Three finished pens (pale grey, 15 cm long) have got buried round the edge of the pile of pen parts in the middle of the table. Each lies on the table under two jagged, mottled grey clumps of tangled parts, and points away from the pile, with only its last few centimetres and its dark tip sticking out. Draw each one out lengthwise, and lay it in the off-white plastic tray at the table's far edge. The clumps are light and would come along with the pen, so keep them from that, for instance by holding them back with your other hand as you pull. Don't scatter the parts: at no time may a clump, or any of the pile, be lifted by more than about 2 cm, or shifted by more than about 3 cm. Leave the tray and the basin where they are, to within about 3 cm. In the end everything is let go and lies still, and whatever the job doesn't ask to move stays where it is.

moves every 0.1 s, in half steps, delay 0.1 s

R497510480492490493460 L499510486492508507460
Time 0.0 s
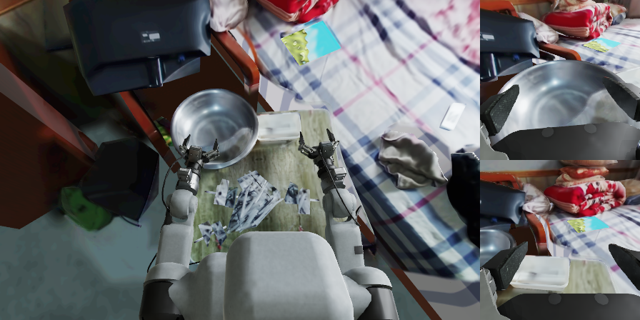C571 R563759376488523597599502512101e579757213 L461768376517531594598500482101e435755215

R496520461485480487460 L495518472484516512460
R501526441479472481460e608460478 L490522457479524518460
R496532429473466478471e627446482 L490530448472530521460e383454512
R496536422471462474482 L487532445470532525464e372444524
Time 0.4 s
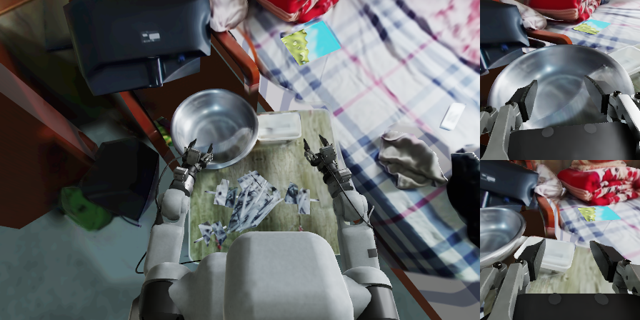C571 R562764367476537590596495528056e592751211 L460773369526545585595505468054e424751216

R494536421471460474492 L488532443469534526476
R496536422471460474500 L493532443468534524490
R496538422471462474500 L491530447470532525500
R496538422471462474500e612404542 L484538443469534531500e340314614
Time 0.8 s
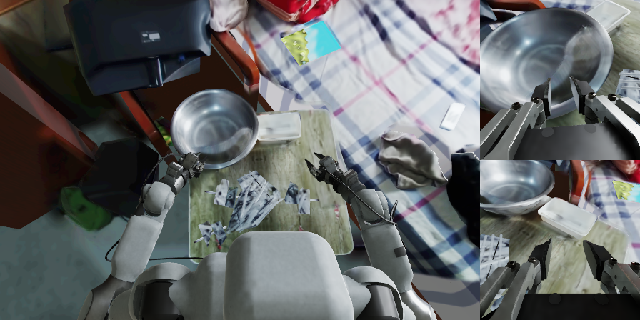C571 R560772351462561570582488556043e616737212 L459780358535567565583509446025e396733225

R494538421470460476500e614388559 L487542438467536530500e390324619
R496538422471460474500 L482542442468536528500
R497542423469460473500 L481540444469534526500
R497542423471462474500e571360611 L480538445469532526500
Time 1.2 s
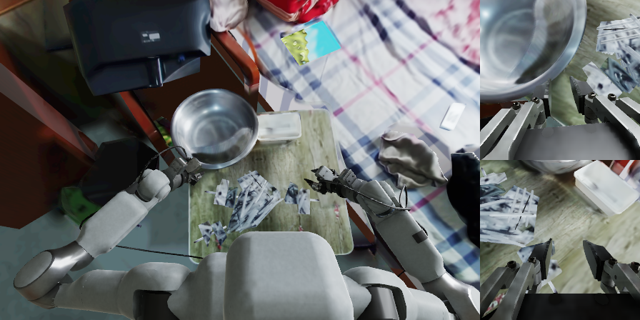C571 R558780334457580542561491579043e637715224 L457787345534585539566508425024e374701247

R503540429473464475500 L478540442466534527500e502372627
R503530446479472481500 L469536446469530526500e510378618
R504522461484478484500e509436574 L459532450471528527500e516386610
R507510483491488491500 L455522466478518522500e515410580
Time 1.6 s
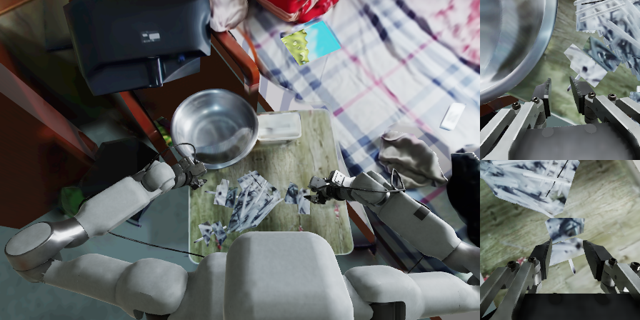C571 R557787321462591518540498591043e646695243 L459793338531592522553502415024e373688262

R506502497497496496500 L457512483487510518500e510436547
R506502501 L470502499497504510500
R504502500 L491500500
hold
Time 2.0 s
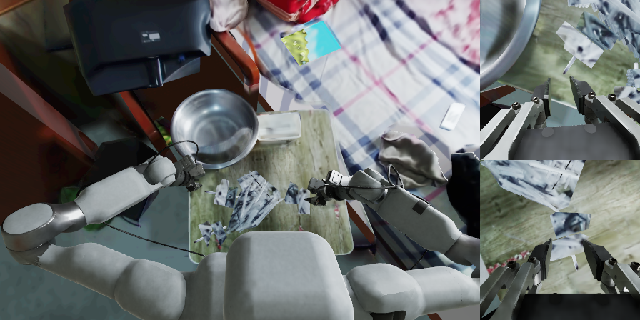C571 R558787320464592515537500593043e646691247 L454795334524596513547500412024e375678271

hold
hold
R469506506501500503500 L500508500501506498500
R436512508502500505500 L503514499500514496500
R397518508504500509500 L501520498500518496500
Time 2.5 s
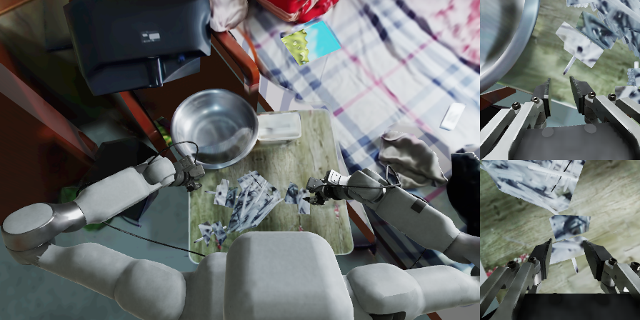C571 R552789321462591516538500592043e645693252 L455796334527596512542500409024e375678272

R377520511506500510500 L500522500500520496500
R364522506506498515500 L499526497500524496500e510490526
R364524509506498515500 L501530498500528496500e513492530
R368528511504500514500 L497532498500530496500
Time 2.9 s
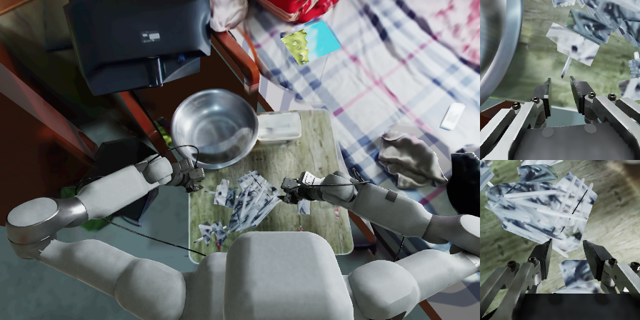C571 R529792324455587520539499592043e639700266 L456800334532594508528499404024e376677275

R366526510504500514500 L498532499501530494500
R367526512504502514500e430564568 L497534496500530496500
R368528511504502514500e423558567 L498534495498530495500
R371534513506500510500 L500532496498528495500
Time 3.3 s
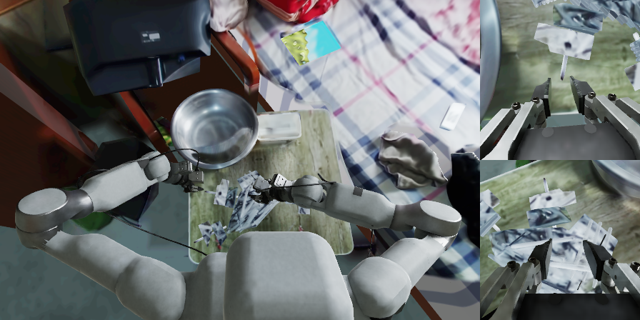C571 R502797327447581523540499592043e626715278 L457805333538593501505500400024e379678280

R371536513505500512500 L497534496500526496500
R378546509501500510500 L499528497500522496500
R388556511502500505500e405542547 L497524496499516497500
R416548510e424522542 L497518496501514498500
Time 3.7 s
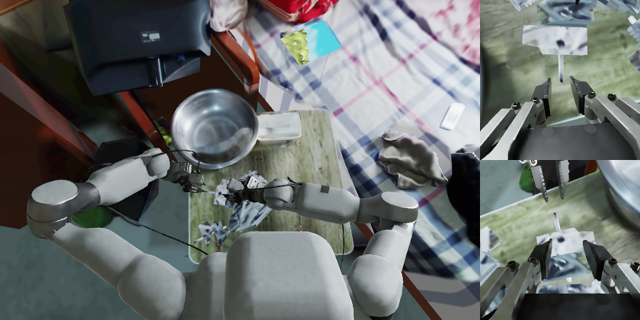C571 R475804329441576526540500592043e609727288 L457810333541591495487500401024e382680286

R443538507502500501500 L500516496499514497500
R474520510 L499512497498508499500
R494510499e492500507 L498508499
R501504498e499494506 L499504497
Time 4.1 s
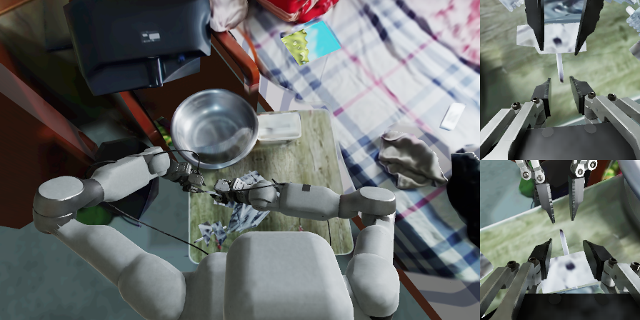C571 R465810330440575527540500592043e598730293 L457813333542591492480501402024e384681288

L500502496
L500502496
L499502497
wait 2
R495516502500484500500 L507518495
R490532501500466500500 L513534493500498500500
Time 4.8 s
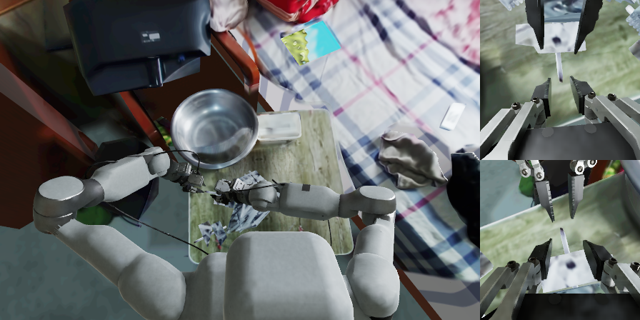C571 R465811330439575525538500593043e598729294 L457813333541591492480500402024e384682288

R500540512501464498500 L511536492
R504540514502466497500 L506532497
R506532510502476497500 L509522500
R509522509501486498500 L511516501
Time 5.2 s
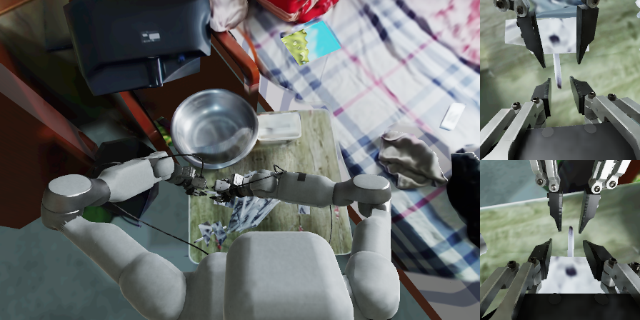C571 R463817330434575509514500599043e594724301 L459820331541591492480500402024e386685291

R510514503498492499500 L508510502
R509510500 L503506502
R504504500 L502504501
R502502497 L500504500
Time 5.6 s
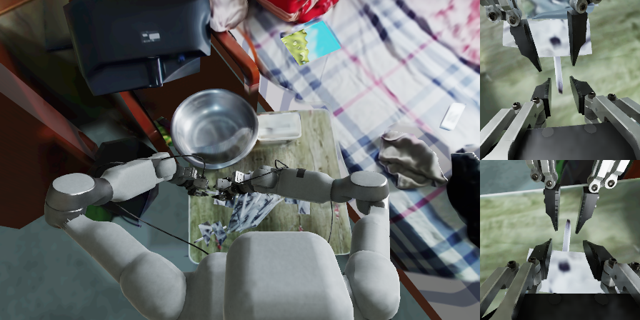C571 R464819331434575506509500600043e592722303 L461821331542591492480500402024e387686292

L499504502
L499504502
L500504500
L500504500
L499504502
L499504502
L500504500
L500504500
L499504502
L500504500
L500504500
L500504500500498500475
L500504500500498500475
L497502501500498500485
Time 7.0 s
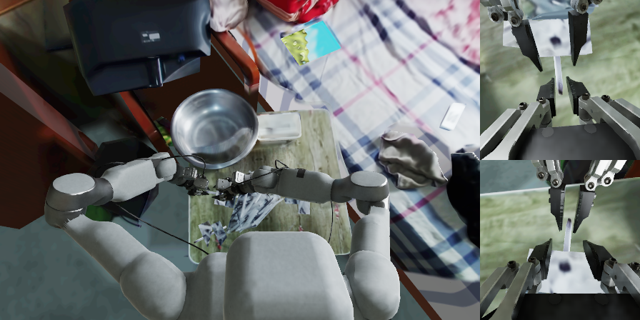C571 R465819330434575506508500600043e592722303 L461821331542591492481500402011e387686292

L497500501500500500493
L497500501500500500493
L497500501500500500493
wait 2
L471500507
L445500513
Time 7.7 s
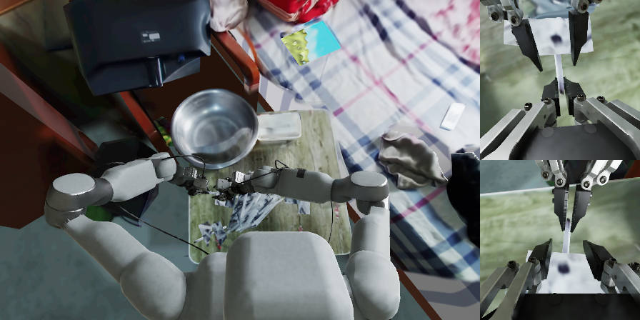C571 R464819330434575506508500600043e592722303 L460821331542590492480500402007e387686291

L426500518
L421498518
L419498518
L419496518
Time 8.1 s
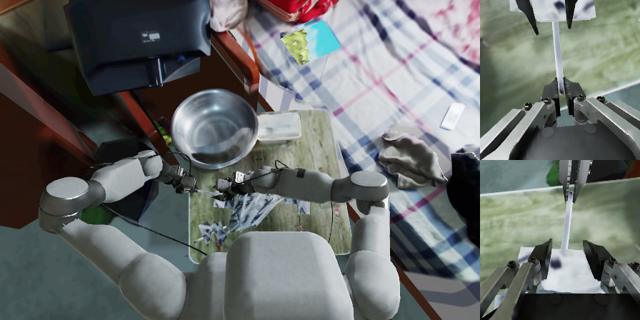C571 R464819330434575506508500600043e592722303 L447821333542590491480500402007e385685288

R500500500500504496500 L430496518e487504479
R500500500499508493500 L442494518e488506480
R481496501499512493500 L474494513
R467498502499514490500 L493496508
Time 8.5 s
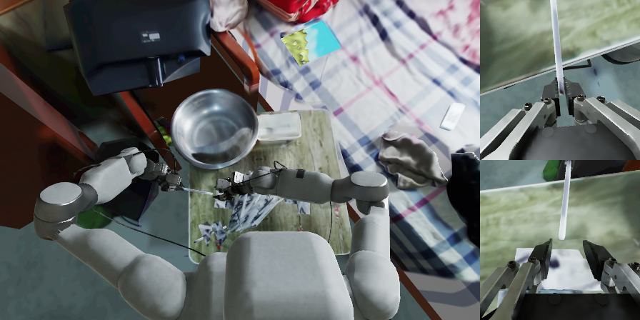C571 R465820331438578509513499599043e592723303 L433821336541591492481500402007e383686285

R465496497498508492500 L507496504
R475498500498506495500e472496514 L505496503
R491502504e486492513 L505496503
R500500504 L507496504
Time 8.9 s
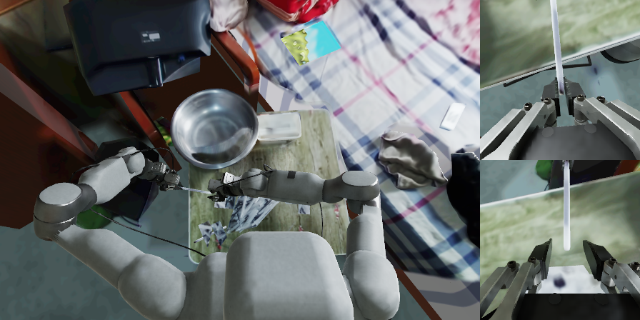C571 R460820331443581511519500598043e586724304 L432821336541591492481500402007e382686285

R502500505 L505496503
R500500504 L504498500
L504498500
L503498502
hold
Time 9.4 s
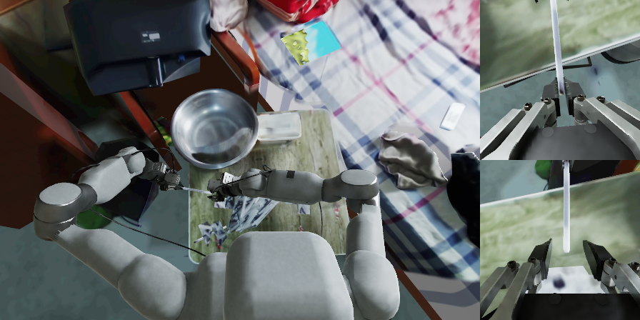C571 R460820331443582511519500598043e586723305 L433821336542591492481500402007e382686285

hold
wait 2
R500500500500500500460
R500502500500500500460
R500502500500500500469
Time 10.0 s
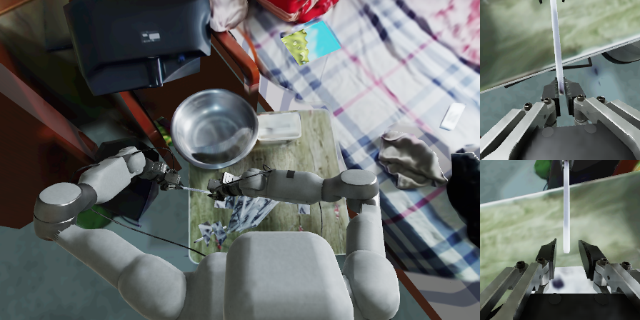C571 R460820331443582512519500598012e586723305 L433821336542591492481500402007e382686285

R500500500500500500489e499492506
R500500500500500500494e499492506
R502500501500498500494
R500500500500500500494
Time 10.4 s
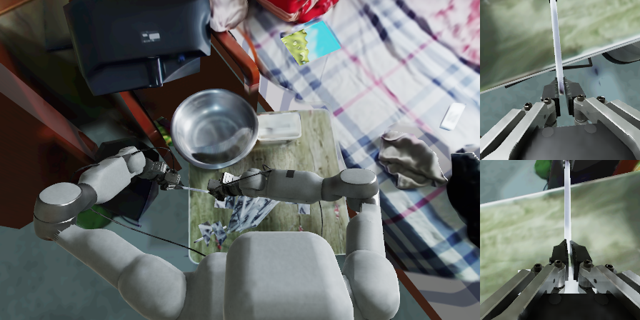C571 R460820331443582511519500598007e585723305 L433820337542591492481500402007e383686285

hold
hold
hold
hold
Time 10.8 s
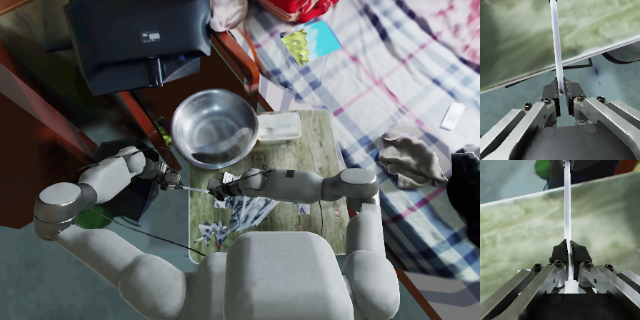C571 R460820331443582511519500598007e585723305 L433820337542591492481500402007e383686285

L499500497500500500535
L499500497500500500535
L498500499500500500528
L498500499500500500510
hold
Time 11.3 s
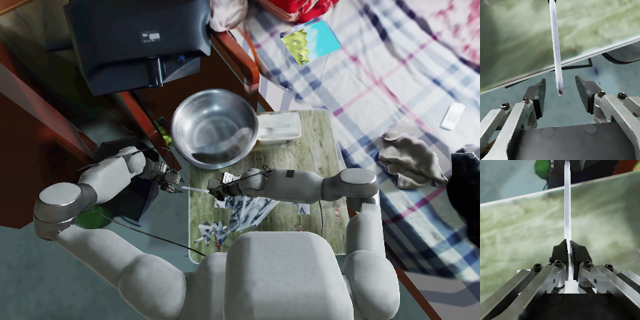C571 R460820331443582512520500598007e586722306 L433820336542590492481500402040e382686285

hold
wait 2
R514472499
R527444497
R550414517504498505494 L497486501
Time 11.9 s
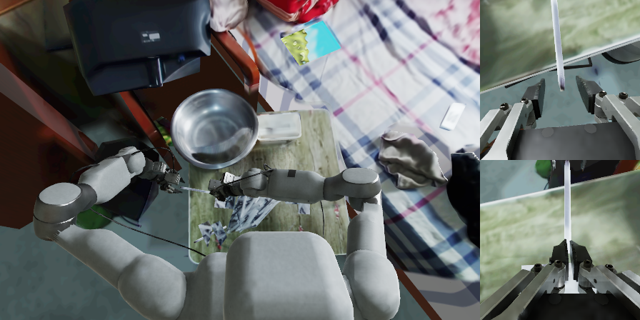C571 R462818331444582511519500598007e589720306 L433820336542590492481500402041e382685284

R564400529507498508494e582424505 L496472500
R581414557510498510494e586418498 L496454500501498498500
R585430569515496511494 L497444496501496498500
R598448578514498508494 L502440488501492494500
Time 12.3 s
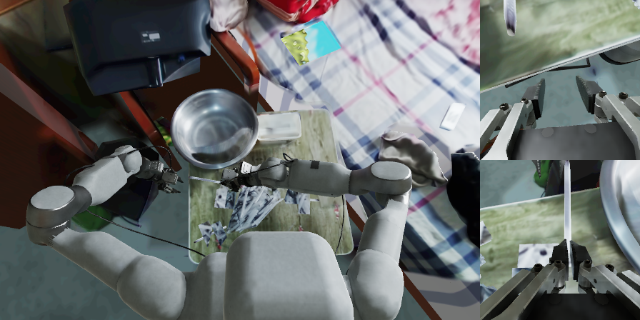C571 R476800339438578514518496598007e604707305 L431814335542590492481500402041e380683280

R597454580512496507494 L510438478500490488500
R599464585513496505494 L513452457499486486500
R606474594512500502494 L518462448499482486500
R608482593512500500494 L523474435500480488500
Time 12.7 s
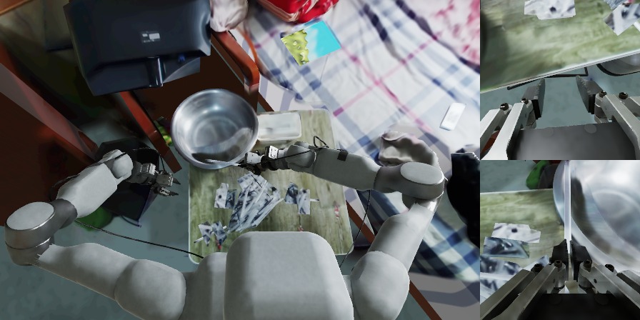C571 R495791354434573519515488598007e616698300 L432804329549587496490501400041e374678268

R607486595513500498494e529490477 L525482431500478491500
R609492596512500495494e520496481 L528488422499478493500
R609496596509502496494 L529492420498478495500
R611500597510500494494 L530496418497478496500
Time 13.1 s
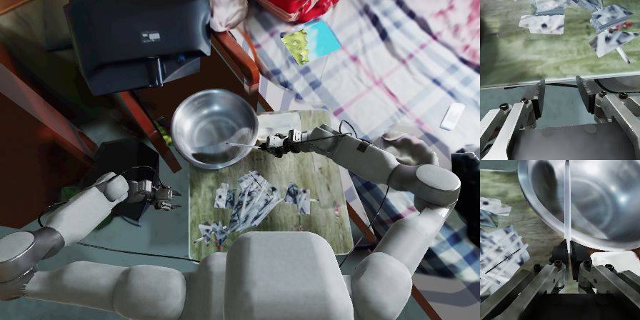C571 R515788371434572523512480597007e621695297 L436800316554584505507501400041e370676251

R613498600513500493494 L527500419499478497500
R612502599512502491494 L527504419498478499500
R611508597510502490494 L528506417496478500500
R607522592509504484494e476516519 L529510420497480501500
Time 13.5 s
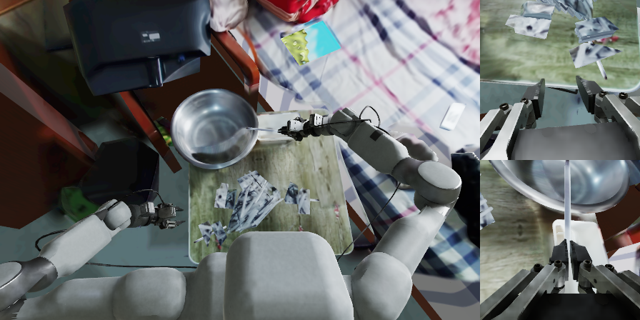C571 R536788389437572527510472596007e620694298 L440801301553584514523501403041e369673236

R606538589510506478494e469522522 L526516421496478503500
R570564567507508479494 L523528426494480506500e501480498
R545588551503508479494 L522536432492484509500e499488522
R512600527499504486494 L521538443492488509500
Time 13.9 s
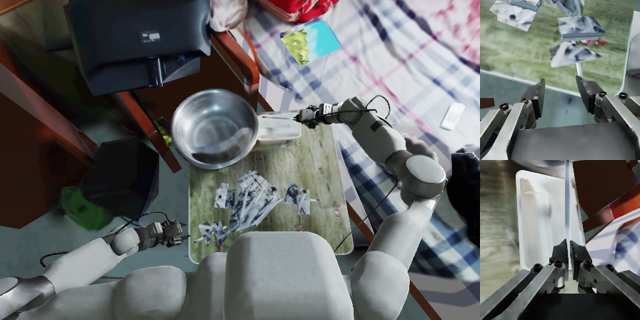C571 R552797405448579534508465593007e613698303 L444805288547586520538501407041e370670230

R497596517498504495494 L518534455493490508500
R499580511 L513528464493492508500
R502562508 L511520472494494506500
R505532507 L509510484
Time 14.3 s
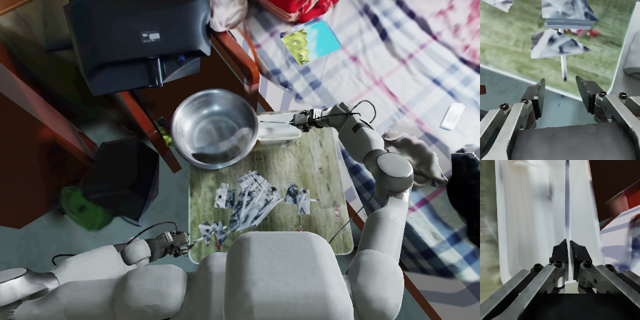C571 R550813409452581534508465593007e601706308 L446812281540589521544501410041e369671235

R506514501 L505504491
R507504499
R503502499
hold
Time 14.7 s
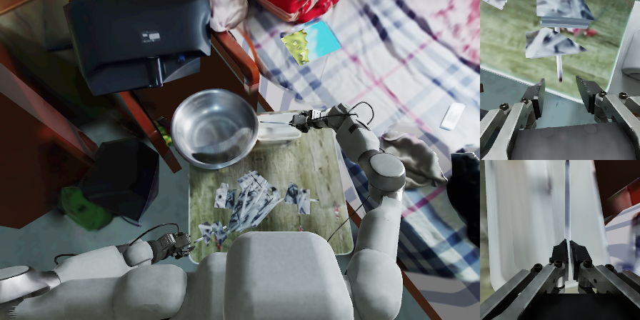C571 R551816409453581535509465593007e598708308 L447812279539590520545500411041e369671237

R503502499
hold
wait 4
R501500498500500500536 L500500500500502500483
R500500500500500500536 L502500501500502500483
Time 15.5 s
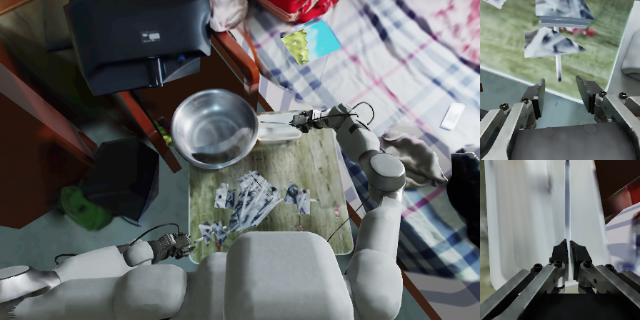C571 R551816409453581535509465593010e598708308 L447812279539590520545500411039e369672237

R506468494500500500529 L502500501500502500488
R512436491500500500510
R504408481502496501500
R484402463499494502500
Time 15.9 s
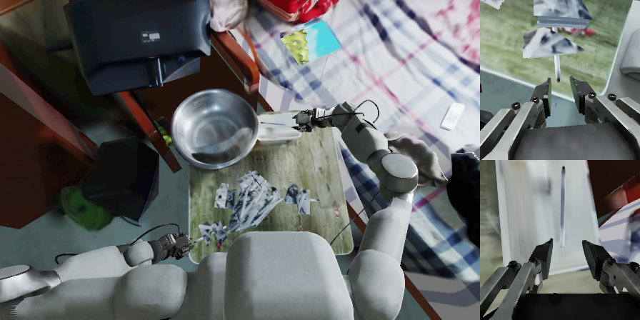C571 R554809407453581534510466594042e605703306 L447812279539590519544500410025e369672237

R447434431496490503500
R421464408494488503500
R402492388491486504500e535502469
R404498389493488505500e528512470
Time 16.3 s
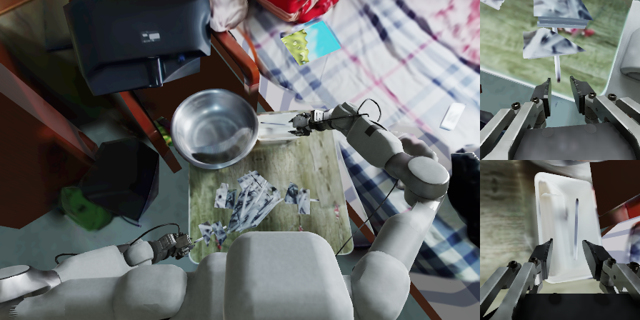C571 R545798394451582529505469595042e617696301 L447812279539590519544500410025e369672237

R401500390492488507500
R404502384490488506500
R405500387490488506500
R409504385491488504500
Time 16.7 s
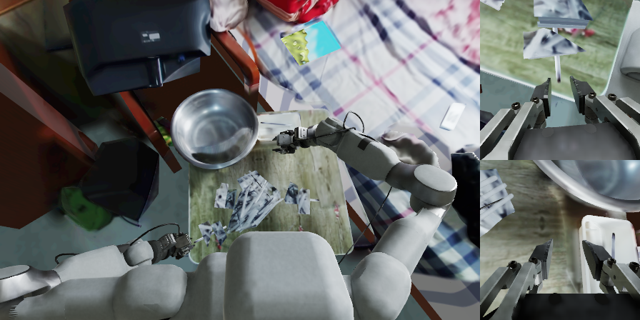C571 R524798370446582519499476597042e620698296 L447812279539590519544500410025e369672237

R409504385491488504500e499526490
R407502384491488504500e496532491
R407500388490488506500
R403498386490488506500
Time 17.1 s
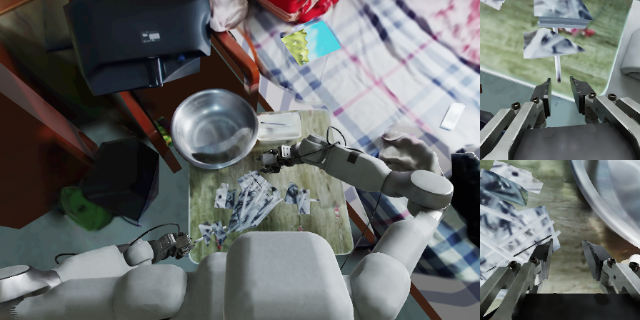C571 R509799351444582511493482598042e620702295 L447812279539590519544500410025e369672237

R407500388491490504500
R409502385491488504500
R410502383491488504500
R411502386491488504500e465544505
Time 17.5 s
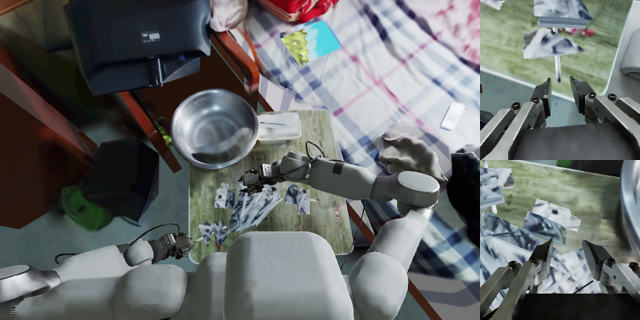C571 R491800329441581502487488598042e615708297 L447812279539590519544500410025e369672237

R410502383490488506500e458548506
R410500387490490506500
R413508389491490504500
R414514388491488504500
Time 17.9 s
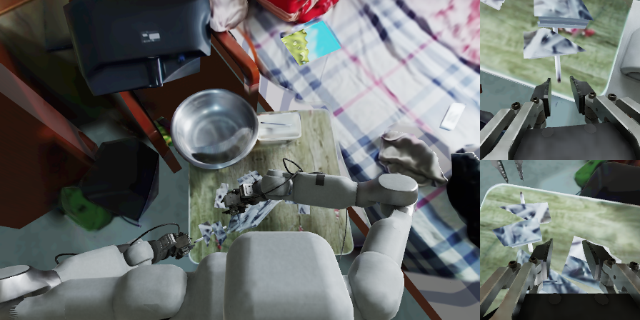C571 R473800308439579493480494598042e606717299 L447812279539590519544500410025e369672237

R421530391491490504500
R428542400492492502500
R450544426495494502500e446532502
R464536445497496501500e458518506
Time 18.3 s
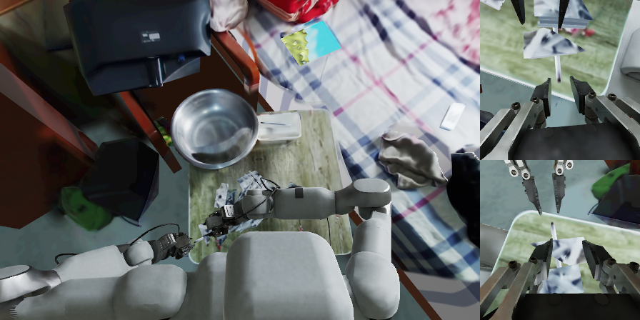C571 R457806287437576484474499597042e594726299 L447812279539590519544500410025e369672237

R488522480
R498508492
R501504503
hold
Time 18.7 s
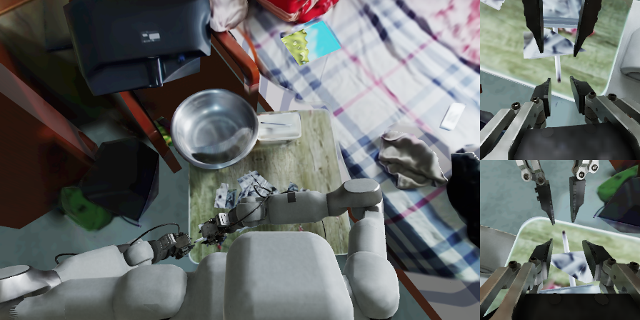C571 R454809282437576483473499596042e589728300 L447812279539590519544500410025e369672237

hold
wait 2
R493514496 L504518505
R487530495 L508534507502502501500
R489536491498502499500 L509538500
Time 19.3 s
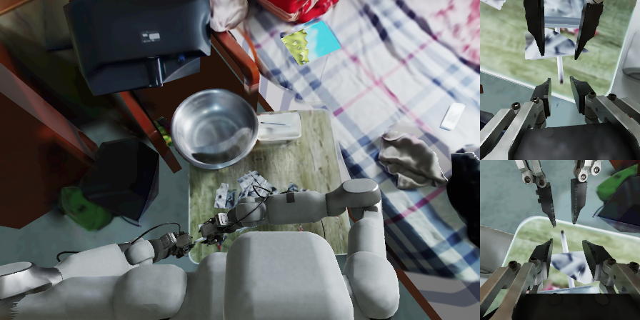C571 R453811282437576483473499596042e588729299 L448814281539590520544501410025e369673240

R495536497 L507536495
R498528499 L507526495
R502522501500502500500 L507518495
R504512500e499492506 L506510497
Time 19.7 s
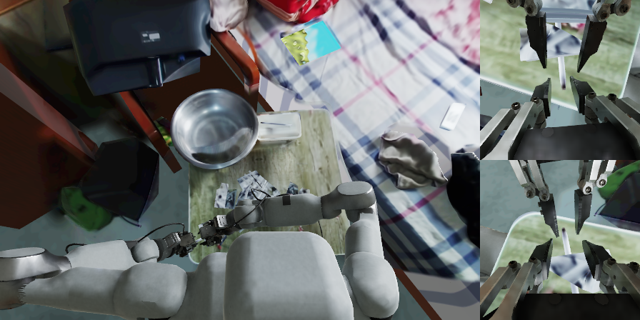C571 R452817282437576483474500597042e586731298 L449820281539590520543501410025e370678248

R507508499e499488511 L505508496
R504504505 L500504496
R500500504 L498502495
R501500503 L498502495
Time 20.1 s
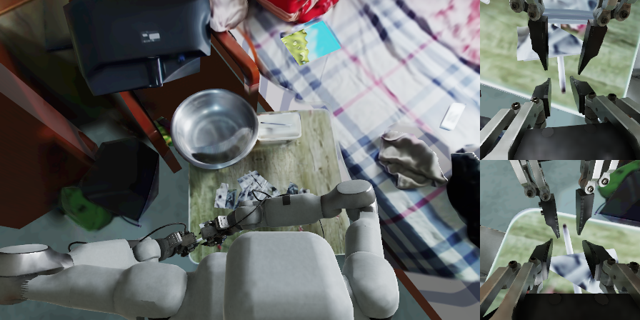C571 R453818282437576484474500597042e586730299 L450821282539590520543501410025e370679250

L498502495
L498502495
L498502495
L498502495
L498502495
L498502495
L498502495
L498502495
L498502495
L498502495
L498502495498500499475
L498502495498500499475
L497502501500500500485
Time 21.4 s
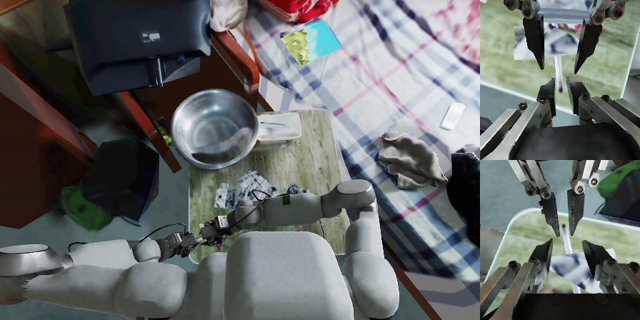C571 R453818282437576484474500597042e586730299 L451821280540590519543500410007e370679250

L498500503500500500493
L498500503500500500493
L498500503500500500493
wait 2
L472500489
L446500477
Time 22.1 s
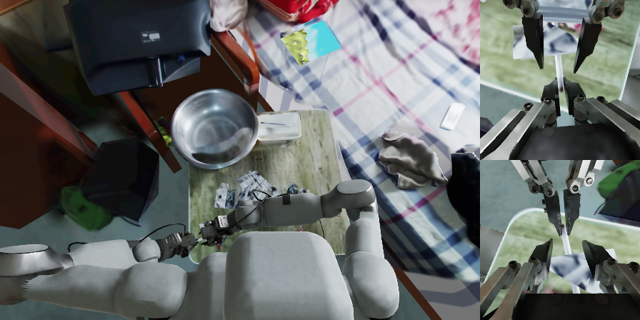C571 R453818282437576484474500597042e586730299 L450821280540590519543500410007e370678249

L431500468
L429500463
L428498462
L428498462
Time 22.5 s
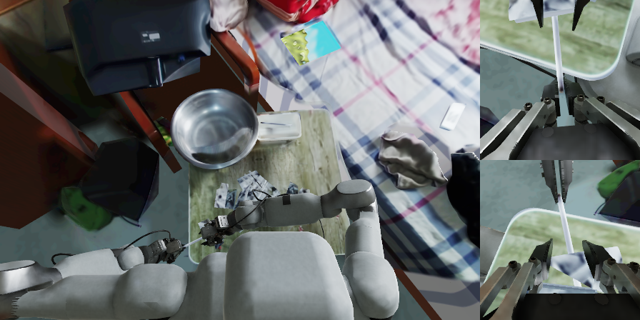C571 R453818282437576484474500597042e586730300 L436821274540590519543500410007e369673239

R500500500501494498500e487484520 L438496467
R500500500503488495500e474474529 L448496471
R488502498505478491500 L475496484
R477508492504474489500 L494498494
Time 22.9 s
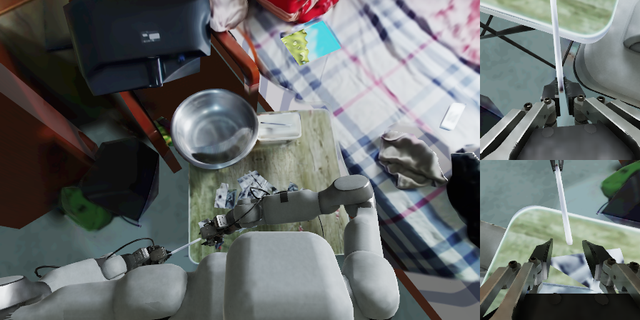C571 R452819281442579479466500594042e581727304 L423821268539590519544501410007e370668232

R479510497505480491500 L508498498
R487510502503488495500 L510498499
R497508501502494497500 L507498499
L506498501
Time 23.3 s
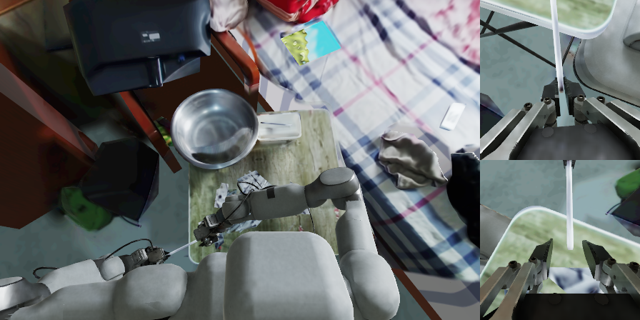C571 R449820280447581475457500590042e573724308 L423821268539590519543500410007e370668231

L504498500
hold
hold
hold
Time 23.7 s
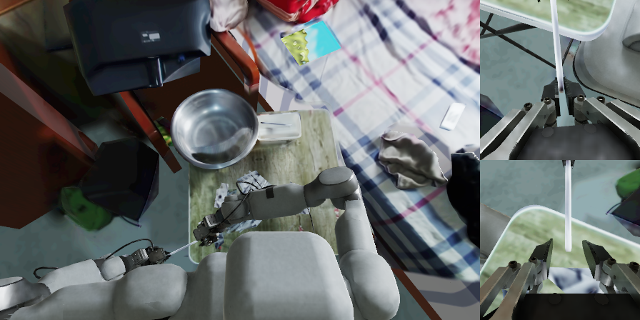C571 R449820280448582475457500590042e572724308 L424821268540590519543500410007e370668231

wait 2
R500500500500500500460
R500502500500500500460
R500502500500500500471
R498500499500500500490
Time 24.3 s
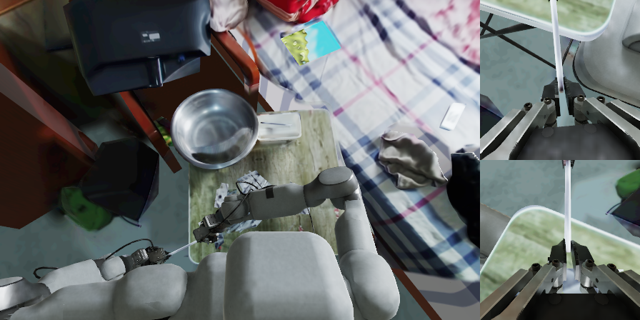C571 R449820280448582475456500590009e572724308 L424821268540590519543500410007e370668231

R498500499500500500494
R500500500500500500494
R500500500500500500494
hold
L500500500500500500535
L500500500500500500535
L500500500500500500528
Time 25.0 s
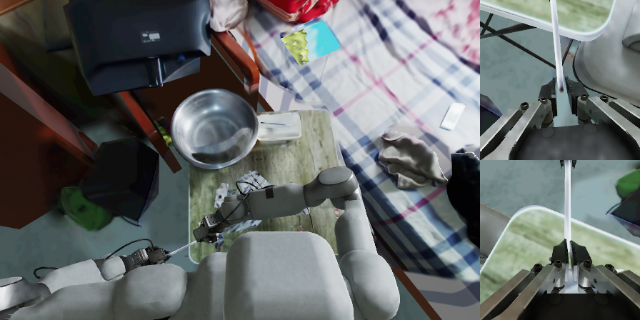C571 R449820280448582475456499590007e572724308 L424821268540590519543500410031e370668231

L500500500500500500510
hold
hold
hold
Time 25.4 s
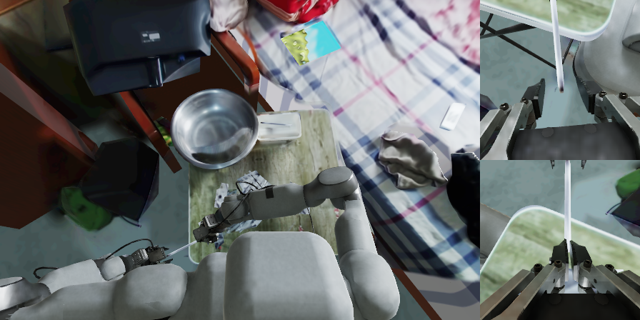C571 R449820280448582475456499590007e573723308 L424821268540590519543500410041e370668231

hold
R515470506
R529440514
R558420535502504501494 L498470499
R583418544502506501494 L498440499
R608442554503510499494 L526426515505502496500
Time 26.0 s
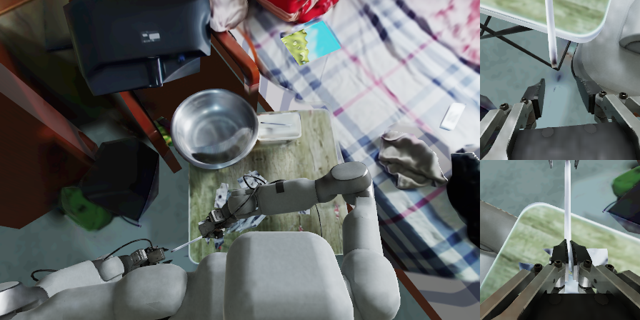C571 R458810285448582477458499591007e583717309 L423817267540590518543499410041e370666228

R614462559504512500494 L559426531507506488500
R619474562504512500494 L596444542507510483500
R618476564504512500494 L612462549508510482500
R613480573505514498494 L626474550507512483500e483532566
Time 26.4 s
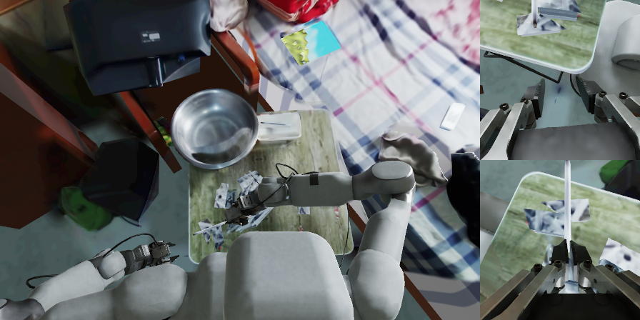C571 R482803298446583484466497594007e605705305 L437805272548586519538499408041e372662221

R612482579505514498494 L623480546505514487500e484540578
R608484586505514498494 L628484542502514488500
R607488592506516497494 L625488543502514488500
R602492601506516497494 L625490547503514490500
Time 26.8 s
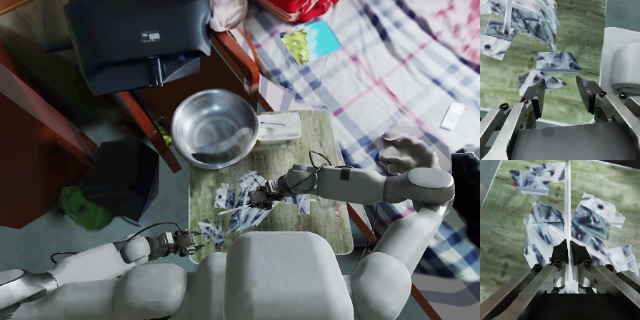C571 R507799316446584493477493597007e622695295 L465801282559579516528498404041e370673239

R602494605505516498494 L624494549504514493500
R599494613507516499494e530490467 L627494548504514493500
R597494617508516498494e522496473 L625498547502514492500
R589496619506518497494 L622500548501514494500e540580600
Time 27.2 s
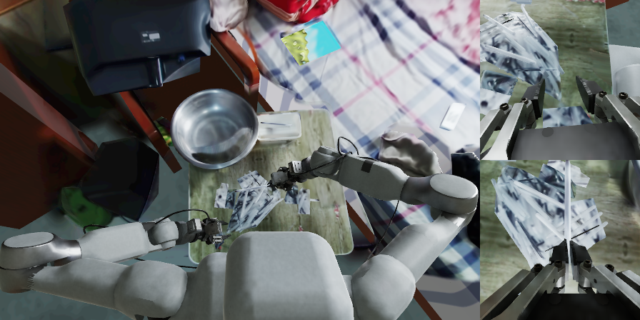C571 R524798334446584501485490598007e629691290 L487800290564576512520498402041e372685258

R586498620505516498494 L617502552503512495500e549580592
R581496626505516498494 L624500549501512494500
R578498631506518497494 L621502550503512495500
R569496635506516497494e476520523 L619502553505512496500
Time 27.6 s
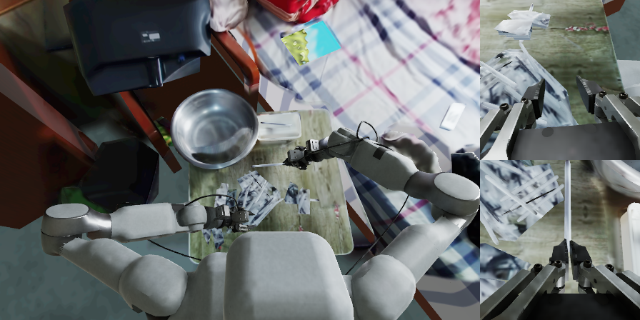C571 R541798360448585510497486599007e627691291 L516800300568573505509498400041e385701281

R566498636505516498494e467526530 L618506555502512497500
R558500638507518499494 L618510555503512499500e593564571
R560504635505516498494 L617516557504512500500e600560563
R546518618504514497494 L620522551502510501500
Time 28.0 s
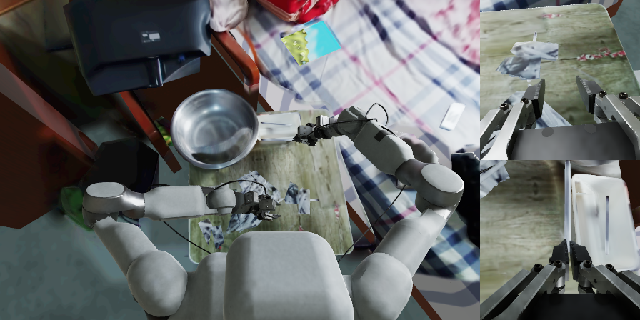C571 R551798384450585518505482598007e621695297 L537801308570572500501499400041e401711296

R540536600504514497494 L615532553502510505500
R516566557501508498494 L608536554502510508500
R502588529 L603538553503508511500
R494582510e439560514 L577532543501506510500
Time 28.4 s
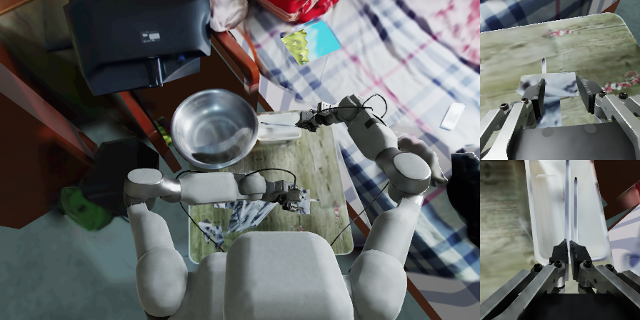C571 R554806401452585522510480597007e607701306 L561806316567574495492500400041e424719307

R496564507e448550507 L557522534502504505500
R501528507 L522516526
R503510502 L505508512
R504500500 L497504505
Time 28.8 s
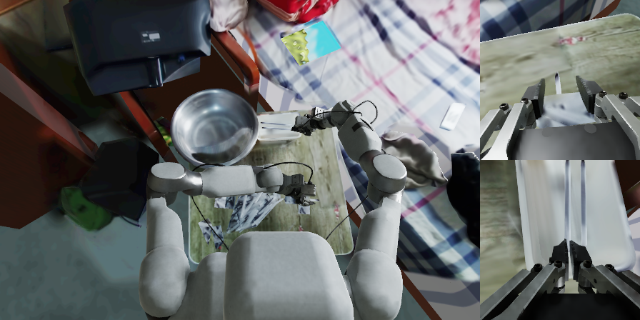C571 R553816402452585522511480597007e598709308 L571810321565576493490500401041e437720312

hold
L498502503
hold
hold
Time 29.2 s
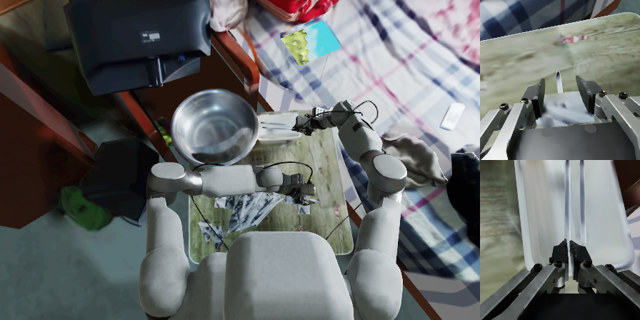C571 R553816402452585522511480597007e598709308 L571810321564576494490500401041e437720312

hold
hold
R500500500500500500518
R500500500500500500518
R506470497500500500515 L501502498
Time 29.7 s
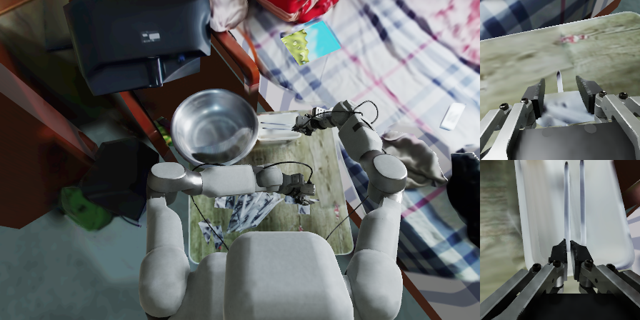C571 R553816402452585522511480597014e599709307 L571810321564576494490500401041e437720312

R512442495500500500505
R517412486
R513400468499498502500 Le505490507
R516430431496498500500 Le505488507
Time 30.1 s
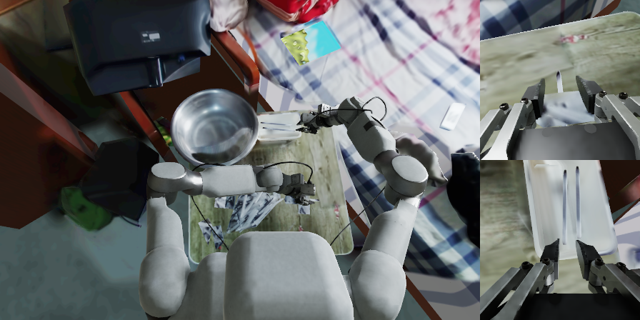C571 R558805399453586522512481597024e610703303 L571810321564576493490500401041e437720312

R515462403493496501500
R517492376491496500500e579488421
R520502371491496500500e572494417
R514506368490496501500
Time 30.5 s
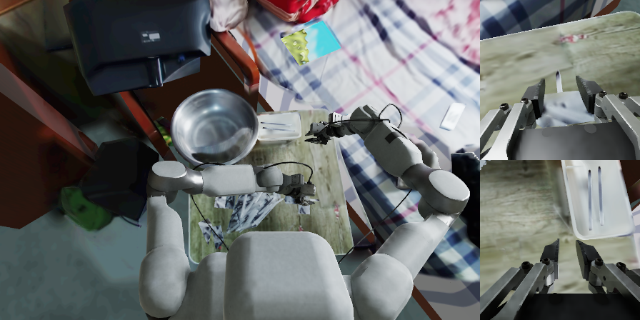C571 R564798380454587518512486598024e627696290 L571810321564576494489500401041e438719313

R518506370489498499500
R522508370489498499500
R522510368489498499500
R523520369491498500500
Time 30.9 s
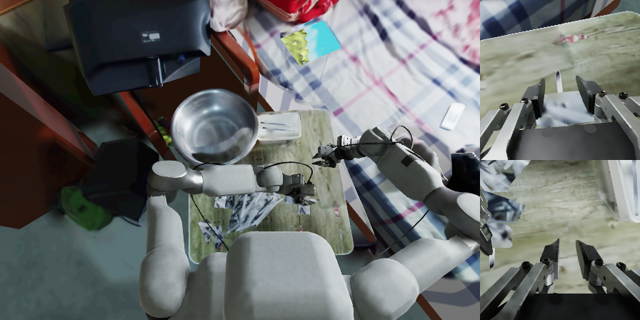C571 R571800351455589511512494599024e639692272 L571810321564576494490500401041e438718313

R522526370491498500500e532490419
R525542379491498500500e523496430 Le505490507
R520548394493498501500 Le505490507
R517544420
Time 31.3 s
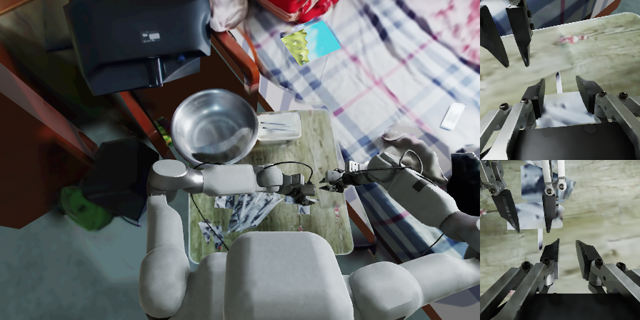C571 R576806330456589507511498599024e644690259 L571810321564576494490500401041e438718313

R514536439
R506518469
R501508487
hold
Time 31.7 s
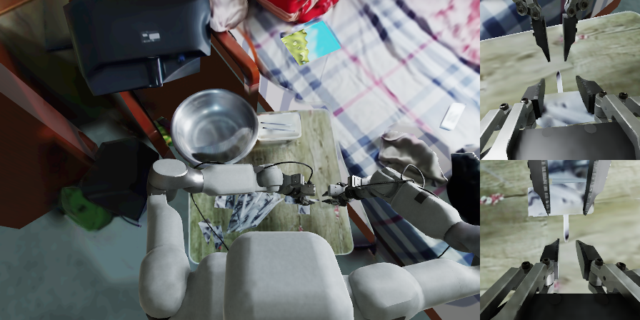C571 R579812321456590505511500599024e645689255 L571810321564576494490501401041e438717314

hold
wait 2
R490518501 L503518502500504500500
R481536501 L508538502500506500500
R485540498 L503546502501506503500
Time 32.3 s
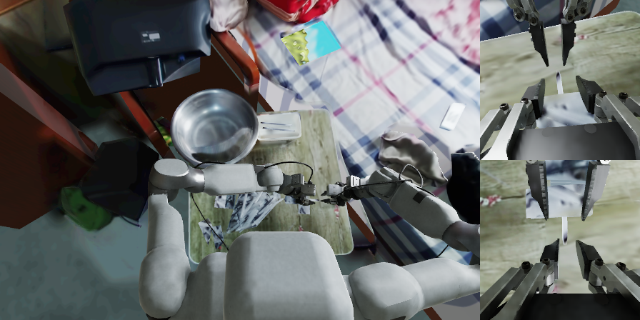C571 R577814321456589506511499599024e645690256 L572812321565576493488501401041e440718314

R494536499 L502542497
R497526501 L501528498499504502500
R494518499 L497522496
R497512501 L493516501e496520486
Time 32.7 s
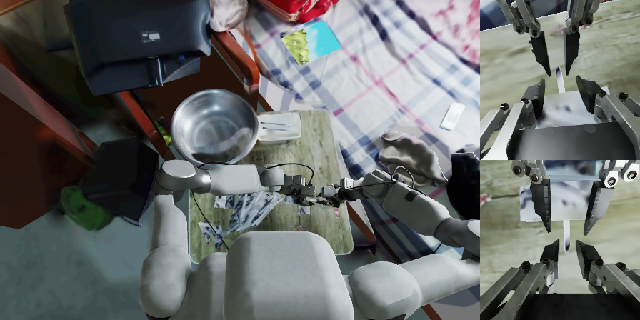C571 R574819321455589505510499599024e643694259 L572819322564577491485501401041e444720313

R500510500 L493512496e490520485
R503506499 L497504498
R503504499
R503504499
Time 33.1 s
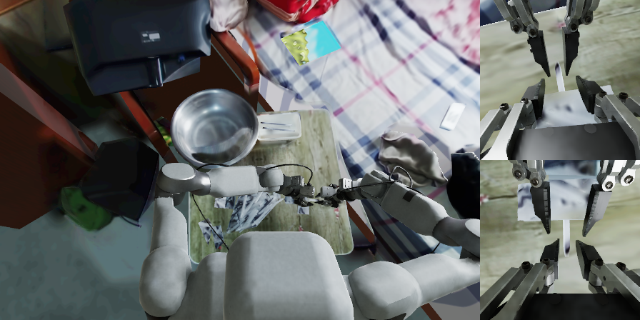C571 R573820321455589505510499599024e643694260 L572820321564577490484501401041e443722312

R503504499 L496502500
R503504499
R503502499
R504502497
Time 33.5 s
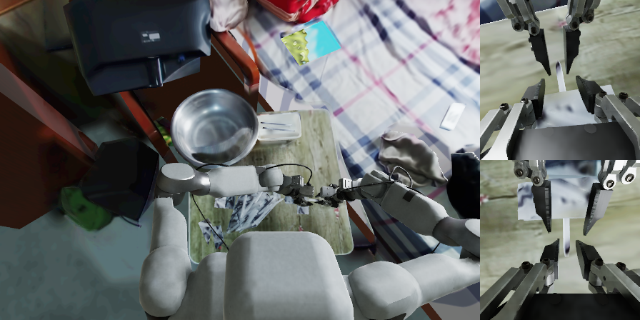C571 R573820321455589505510499599024e643694260 L571820322563577490485500401041e443722312

R504504497
R503502499
R503502499
R503502499
R503502499
R503502499
R503502499500500500476
R503502499500500500476
R502502497498500499486
R501500498498500499494
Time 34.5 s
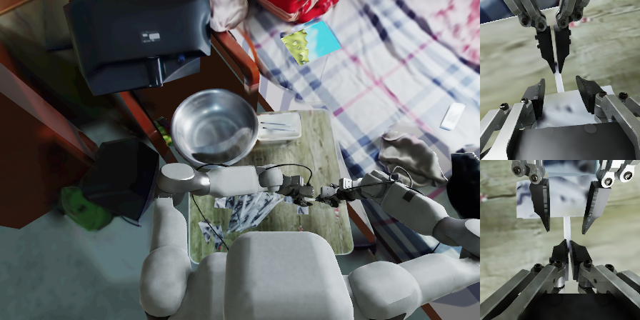C571 R574821321455589506511499599007e643695260 L571820321563577490485500401041e443722312

R501500498500500500494
R501500498500500500494
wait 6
R530500496
R559500494
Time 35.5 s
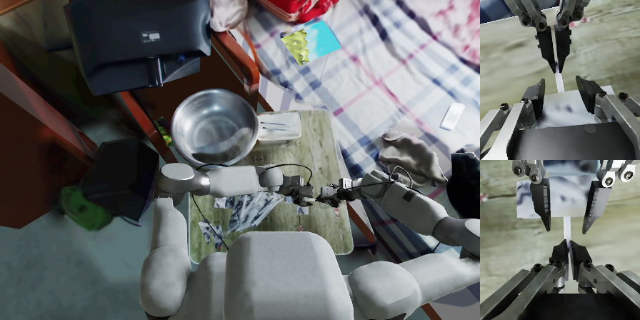C571 R575821320455589505510500600007e643694259 L571820321563577490485500401041e443722312

R582500498
R585500500
R588500499
R586500498
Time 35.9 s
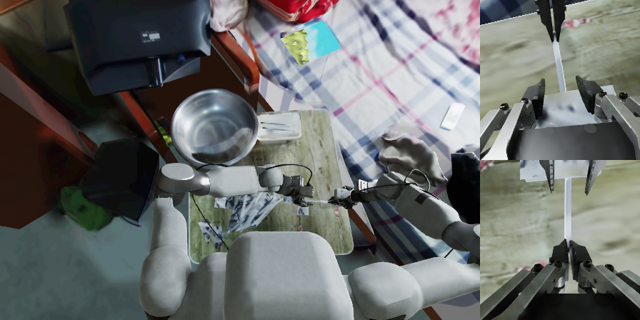C571 R589821319455589504510500600007e645691256 L572820321563577490484500401041e443722312

R583498499 Le496512491
R579496498 Le496514491
R552466502 L495468502
R525436505 L488438505
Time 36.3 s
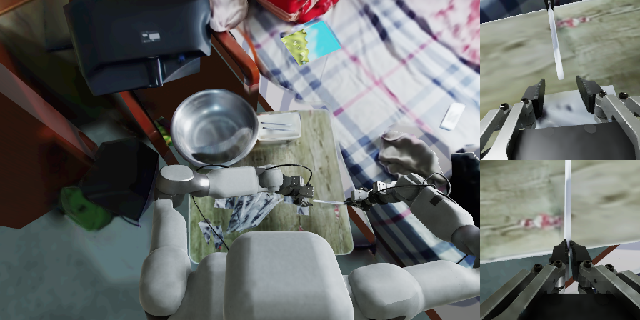C571 R604820316456590504510501599007e646689252 L571820321563577490485500401041e441722311

R483418543506500501494 L460410510
R458418571509500500494 L431402509
R433432602512498500494 L404420512
R425448621512498500494 L400434510
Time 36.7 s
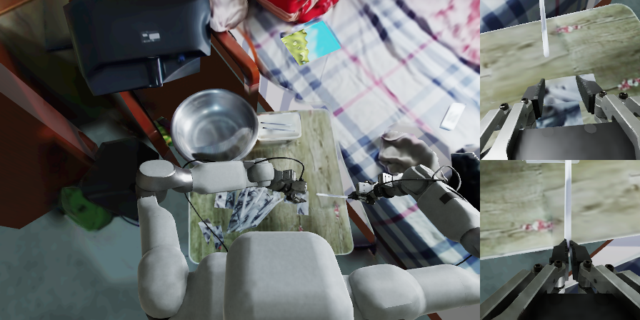C571 R603807323458590506512499599007e647685250 L559805323563577490485500401041e429715312

R417460628513498501494e480544560 L419454505
R425466630513500498494e476548562 L442466504
R425476625513502498494 L475482500
R422480626513500498494 L493494501
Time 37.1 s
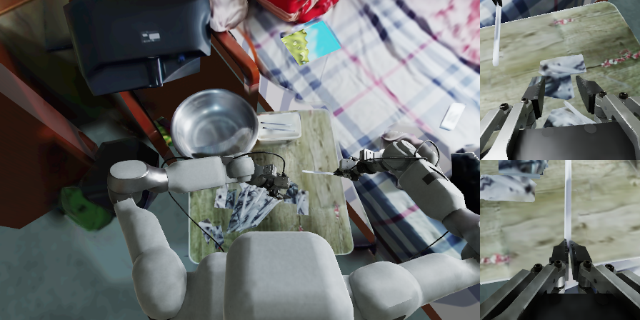C571 R588801347460591512511492599007e642692262 L545797324563577490485500401041e414707309

R428480629513500498494 L501496498
R428482632513502498494
R431486631513502498494
R429486630513502498494
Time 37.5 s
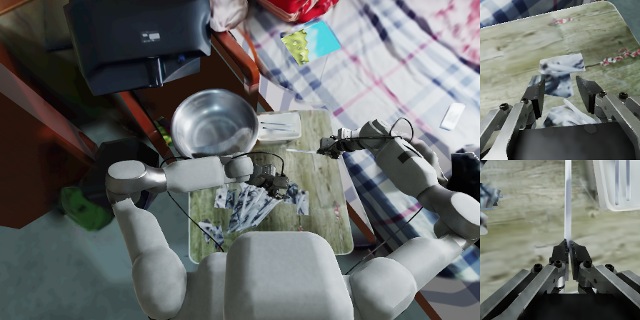C571 R573800370462591518511485598007e633699279 L544797324563577490485500401041e413707308

R431488631513502498494
R432488629511502497494e413530582
R442510612511502497494e410534571 Le503488506
R447530594509504500494 Le502486508
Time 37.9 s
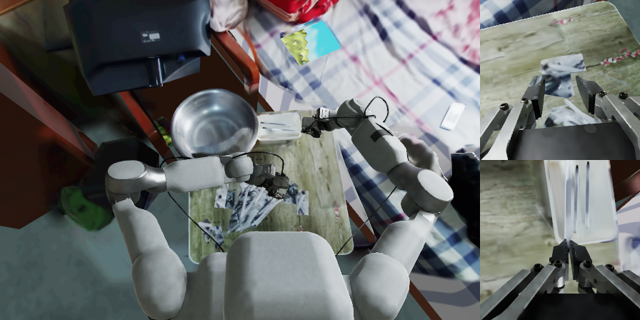C571 R558799394464590525510478597007e617705296 L544797324563577490485500401041e413707308

R471566555
R484582532
R497576514
R496558511
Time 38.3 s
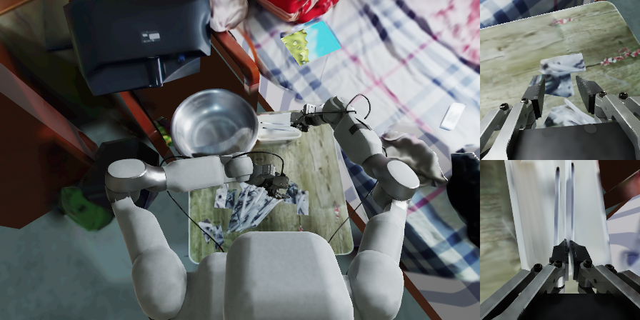C571 R551812404465590527511475596007e603711304 L544797324563577490485500401041e414705309

R499524511
R499506506
R499496506
R498494508
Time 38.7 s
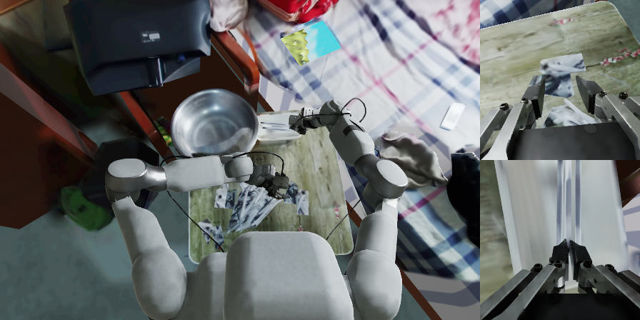C571 R551818405465590527512476596007e598714305 L544797324563577490485500401041e414705309

R496494507
R496494507
R497494505
R497494505
R498496503
R499498502
hold
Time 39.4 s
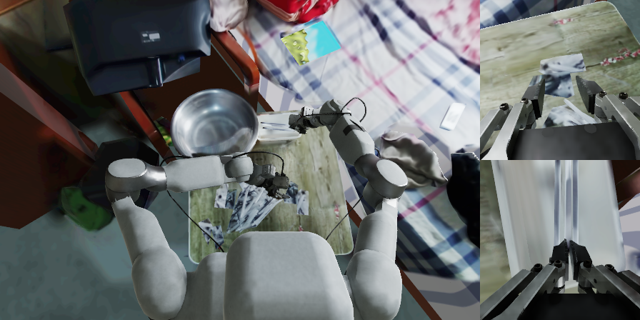C571 R551817405465590527512475596007e598714306 L544797324563577490485500401041e414705309

R498500499
R498500499500500500518
R498500499500500500518
R500500500500500500514
R500500500500500500505
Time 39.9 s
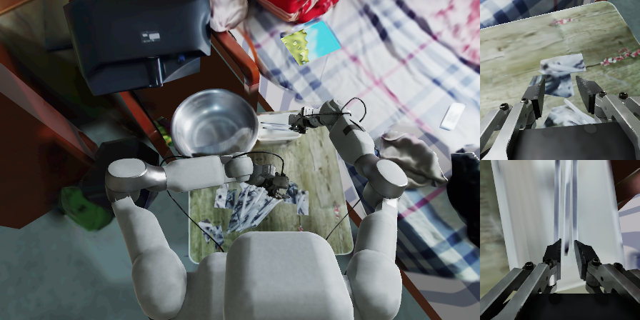C571 R551817406465589528512475596023e598714305 L544797324563577490485500401041e414705309

hold
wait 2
R507464495
R512430491
R514388492
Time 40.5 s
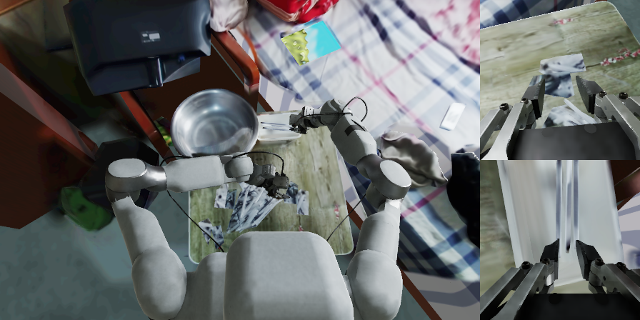C571 R553814404466590527513476596024e601712304 L544797324563577490485500401041e414705309

R508370486
R506388490
R502416492
R498460492
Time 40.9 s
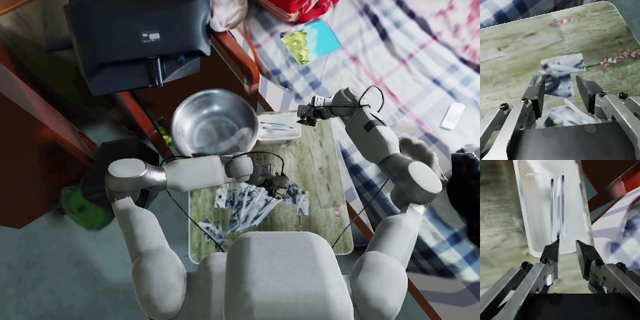C571 R556792402465590528513475596024e613704301 L544797324563577490485500401041e414705309

R497484498
hold
hold
hold
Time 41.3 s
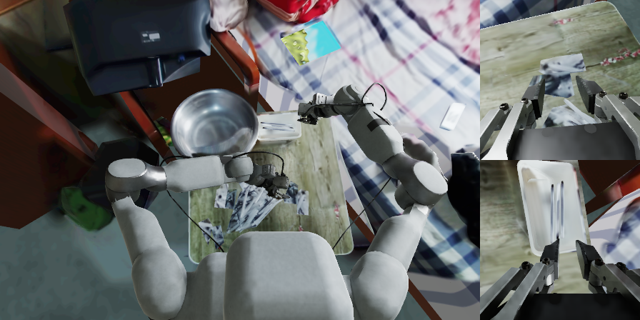C571 R556788402465589528512475596024e615702300 L544797324563577490485500401041e414705309

hold
hold
hold
hold
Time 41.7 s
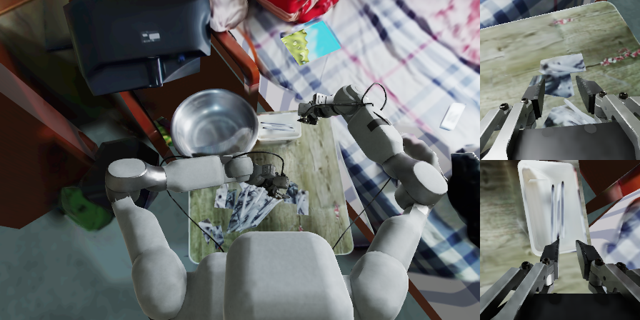C571 R556788402465589528512475596024e615702300 L544797324563577490485500401041e414705309

hold
hold
hold
hold
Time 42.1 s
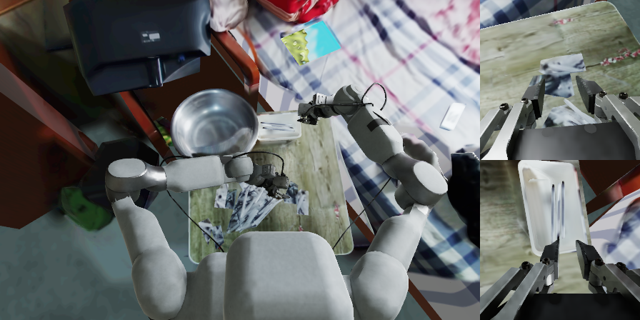C571 R556788402465589528512475596024e615702300 L544797324563577490485500401041e414705309

hold
hold
hold
hold
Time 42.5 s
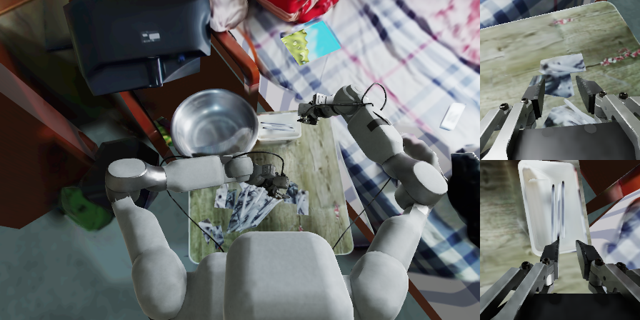C571 R556788402465589528512475596024e615702300 L544797324563577490485500401041e414705309

done
